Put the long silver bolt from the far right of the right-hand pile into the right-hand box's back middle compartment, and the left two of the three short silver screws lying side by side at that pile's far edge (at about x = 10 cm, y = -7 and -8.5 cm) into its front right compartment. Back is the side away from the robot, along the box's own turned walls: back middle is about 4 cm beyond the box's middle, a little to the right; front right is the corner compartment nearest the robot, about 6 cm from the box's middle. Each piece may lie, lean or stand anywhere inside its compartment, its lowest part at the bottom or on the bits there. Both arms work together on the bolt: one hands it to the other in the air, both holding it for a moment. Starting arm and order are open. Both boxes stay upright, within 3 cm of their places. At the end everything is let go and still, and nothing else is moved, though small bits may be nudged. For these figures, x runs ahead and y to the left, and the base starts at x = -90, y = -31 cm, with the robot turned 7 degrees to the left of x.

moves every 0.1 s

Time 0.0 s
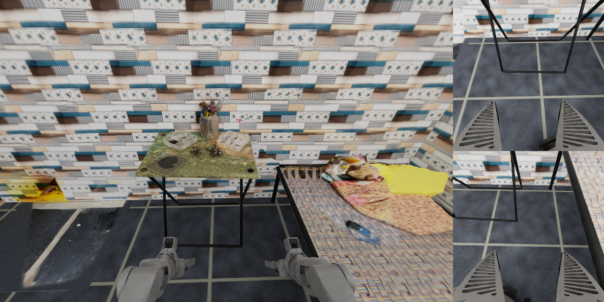C533 R559714352498587550600500504119e554607235 L450711353501585552600498501119e440607233 E500533

R500489503500499501460 L500488503500502499460 B500500496 E500502
R500480505500498502460 L500477505500503498460
R501464510501496503460 L498459510501505496460
R502453513502494504460 L498446513501506494460
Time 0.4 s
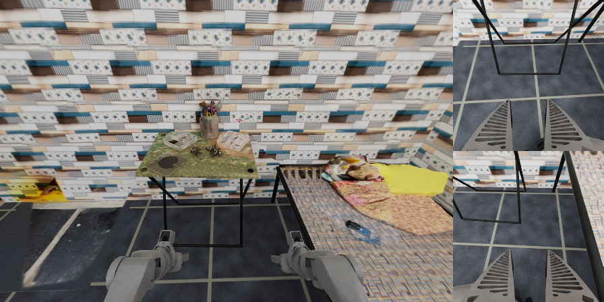C533 R559707353494587549600502508067e556608235 L450703354506585552600495497066e437607234 E500533

R503448515502494505460 L496440515502507495460
R503448515501494505474 L496440516502508495471
R502447516501494504491 L496440515501508495487
R503447516502494504500 L496440516501507495495
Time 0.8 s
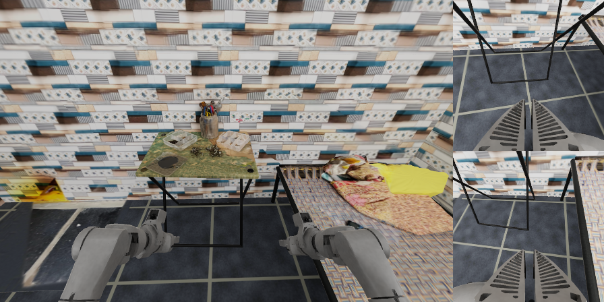C533 R559684359482585550598510517016e568608241 L450677360520583552598485485012e423603240 E500533

R503447516502494504500 L499442516501506496500
R503448515501494504500 L495437515500506498500e420447537
R508442515500495504500e585475531 L499429516498506499500e427442548
R510433516500495505500e582469536 L504423517496505500500e436439557
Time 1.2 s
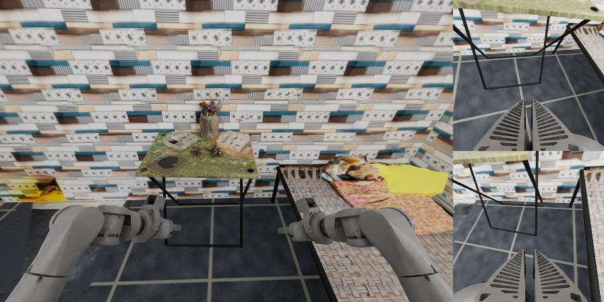C533 R556671362474583550596517523017e582606247 L453666364526582551596481480012e408596246 E500533

R509426516499496507500e575464539 L513423517494503502500e455445569
R508421516499497508500e567461540 L521424516492501504500e452423580
R505423513496500510500e553463540 L531429516490497508500e447373603
R502428511495503512500e543464536 L533437514486493512500e459328626
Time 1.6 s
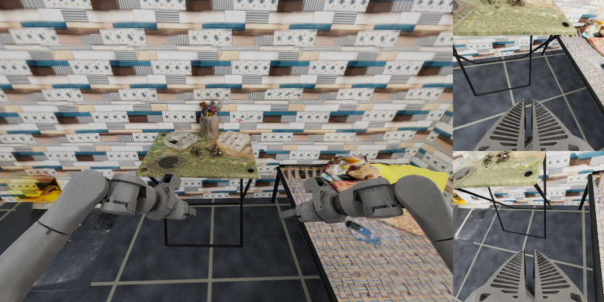C533 R554652365463581546593527526017e601597257 L468650368532582547594479473012e397582264 E500533

R497433507492507514500e540463528 L520448512482485517500e495293641
R494437505490509516500e541459519 L508456511478477522500e539278641
R494451502489509514500e537461511 L487463512477471525500e564279622
R500464503491509510500e531465505 L464470517478467529500e581288602
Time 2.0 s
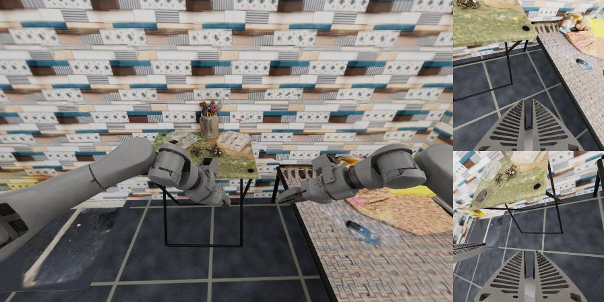C533 R548629365450577539586549514017e614584265 L501637367540584537589474462012e398556295 E500533

R504480504496506505500 L438476525481465532500e580307577
R502489502498503503500 L418478536487465534500e577328554
R500495500e510487498 L406478546494467532500e561358532
R502499501e509489498 L411474551500472526500e544392514
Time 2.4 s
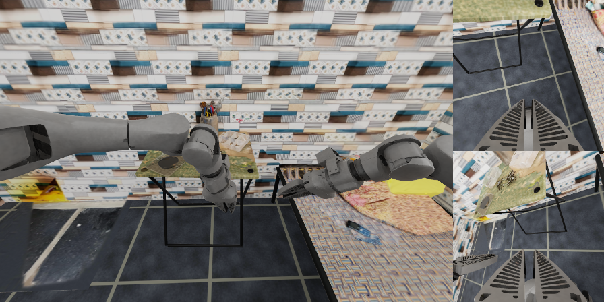C533 R548622366447575539583555508017e620577265 L498638363516596522598488484012e415522315 E500533

R502501500 L435470548505481517500e526429502
R500503499 L479471534507493505500
R500503499 L500491507
R501502499
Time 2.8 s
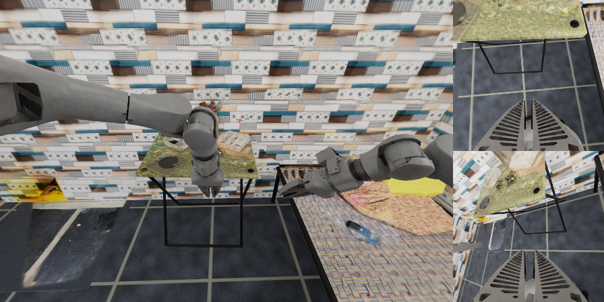C533 R548622366447576539584554507017e621576265 L487630374503596528600498495012e420507315 E500533

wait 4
B505501500
B510501500
B515501500
B519502500
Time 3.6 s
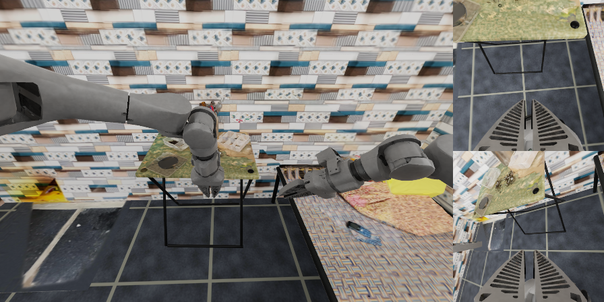C533 R548622365447576538584554509017e622576265 L486630372503596528600498497012e420507312 E500533

B521502500
B522502500
B522503500
B522503500
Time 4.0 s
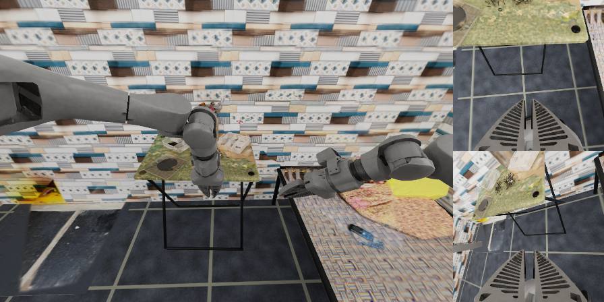C534 R547623361447576539584554508017e619577260 L485631368503596528600498496012e418508310 E500533

B522503500
B522503500
B522503500
B522503500
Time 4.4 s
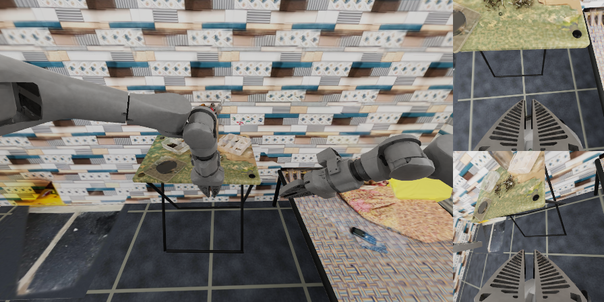C534 R546621365447576539584554508017e619575264 L484629372503596528600498495012e418505314 E500533

B522504500
B522504500
B522504500
B522503500
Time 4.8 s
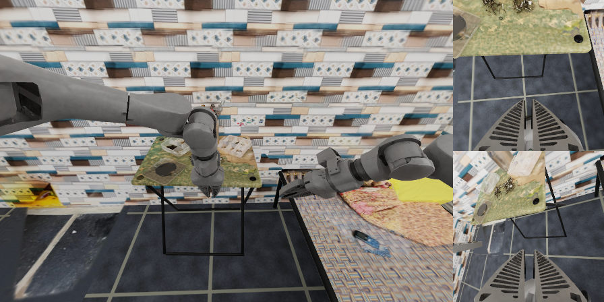C533 R549621365447576538584554508017e622575264 L487629372503596528600498496012e421505313 E500533

B522503500
B522503500
B522503500
B522504500
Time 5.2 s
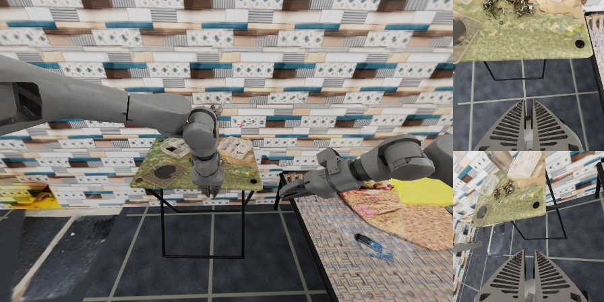C532 R547618364447576539584554508017e620572264 L485626372503596528600498495012e419502313 E500533

B522504500
B523504500
B523503500
B523503500
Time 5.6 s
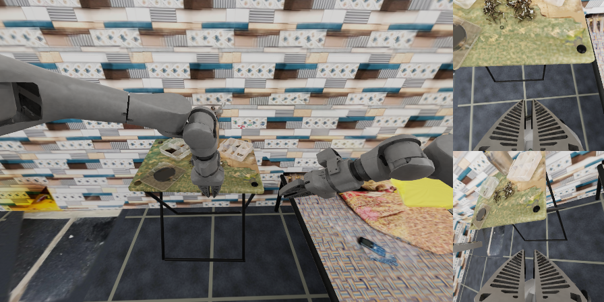C534 R550624365446576537583554510017e625578266 L487632371503596528600498498012e423509311 E500533

B522503500
B522503500
B522504500
B522504500
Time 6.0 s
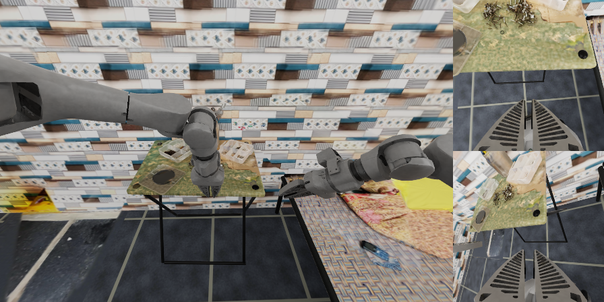C534 R548625363447576538584554508017e621579262 L486633370503596528600498496012e420509311 E500533

B522504500
B522503500
B522503500
B522503500
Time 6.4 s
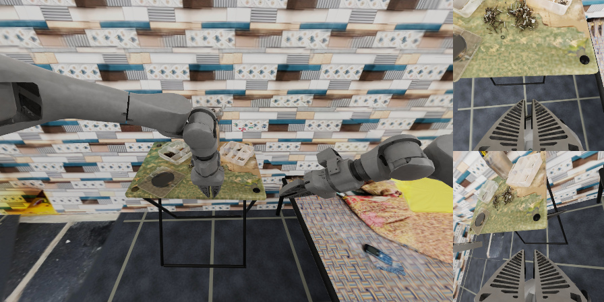C533 R551622360448576539584554507017e624575259 L489629368504596528600498495012e423506310 E500533

B522503500
B522504500
B522504500
B522504500
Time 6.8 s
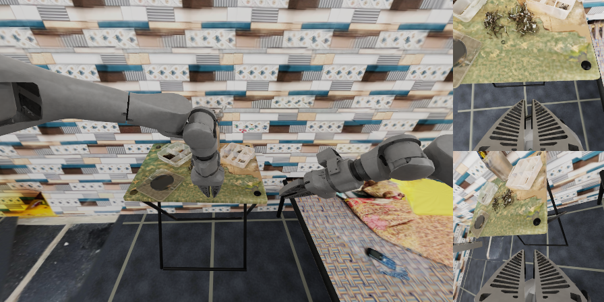C533 R553625364447576538584554509017e627579264 L491633370503596528600498497012e425509311 E500533

B522503500
B523503500
B523503500
B523503500
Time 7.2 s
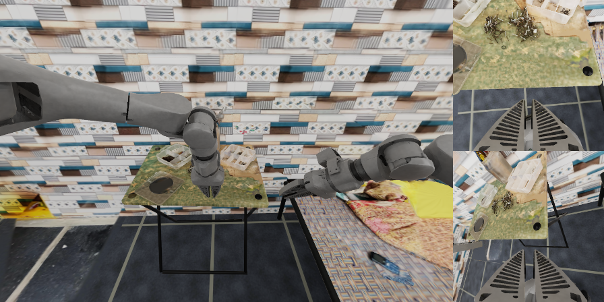C533 R549621364447576538584554508017e622575264 L487629372503596528600498496012e421506313 E500533

B522504500
B522504500
B522504500
B522503500
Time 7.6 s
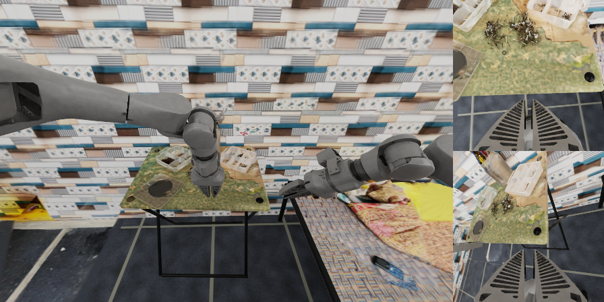C533 R547622366447576538584554508017e619576265 L484630373503596528600498496012e418506314 E500533

B522503500
B522503500
B522503500
B522504500
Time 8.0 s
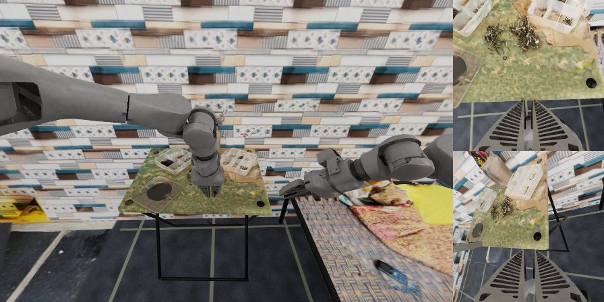C533 R549623364447576538584554508017e621577263 L487631372503596528600498496012e420508313 E500533

B522504500
B522504500
B522503500
B522503500
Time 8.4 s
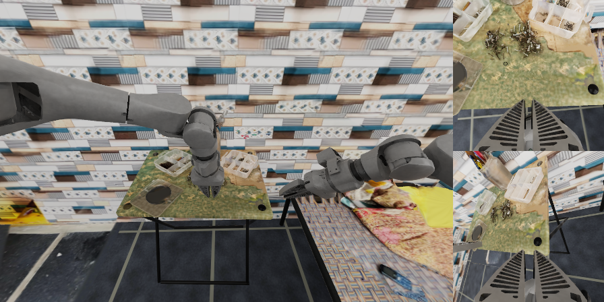C533 R552620365447576538584554508017e625574264 L490628372503596528600498496012e424504313 E500533

B523503500
B523503500
B523504500
B522504500
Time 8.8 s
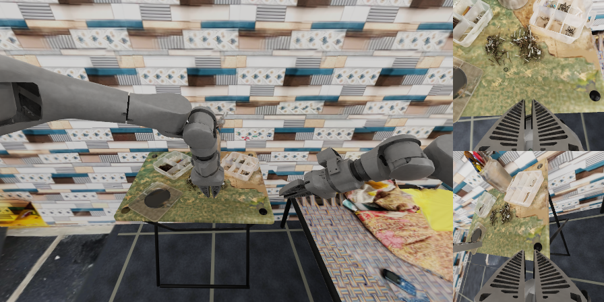C532 R549621362447576539584554508017e622575261 L487628369503596528600498496012e421505310 E500533

B522504500
B522503500
B522503500
B522503500
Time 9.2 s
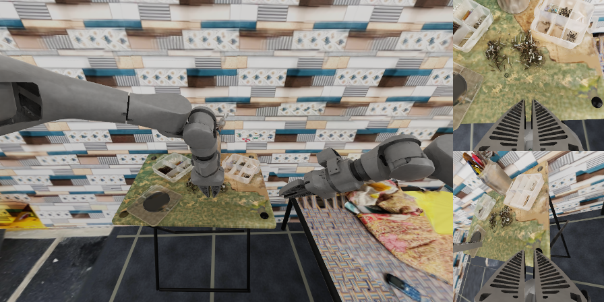C534 R547624362448576540584554505017e617578259 L485632371504596528600498493012e417508314 E500533

B522503500
B522504500
B522504500
B522504500
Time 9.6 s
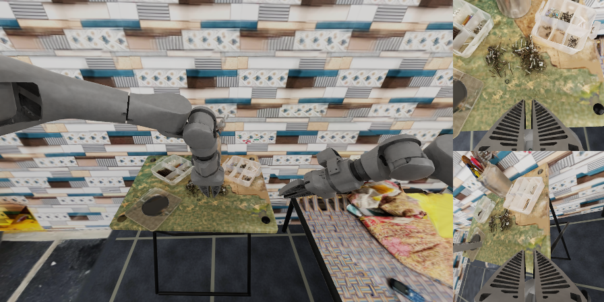C533 R552625362447576539584554508017e625578261 L490632369503596528600498495012e424509311 E500533

B522503500
B522503500
B522503500
B523503500
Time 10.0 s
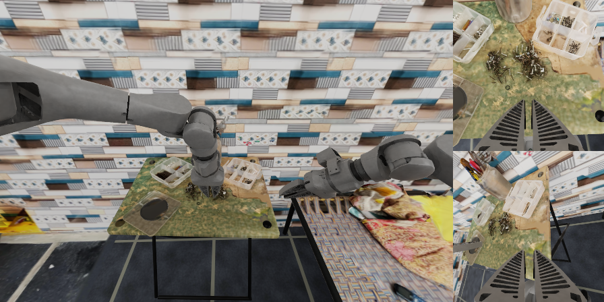C534 R549624364447576538584554508017e622578264 L487632371503596528600498496012e420508313 E500533

B523504500
B523504500
B522504500
B522503500
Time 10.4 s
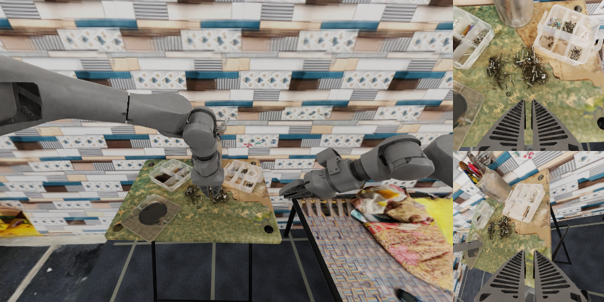C534 R548621362447576538584554508017e621575262 L486629369503596528600498496012e419506311 E500533

B522503500
B522503500
B522503500
B522504500
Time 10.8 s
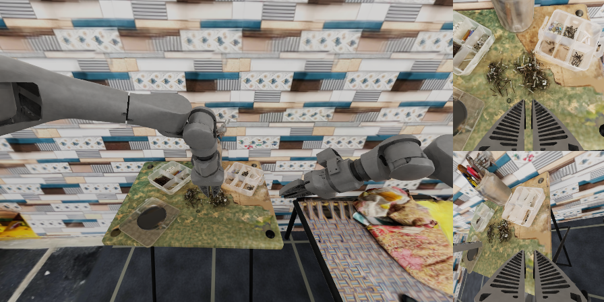C533 R546624364447576538584554509017e620578265 L483632371503596528600498497012e418508312 E500533

B522504500
B522504500
B522503500
B522503500
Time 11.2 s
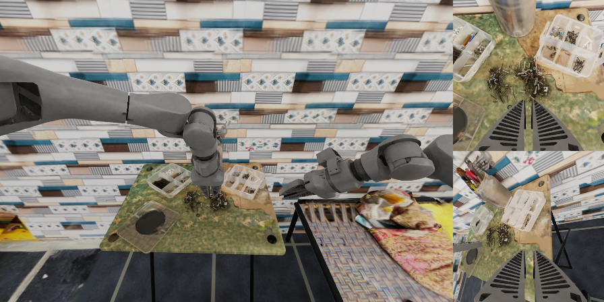C533 R546624364447576538584554508017e619578263 L484632371503596528600498496012e418508312 E500533

B522503500
B522503500
B523503500
B523504500
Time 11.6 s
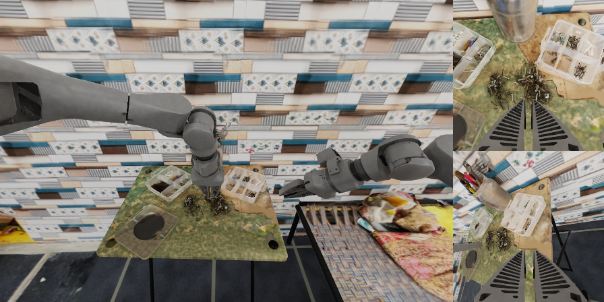C533 R551622364447576538584554508017e624576263 L489630371503596528600498496012e422507312 E500533

B523504500
B522504500
B522504500
B522503500
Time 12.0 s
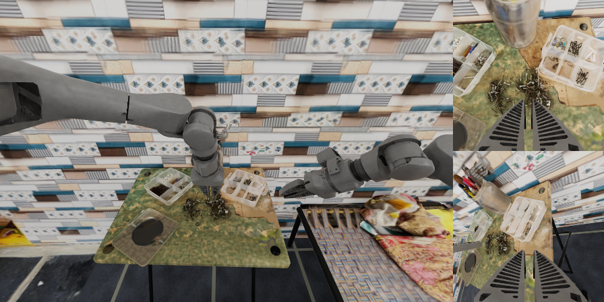C533 R548621363447576538584554508017e621575262 L486629370503596528600498496012e420505311 E500533

B522503500
B522503500
B522503500
B517503500
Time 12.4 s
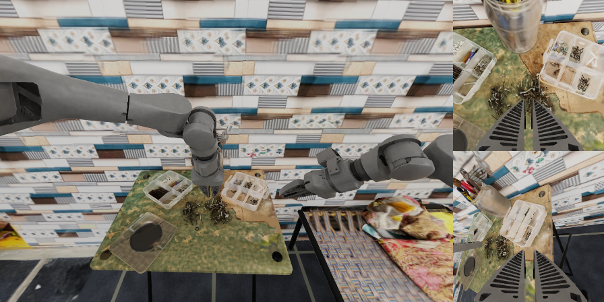C533 R549623362448576539584554507017e621576261 L487630370504596528600498495012e420507312 E500533

B512503500
B508503500
B505502500
hold
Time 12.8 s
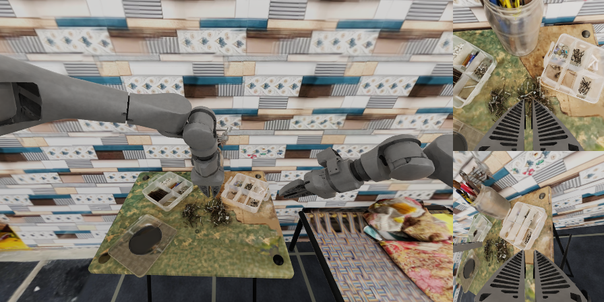C533 R552621364447576538584554508017e625575263 L490629371503596528600498496012e424506313 E500533

hold
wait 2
L497508508498501501500
L495515517496501501500
L492527525493502501500
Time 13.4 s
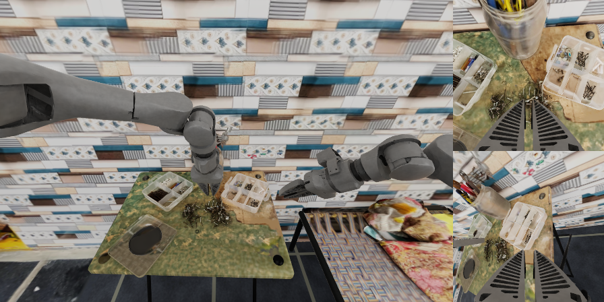C533 R552621364447576538584554508017e625575263 L489631375503596526600498495012e426506314 E500533

L491536530491502501500e542514516
L493532520494502501500e537512512
L499520511497502500500
L500516504
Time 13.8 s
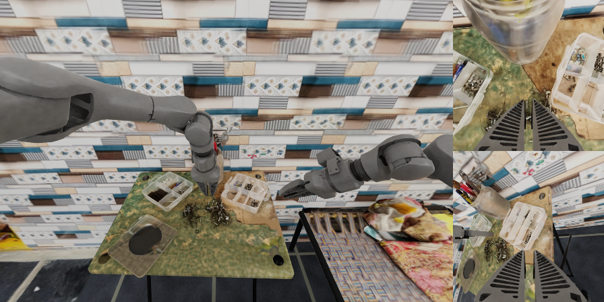C533 R552621364447576538584554508017e625575263 L486642384504598518600497493012e439512319 E500533

L498516502
L499514500
L499512499
L499509499
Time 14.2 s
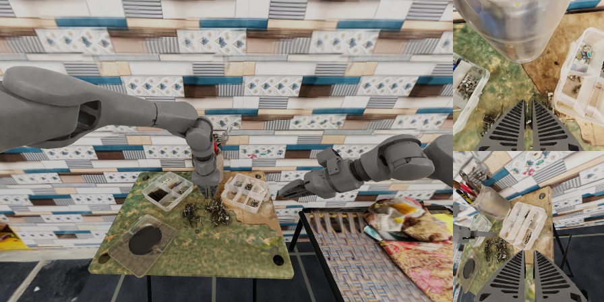C533 R552621364447576538584554508017e625575263 L486647385504598517600497492012e440514320 E500533

L499507500
L498504501
L498502501e505498500
L498502501e504497500
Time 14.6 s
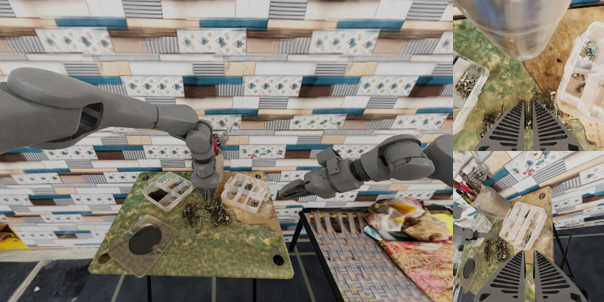C533 R552621364447576538584554508017e625575263 L486649384503599517600498492012e441515320 E500533

L501498503
L501499502
hold
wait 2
L500502499
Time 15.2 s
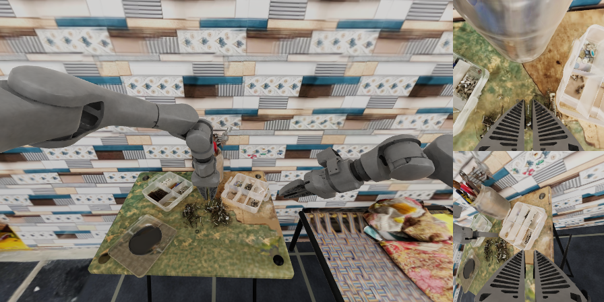C533 R552621364447576538584554508017e625575263 L486648385504598517600498492012e442514320 E500533

L500503499
L500503499
L500503499
L500504499
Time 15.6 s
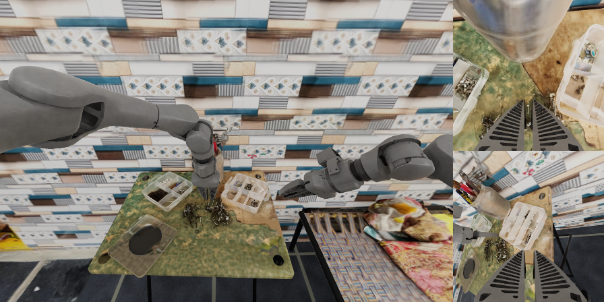C533 R552621364447576538584554508017e625575263 L486649385504598517600498492012e442515320 E500533

L500505499
L499505499
L499504500
L499503500
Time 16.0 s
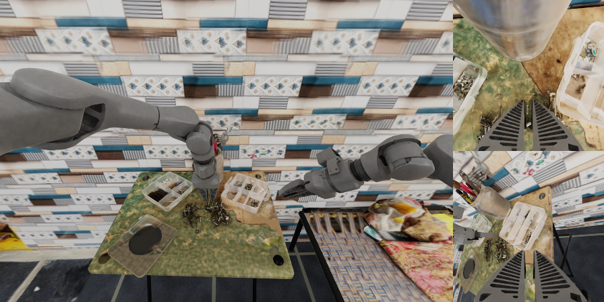C533 R552621364447576538584554508017e625575263 L486650384504598517600497493012e442515320 E500533

L499504500
L499504500
L499505500
L498505501
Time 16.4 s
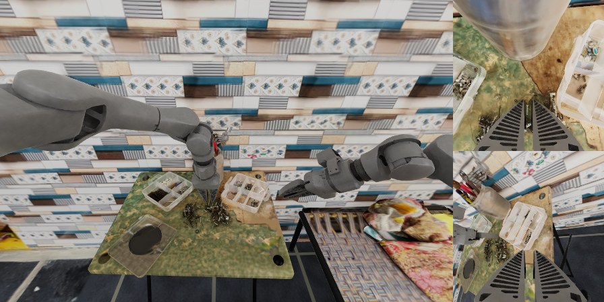C533 R552621364447576538584554508017e625575263 L486651384504598517600497493012e442516320 E500533

L498504501
L499503501
L499502500
L499502500
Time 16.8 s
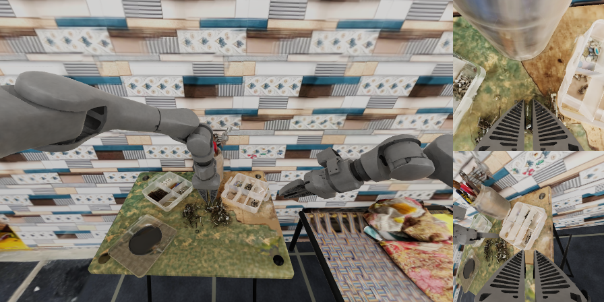C533 R552621364447576538584554508017e625575263 L486651384504598517600497493012e442516320 E500533

L499501500
hold
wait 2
L499501500500500501495
L500501500500500501495
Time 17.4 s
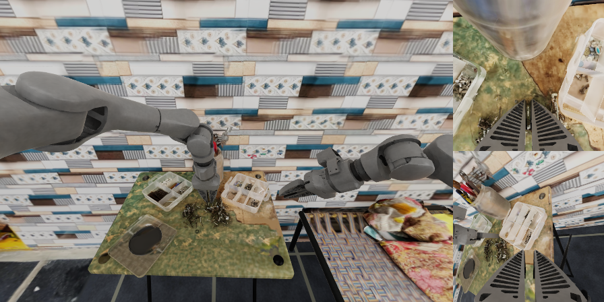C533 R552621364447576538584554508017e625575263 L486652384503598517600498492006e443516320 E500533

L500500500500500500495
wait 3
L500498500500500500507
L500496500
L500489500
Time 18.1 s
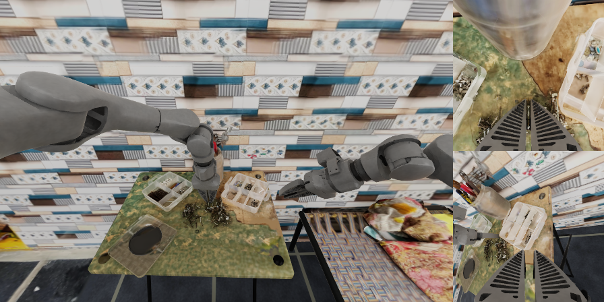C533 R552621364447576538584554508017e625575263 L486651384503598517600498492005e442516320 E500533

L500483500
L501477498
L501473496
L500477497
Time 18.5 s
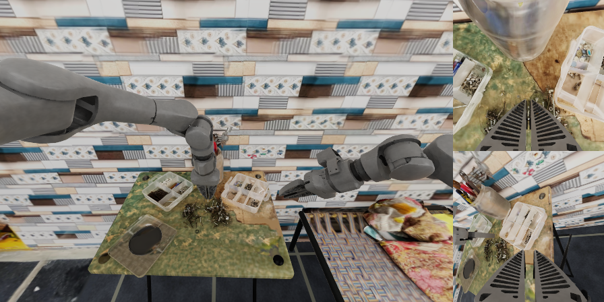C533 R552621364447576538584554508017e625575263 L486645383503599517600498492005e440512319 E500533

L500483498
L501491498
L501495499
L501497500
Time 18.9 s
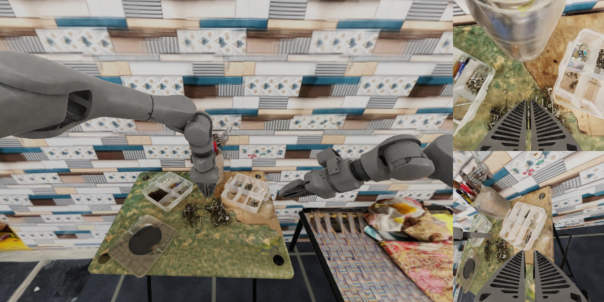C533 R552621364447576538584554508017e625575263 L485641382503598517600498492005e439509319 E500533

L501497501
L501497501
L501497500
L501498500
hold
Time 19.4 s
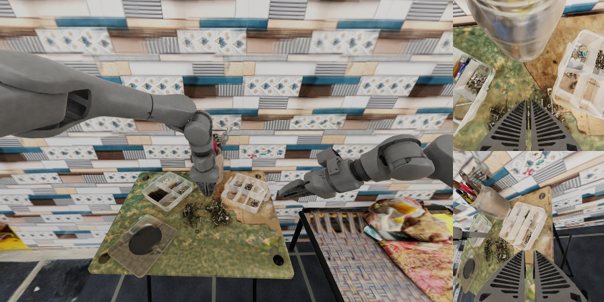C533 R552621364447576538584554508017e625575263 L485641383503598517600498492005e439509319 E500533

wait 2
L506489499
L513480498
L524480498501502500500
L530486498502504500500
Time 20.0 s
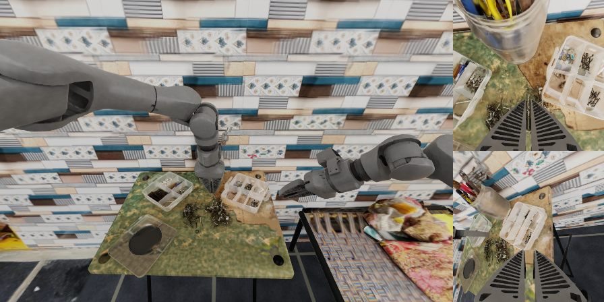C533 R552621364447576538584554508017e625575263 L492634382503598518600498491005e441506318 E500533

L543492496503507500500
L552496495504509499500
L559500494504510499500
L560504493504511499500
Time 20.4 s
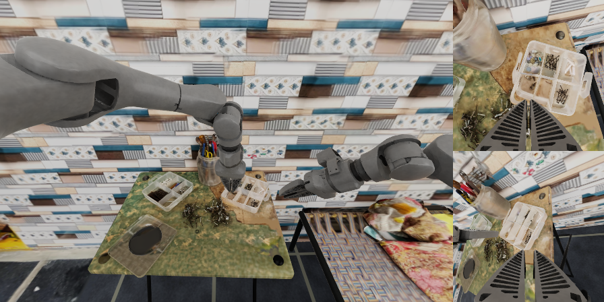C533 R552621364447576538584554508017e625575263 L512632381507597522598498480005e451506319 E500533

L558507494504511499500
L554510495504510500500
L540515497503507500500
L528519498501505500500
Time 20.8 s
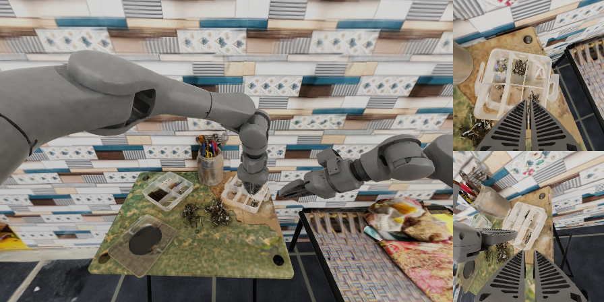C533 R552621364447576538584554508017e625575263 L530635380510596526595498469005e463509319 E500533

L514525501
L506530501
L501526501
L500519500
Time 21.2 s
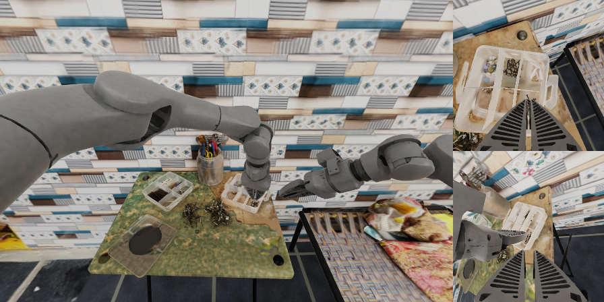C533 R552621364447576538584554508017e625575263 L534644382511596526595498468005e469516319 E500533

L500511500
L499506499
L499503500
L499502500
L499502500
L499503500
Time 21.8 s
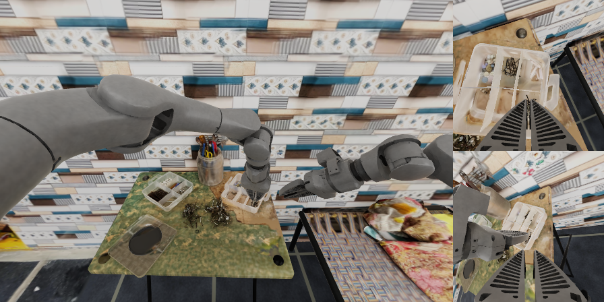C533 R552621364447576538584554508017e625575263 L534646382511596526595498467005e470517319 E500533

L499502500
hold
hold
hold
L500500500500500500514
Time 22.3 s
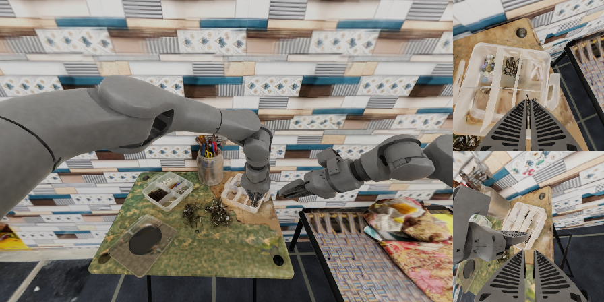C533 R552621364447576538584554508017e625575263 L533646382511596525594498467007e470518319 E500533

L500500500500500500509
hold
hold
hold
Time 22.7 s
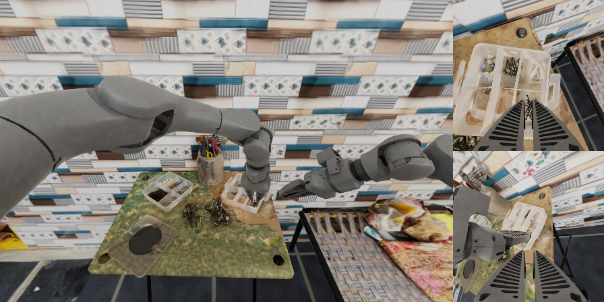C533 R552621364447576538584554508017e625575263 L533646382511596526594498467014e470517319 E500533

hold
L499487498
L499474496
L493467497499499499500
L485468499499498500500
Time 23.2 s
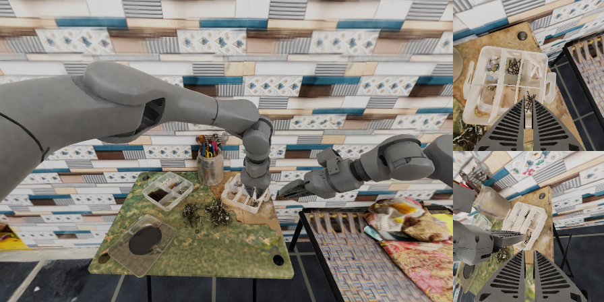C533 R552621364447576538584554508017e625575263 L532638380510596524594498467014e466512319 E500533

L466476501496494501500
L453484502494491501500
L440491505492489502500
L435496504491489502500
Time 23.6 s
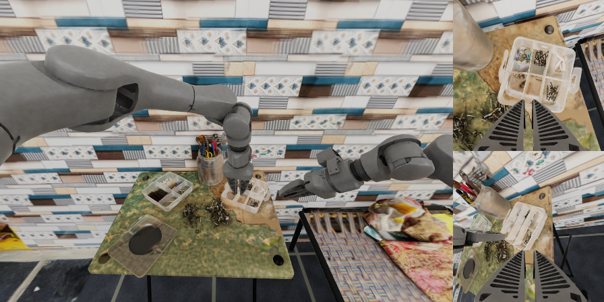C533 R552621364447576538584554508017e625575263 L513633379506599516598497479014e456508320 E500533

L436500506491489502500
L439504506492489502500
L456512504494492501500
L472520502496494501500
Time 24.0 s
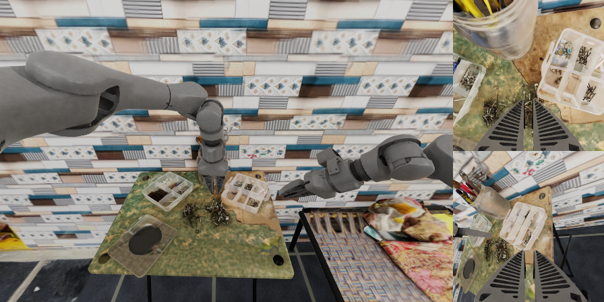C533 R552621364447576538584554508017e625575263 L492636381502600507600498491014e450511320 E500533

L488528501497497500500
L497532501
L501527499
L501519498
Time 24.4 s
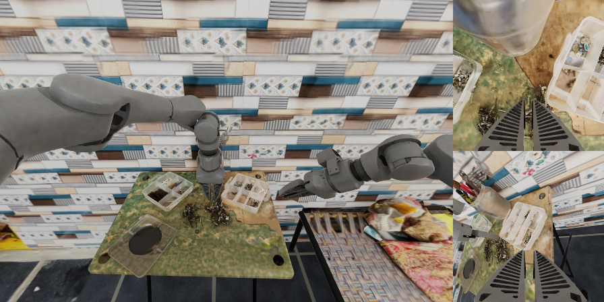C533 R552621364447576538584554508017e625575263 L490646381502600505600498493014e453517321 E500533

L501509499
L500503499
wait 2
L500502500
L499503500
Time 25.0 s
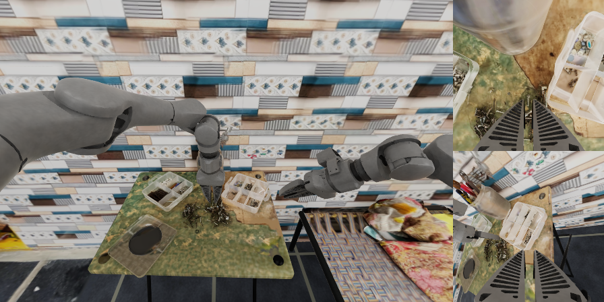C533 R552621364447576538584554508017e625575263 L490648381502600505600498493014e453519322 E500533

L499504500
L499503500
L498502501
L499502501
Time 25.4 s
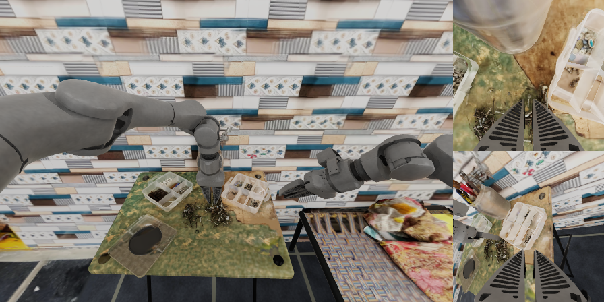C533 R552621364447576538584554508017e625575263 L490649381502600505600498492014e453519322 E500533

L499503500
L499503501
L499503501
L499503501
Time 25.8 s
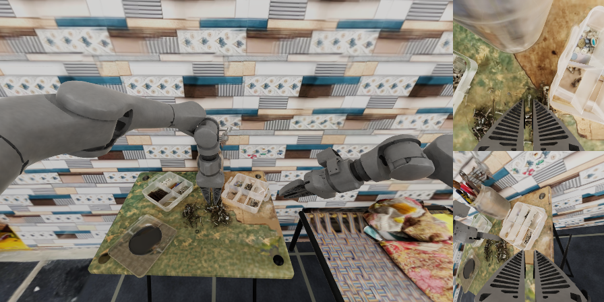C533 R552621364447576538584554508017e625575263 L490650381502600505600498492014e453520322 E500533

L500503501
L500503501
L500503501
L500503501
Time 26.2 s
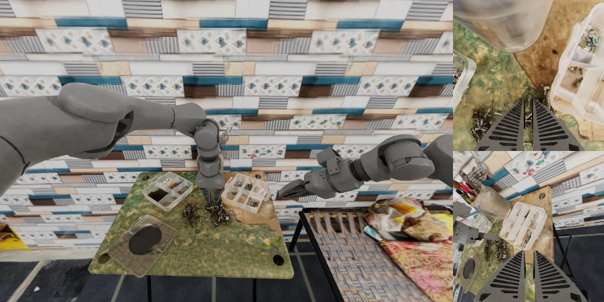C533 R552621364447576538584554508017e625575263 L489652381502600505600498492014e454521322 E500533

L500503501
L500502502
hold
hold
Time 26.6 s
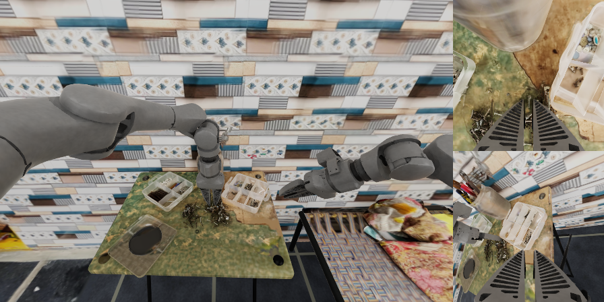C533 R552621364447576539584554508017e625575263 L490652381502600505600498492014e454521322 E500533

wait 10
L500500502
L500500503
L500500503
hold
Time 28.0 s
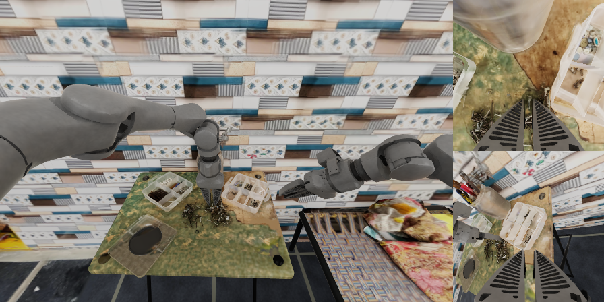C533 R552621364447576539584554508017e625575263 L489652381502600505600498493014e454521322 E500533

hold
hold
L500500501501500500495
L500500501501500500495
L500500500500500500495 B500500500
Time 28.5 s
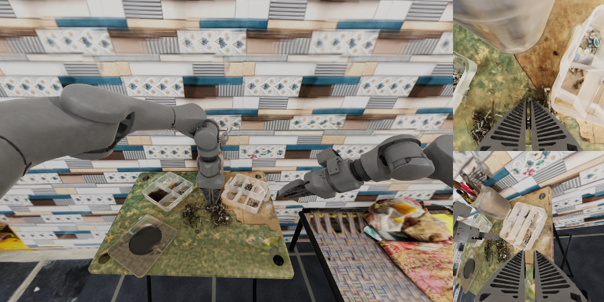C533 R552621364447576539584554508017e625575263 L489652381502600505600498493005e454521322 E500533

L500500500500500500495
hold
hold
hold
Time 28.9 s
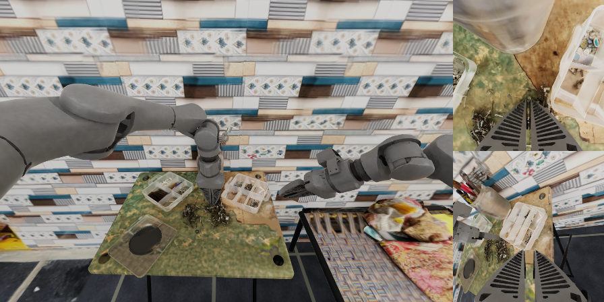C533 R552621364447576539584554508017e625575263 L489652381502600506600498493004e454521322 E500533

L500499500500500500507
hold
L500498499
L500496499
L500494500
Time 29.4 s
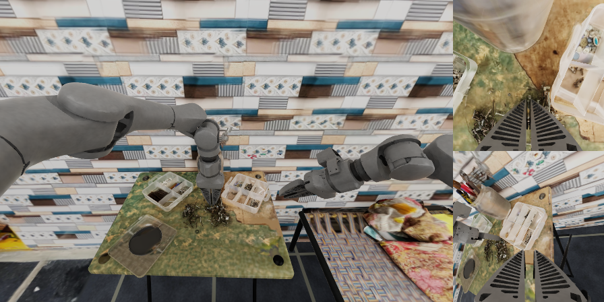C533 R552621364447576539584554508017e625575263 L489651381502600505600499492004e453521322 E500533

L500489500
L501484500
L501479499
L501475499
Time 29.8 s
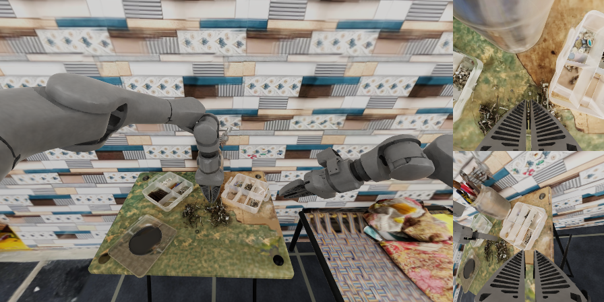C533 R552621364447576539584554508017e625575263 L489645380501600505600499492004e451517321 E500533

L501479499
L501484499
L501492499
L501496500
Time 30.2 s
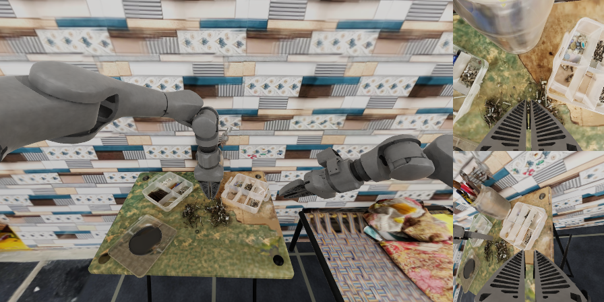C533 R552621364447576539584554508017e625575263 L489641379502600505600499492004e449513321 E500533

L502498500
L502498500
L502498501
L502498501
hold
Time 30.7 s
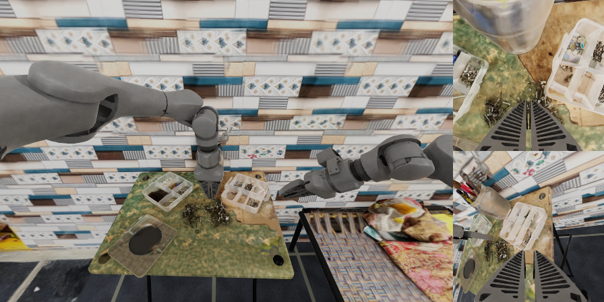C533 R552621364447576539584554508017e625575263 L489640379502600506600499493004e449512321 E500533

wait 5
L507490499
L513480498
L527480498503503499500
L537486498505506499500
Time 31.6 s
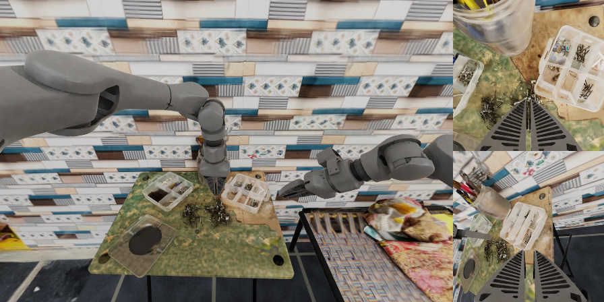C533 R552621364447576539584554508017e625575263 L497634379503600507600498491004e451509320 E500533

L550493498508509499500
L560498499510511498500
L565503496510513497500
L563506496510513498500
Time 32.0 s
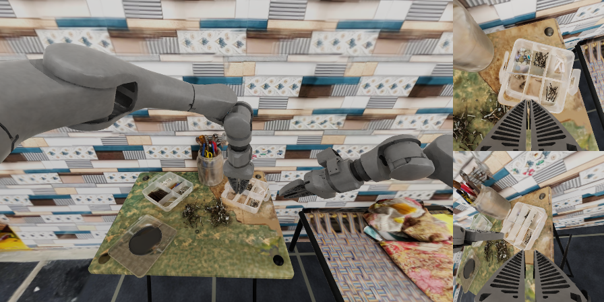C533 R552621364447576539584554508017e625575263 L519633380507598520597498475004e458508320 E500533

L550514496508509498500
L538520497505507499500
L520527500502504500500
L508530502
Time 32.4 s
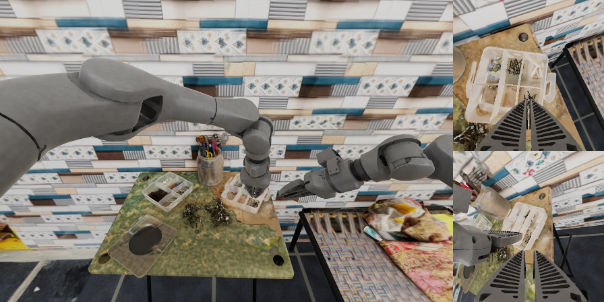C533 R552621364447576539584554508017e625575263 L532640380511596526595498468004e466512319 E500533

L501526501
L501521500
L500512500
L499506499
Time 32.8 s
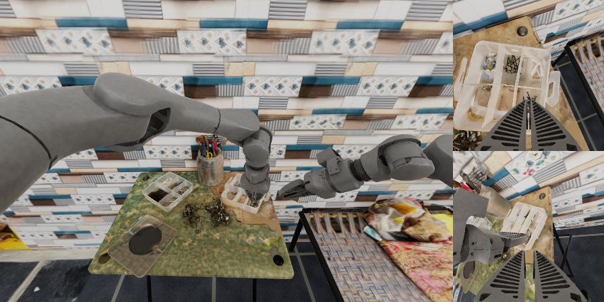C533 R552621364447576539584554508017e625575263 L533645380510596525595498468004e469517320 E500533

L499503500
L499503500
L499503500
L499503500
L499503500
hold
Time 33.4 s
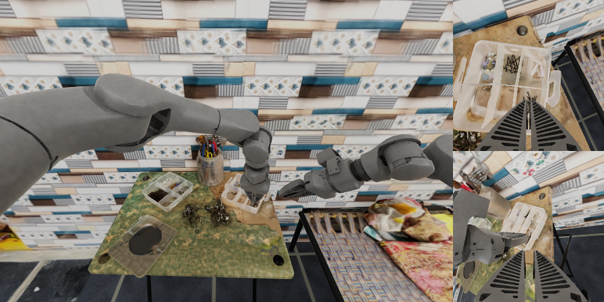C533 R552621364447576539584554508017e625575263 L533646380510596525594498467004e469517320 E500533

hold
hold
hold
L500500500500500500514
L500500500500500500510
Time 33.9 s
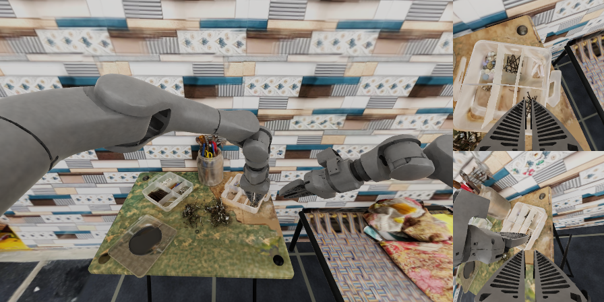C533 R552621364447576539584554508017e625575263 L533646380510596525594498467011e469517320 E500533

L500500500500500500505
hold
hold
hold
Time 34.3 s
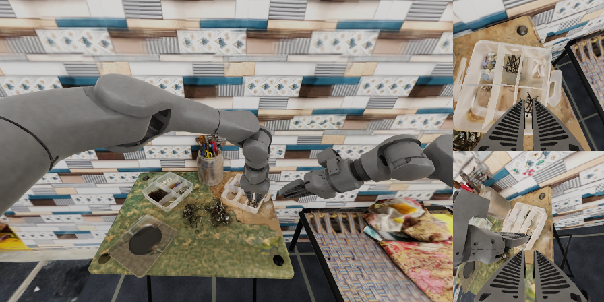C533 R552621364447576539584554508017e625575263 L533646380510596525594498467014e468516320 E500533

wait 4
L499488498500500500495
L499476497500500500495
L495468497501499499500
L491468497502498499500
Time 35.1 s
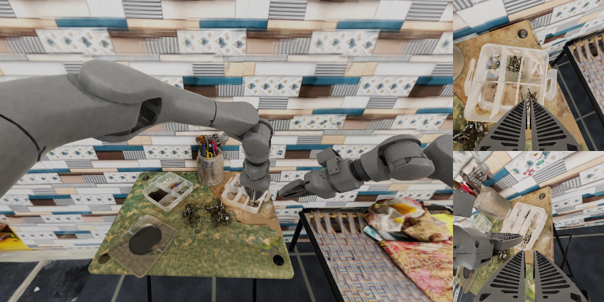C533 R552621364447576539584554508017e625575263 L531638378510596526594499467006e464511320 E500533

L477475497506497500500
L466482497508496500500
L452490496510494500500
L446494497512493500500e458480493
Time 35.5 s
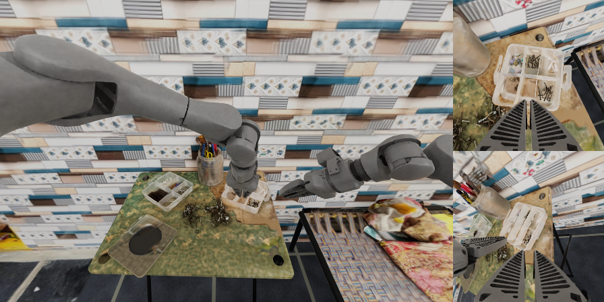C533 R552621364447576539584554508017e625575263 L516634375507593537596503473006e449505319 E500533

L448500496512493500500e467483492
L456498500512494499500
L470505503508495499500
L481512504504496500500
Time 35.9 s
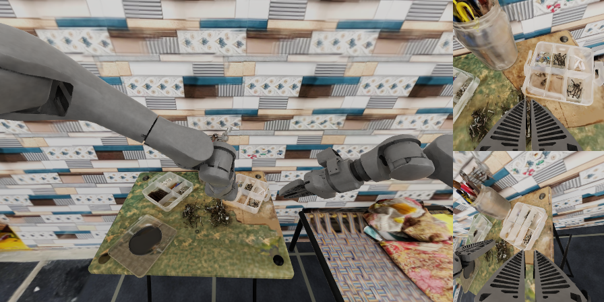C533 R552621364447576539584554508017e625575263 L501636375504587550598507480006e440502317 E500533

L492520507e515503503
L499526508e523505505
L505515511
L503512507
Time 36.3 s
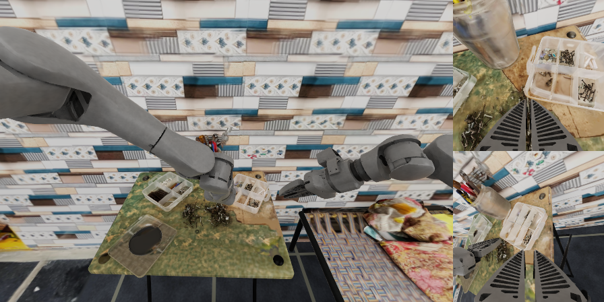C533 R552621364447576539584554508017e625575263 L499644378503586550598508481006e445505319 E500533

L500508502
L500503501e506497500
Le505496499
L501497502
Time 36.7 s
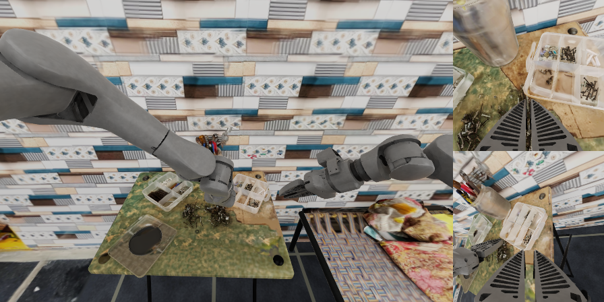C533 R552621364447576539584554508017e625575263 L499646378503587550598508481006e446506319 E500533

L500498502
L500499502
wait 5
L500501500
L499503500500500499500
L498504500
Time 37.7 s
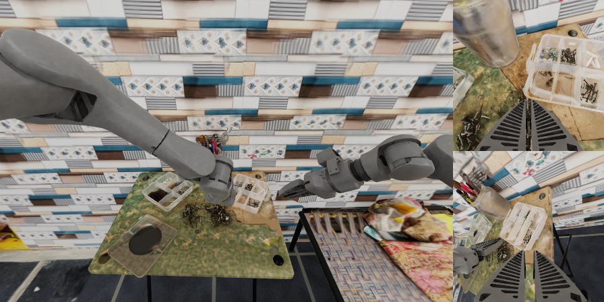C533 R552621364447576539584554508017e625575263 L499646379503586550598507482006e447505319 E500533

L497505501e509496499
L499506501e512496500
L501503503
L499503502
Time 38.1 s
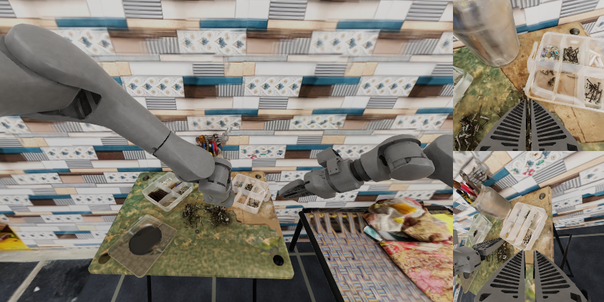C533 R552621364447576539584554508017e625575263 L499648379504586550598506482006e449505319 E500533

L498504500
L497504499
L496503499e506496499
L496502499e507494499
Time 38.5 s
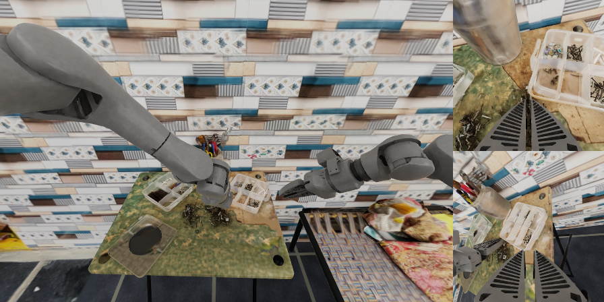C533 R552621364447576539584554508017e625575263 L497649379504586550598506482006e450504319 E500533

L498499500
L499499498
L499499497
L502500498
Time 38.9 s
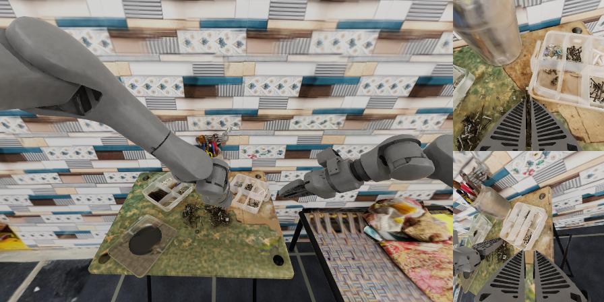C533 R552621364447576539584554508017e625575263 L497648379504586550598507481006e451503319 E500533

L503501498
L502502498
L500504498e508499500
L500505498e509500500
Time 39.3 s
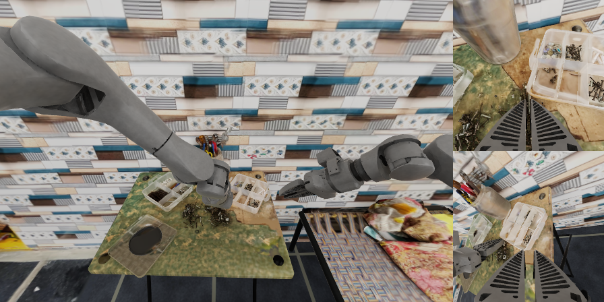C533 R552621364447576539584554508017e625575263 L498649378504586550598506482006e452503319 E500533

L501503500
hold
L499502499
L499502499
L499502499
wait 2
L500500499
L501498500
L501499500
L501499499
L501500499
L501501499
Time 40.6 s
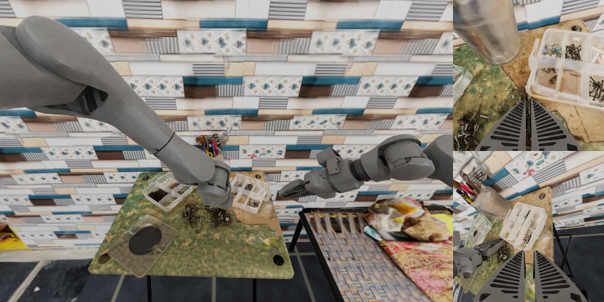C533 R552621364447576539584554508017e625575263 L498649379504586550598507482006e453503319 E500533

hold
hold
hold
hold
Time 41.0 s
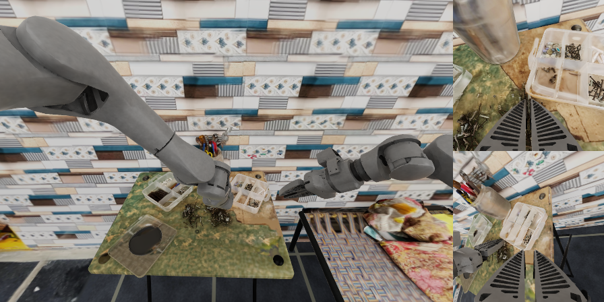C533 R552621364447576539584554508017e625575263 L498650378504586550598507481006e453503319 E500533

hold
L500500500500500500495
L500500500500500500495
hold
hold
hold
L500500500500500500508
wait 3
R499501500 L500499501
R498501501 L499498501
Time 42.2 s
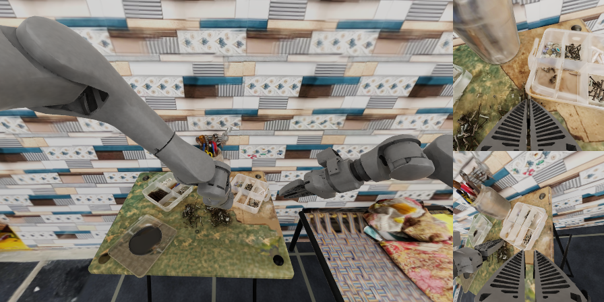C533 R552621364447576538584554508017e625575263 L498650378504586550598507481002e453503319 E500533

R493501502499501500500e506490502 L497496501
R489500504e507488504 L494494502
R481497509499502501500 L493489498
R473497511498503502500 L494485495
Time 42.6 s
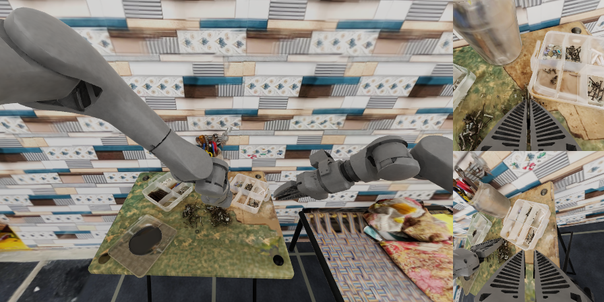C533 R546624364448577537584555504017e625573266 L497647378504586550598506481002e451500318 E500533

R464496515498504502500 L493479493
R457495517498504503500e490503523 L491475491500500499500
R453494517498504504500e488502525 L497475491501499491500
R458491521499505503500 L503476494501498484500
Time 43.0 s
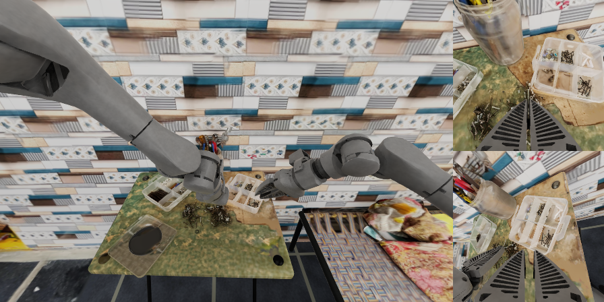C533 R532625368448577536582557497017e621576273 L495639374508586550598502482002e445494315 E500533

R455494519498505503500 L510479498501498479500
R452496516497505504500 L513482499501498476500
R461496515498504503500e485500523 L515485499500497474500
R469496512499503502500e493493520 L516484499500497473500
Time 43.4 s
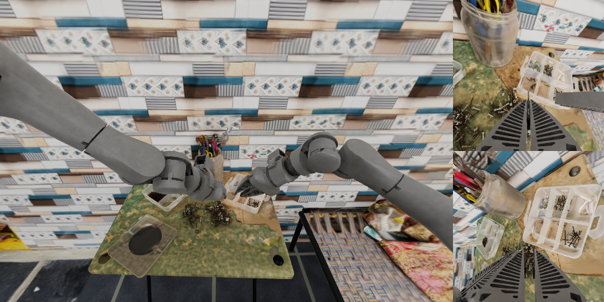C533 R513626372447578535580559489017e611580282 L503631373537577552593466484002e425497310 E500533

R484491514 L511489498500497478500e456525487
R488492509500501501500 L507493497500498483500e466524489
R495498504e502494506 L504497498500499491500
R498498502e505493503 L500501499
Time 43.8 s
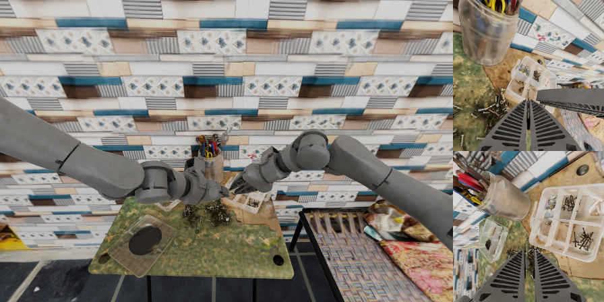C533 R509625375447577535579560488017e610579285 L505629373550568554585449486002e414503306 E500533

R501496504
R500497502
R499498501
hold
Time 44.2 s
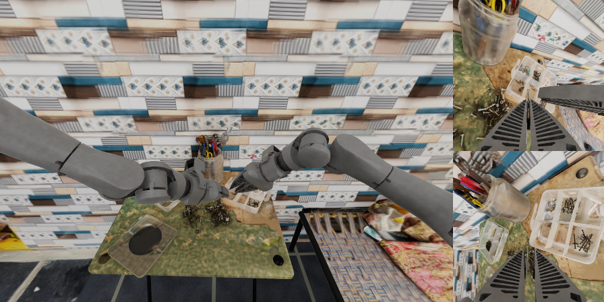C533 R509625375447577535579560488017e611578286 L506629372550568554585449486002e414504306 E500533

hold
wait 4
R496505503
R493510506500501501500
R492512509500502501500e499496506
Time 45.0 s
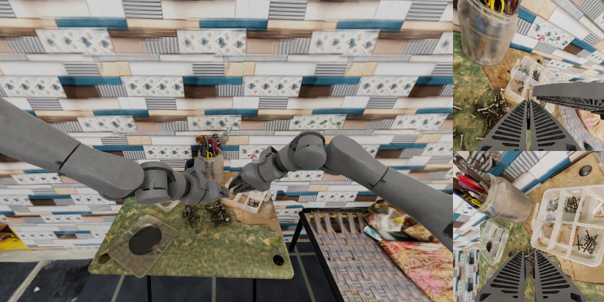C533 R506627376446577535578561487017e609578287 L506629372550568554585449485002e414504306 E500533

R492513509e500493508
R498505513
R499502510500501500500
R498502504
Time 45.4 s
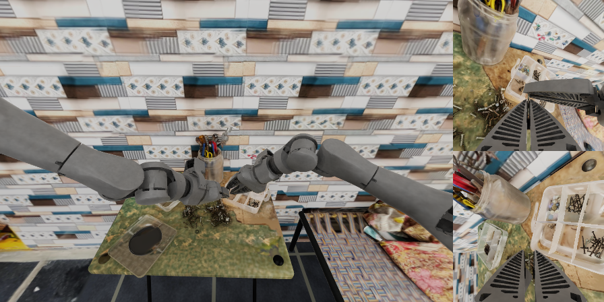C533 R505630379447577536578561485017e609577289 L506629372550568553585449485002e414504306 E500533

Re503495502
Re505495501
R503497503
R501498502
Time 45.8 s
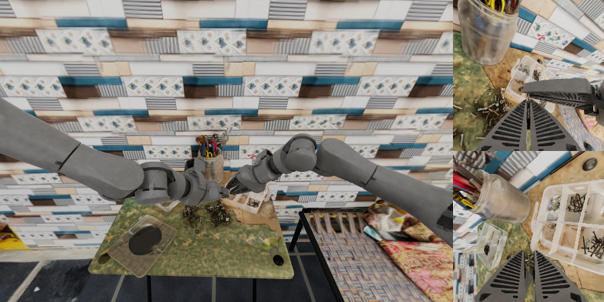C533 R504630379447577535578561485017e609576289 L506629372550568553585449485002e414504306 E500533

hold
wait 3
R501500500501500500495
R501500500501500500495
R501501501500500500494
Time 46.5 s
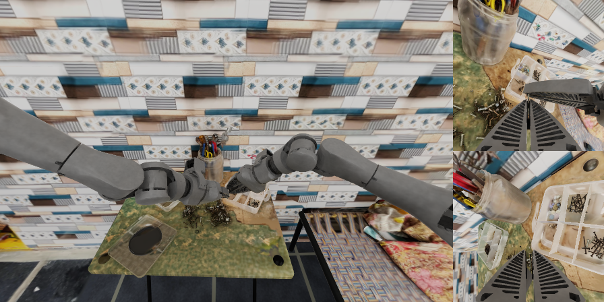C533 R504630379447577536578561485010e609576289 L506629372550568553585449485002e414504306 E500533

R501501501500501500495
R500500500500500500495
R499500499500500500495
hold
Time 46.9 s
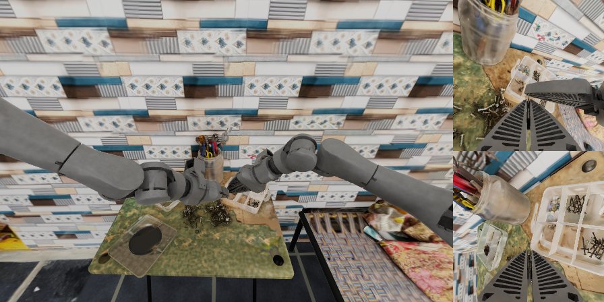C533 R505630380447577536578561485005e609576289 L506629372550568554585449485002e414504306 E500533

hold
R499500499500500500506
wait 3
L500500500500500500514
L500500500500500500510
L500500500500500500505
hold
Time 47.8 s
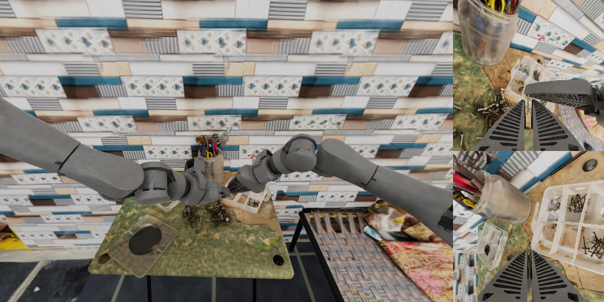C533 R504630379447577536578561485005e609576289 L506629372550568554585449485012e414504306 E500533

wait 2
L497497496
L495494493
R507501507500502495500 L491487489
R514501514500503490500e498485518 L488483486
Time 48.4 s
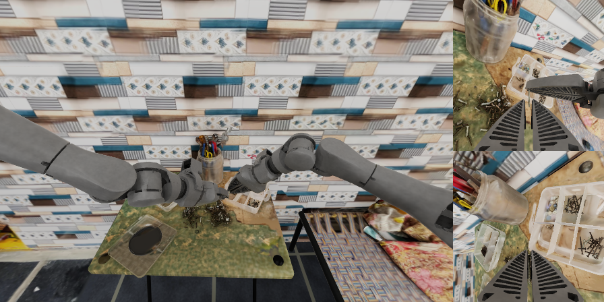C533 R506632380451579536580557484005e608574292 L503627368550568553585449485012e410502303 E500533

R523499526501505482500e492474532 L487481486
R532491539503508476500 L488481487e474496475
R532486545504508475500 L491485491e476501478
R537478553505509474500e478404559 L493490493
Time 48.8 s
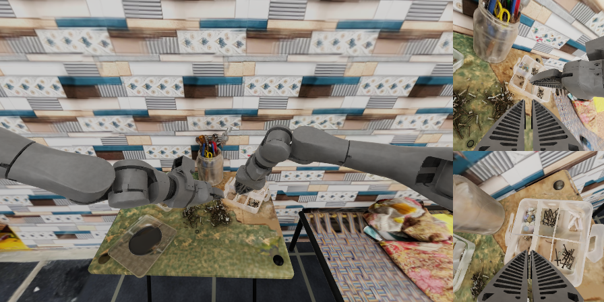C533 R517639386480591536592529476005e604557306 L499621363550568553585449485012e403500295 E500533

R536473559507509474500e463410553 L496495497
R533475558507508475500e448425544 L498497500
R518481549507505482500 Le492507495
R508498532505502487500 Le491509494
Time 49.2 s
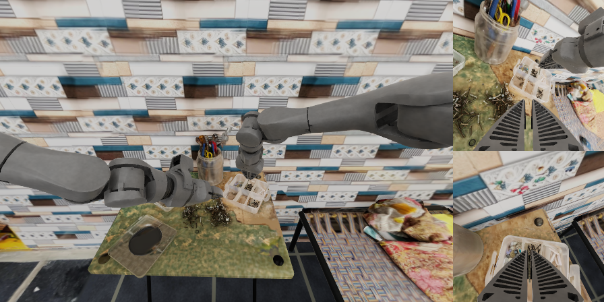C533 R529637404511590542595503468005e589535320 L499619363551568554585449485012e401500293 E500533

R506520512501501493500 L499503499
R502527505 L499503499
R502525501e492506501
R502519500e493502501
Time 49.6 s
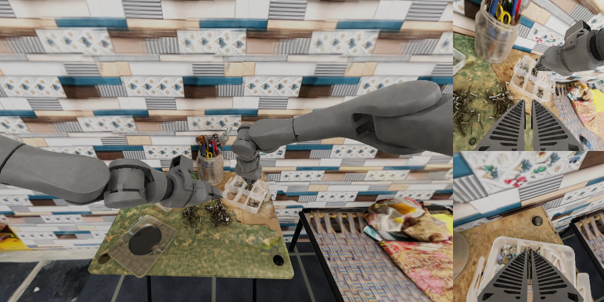C533 R530647406515590542594500467005e583538321 L499620362550568553585449485012e400502292 E500533

R500505503 Le494507496
R500499503 Le494506496
R502500501 L499502499
R502500501
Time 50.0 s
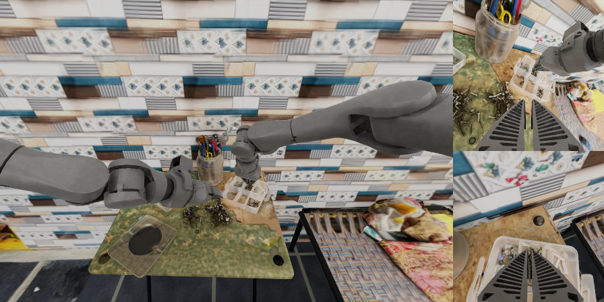C533 R530647407515590542594500467005e582538322 L499620362550568553585449486012e399503292 E500533

R502500501
R502499501
hold
hold
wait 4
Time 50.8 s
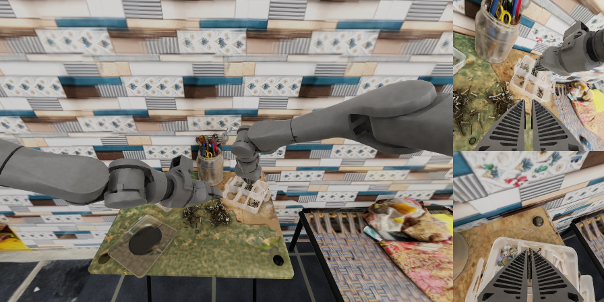C533 R530647407515589542594500467005e582538322 L499620362550568553585449485012e398503292 E500533

R500500500500500500514
R500500500500500500509
hold
hold
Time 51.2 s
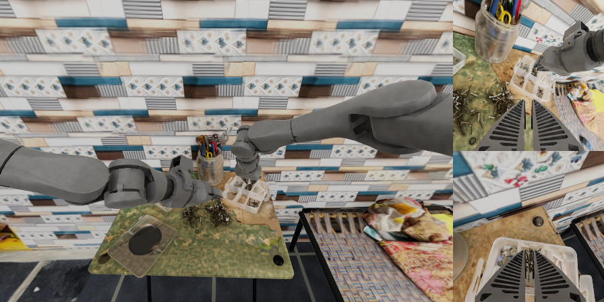C533 R530647407515589542594500467014e582538322 L499620362550568553585449485012e398503292 E500533

hold
hold
R500490498
R499480495
R501466493
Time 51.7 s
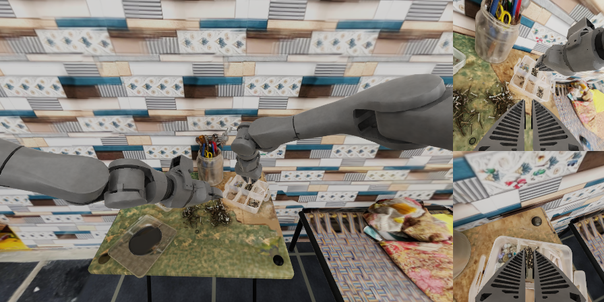C533 R530643405515590542594499467014e584534322 L499620362550568553585449485012e398503292 E500533

R501457492
R506456488501497500500
R511459483501495500500
R514467484501496500500
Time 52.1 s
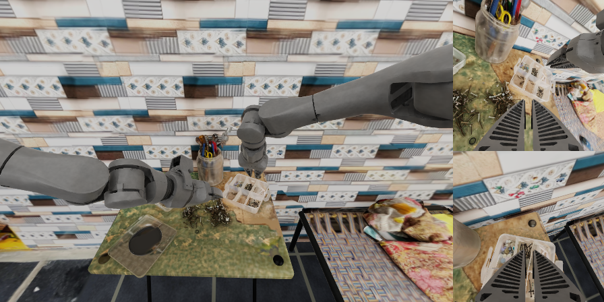C533 R532629399513590542596499471014e591524320 L499620362550568553585449485012e398503292 E500533

R512472488501497500500
R507484494e508480495
R503493498e501488498
R499496502
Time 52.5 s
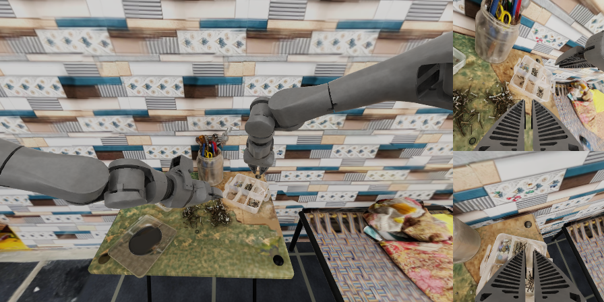C533 R536622396513589543596499473014e596517318 L499620362550568553585449485012e398503292 E500533

R499499501
hold
hold
hold
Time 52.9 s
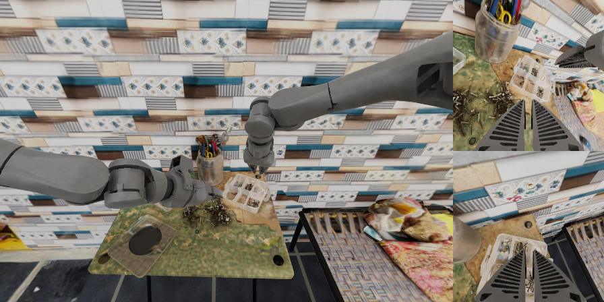C533 R535622396512589543596500473014e596517318 L499620362550568553585449485012e398503292 E500533

hold
hold
hold
hold
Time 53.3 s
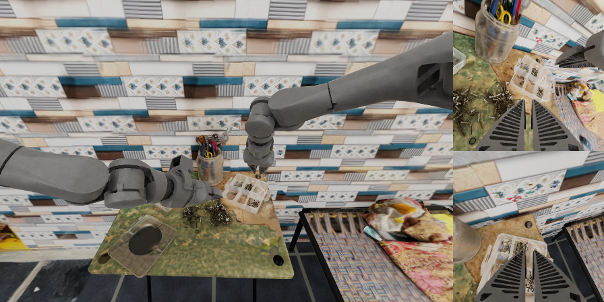C533 R535622396512589543596500473014e596517318 L499620362550568553585449485012e398503292 E500533

hold
hold
hold
hold
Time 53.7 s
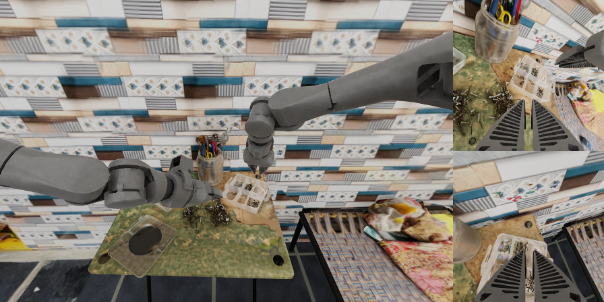C533 R535622396512589543596500473014e596517318 L499620362550568553585449485012e398503292 E500533

done
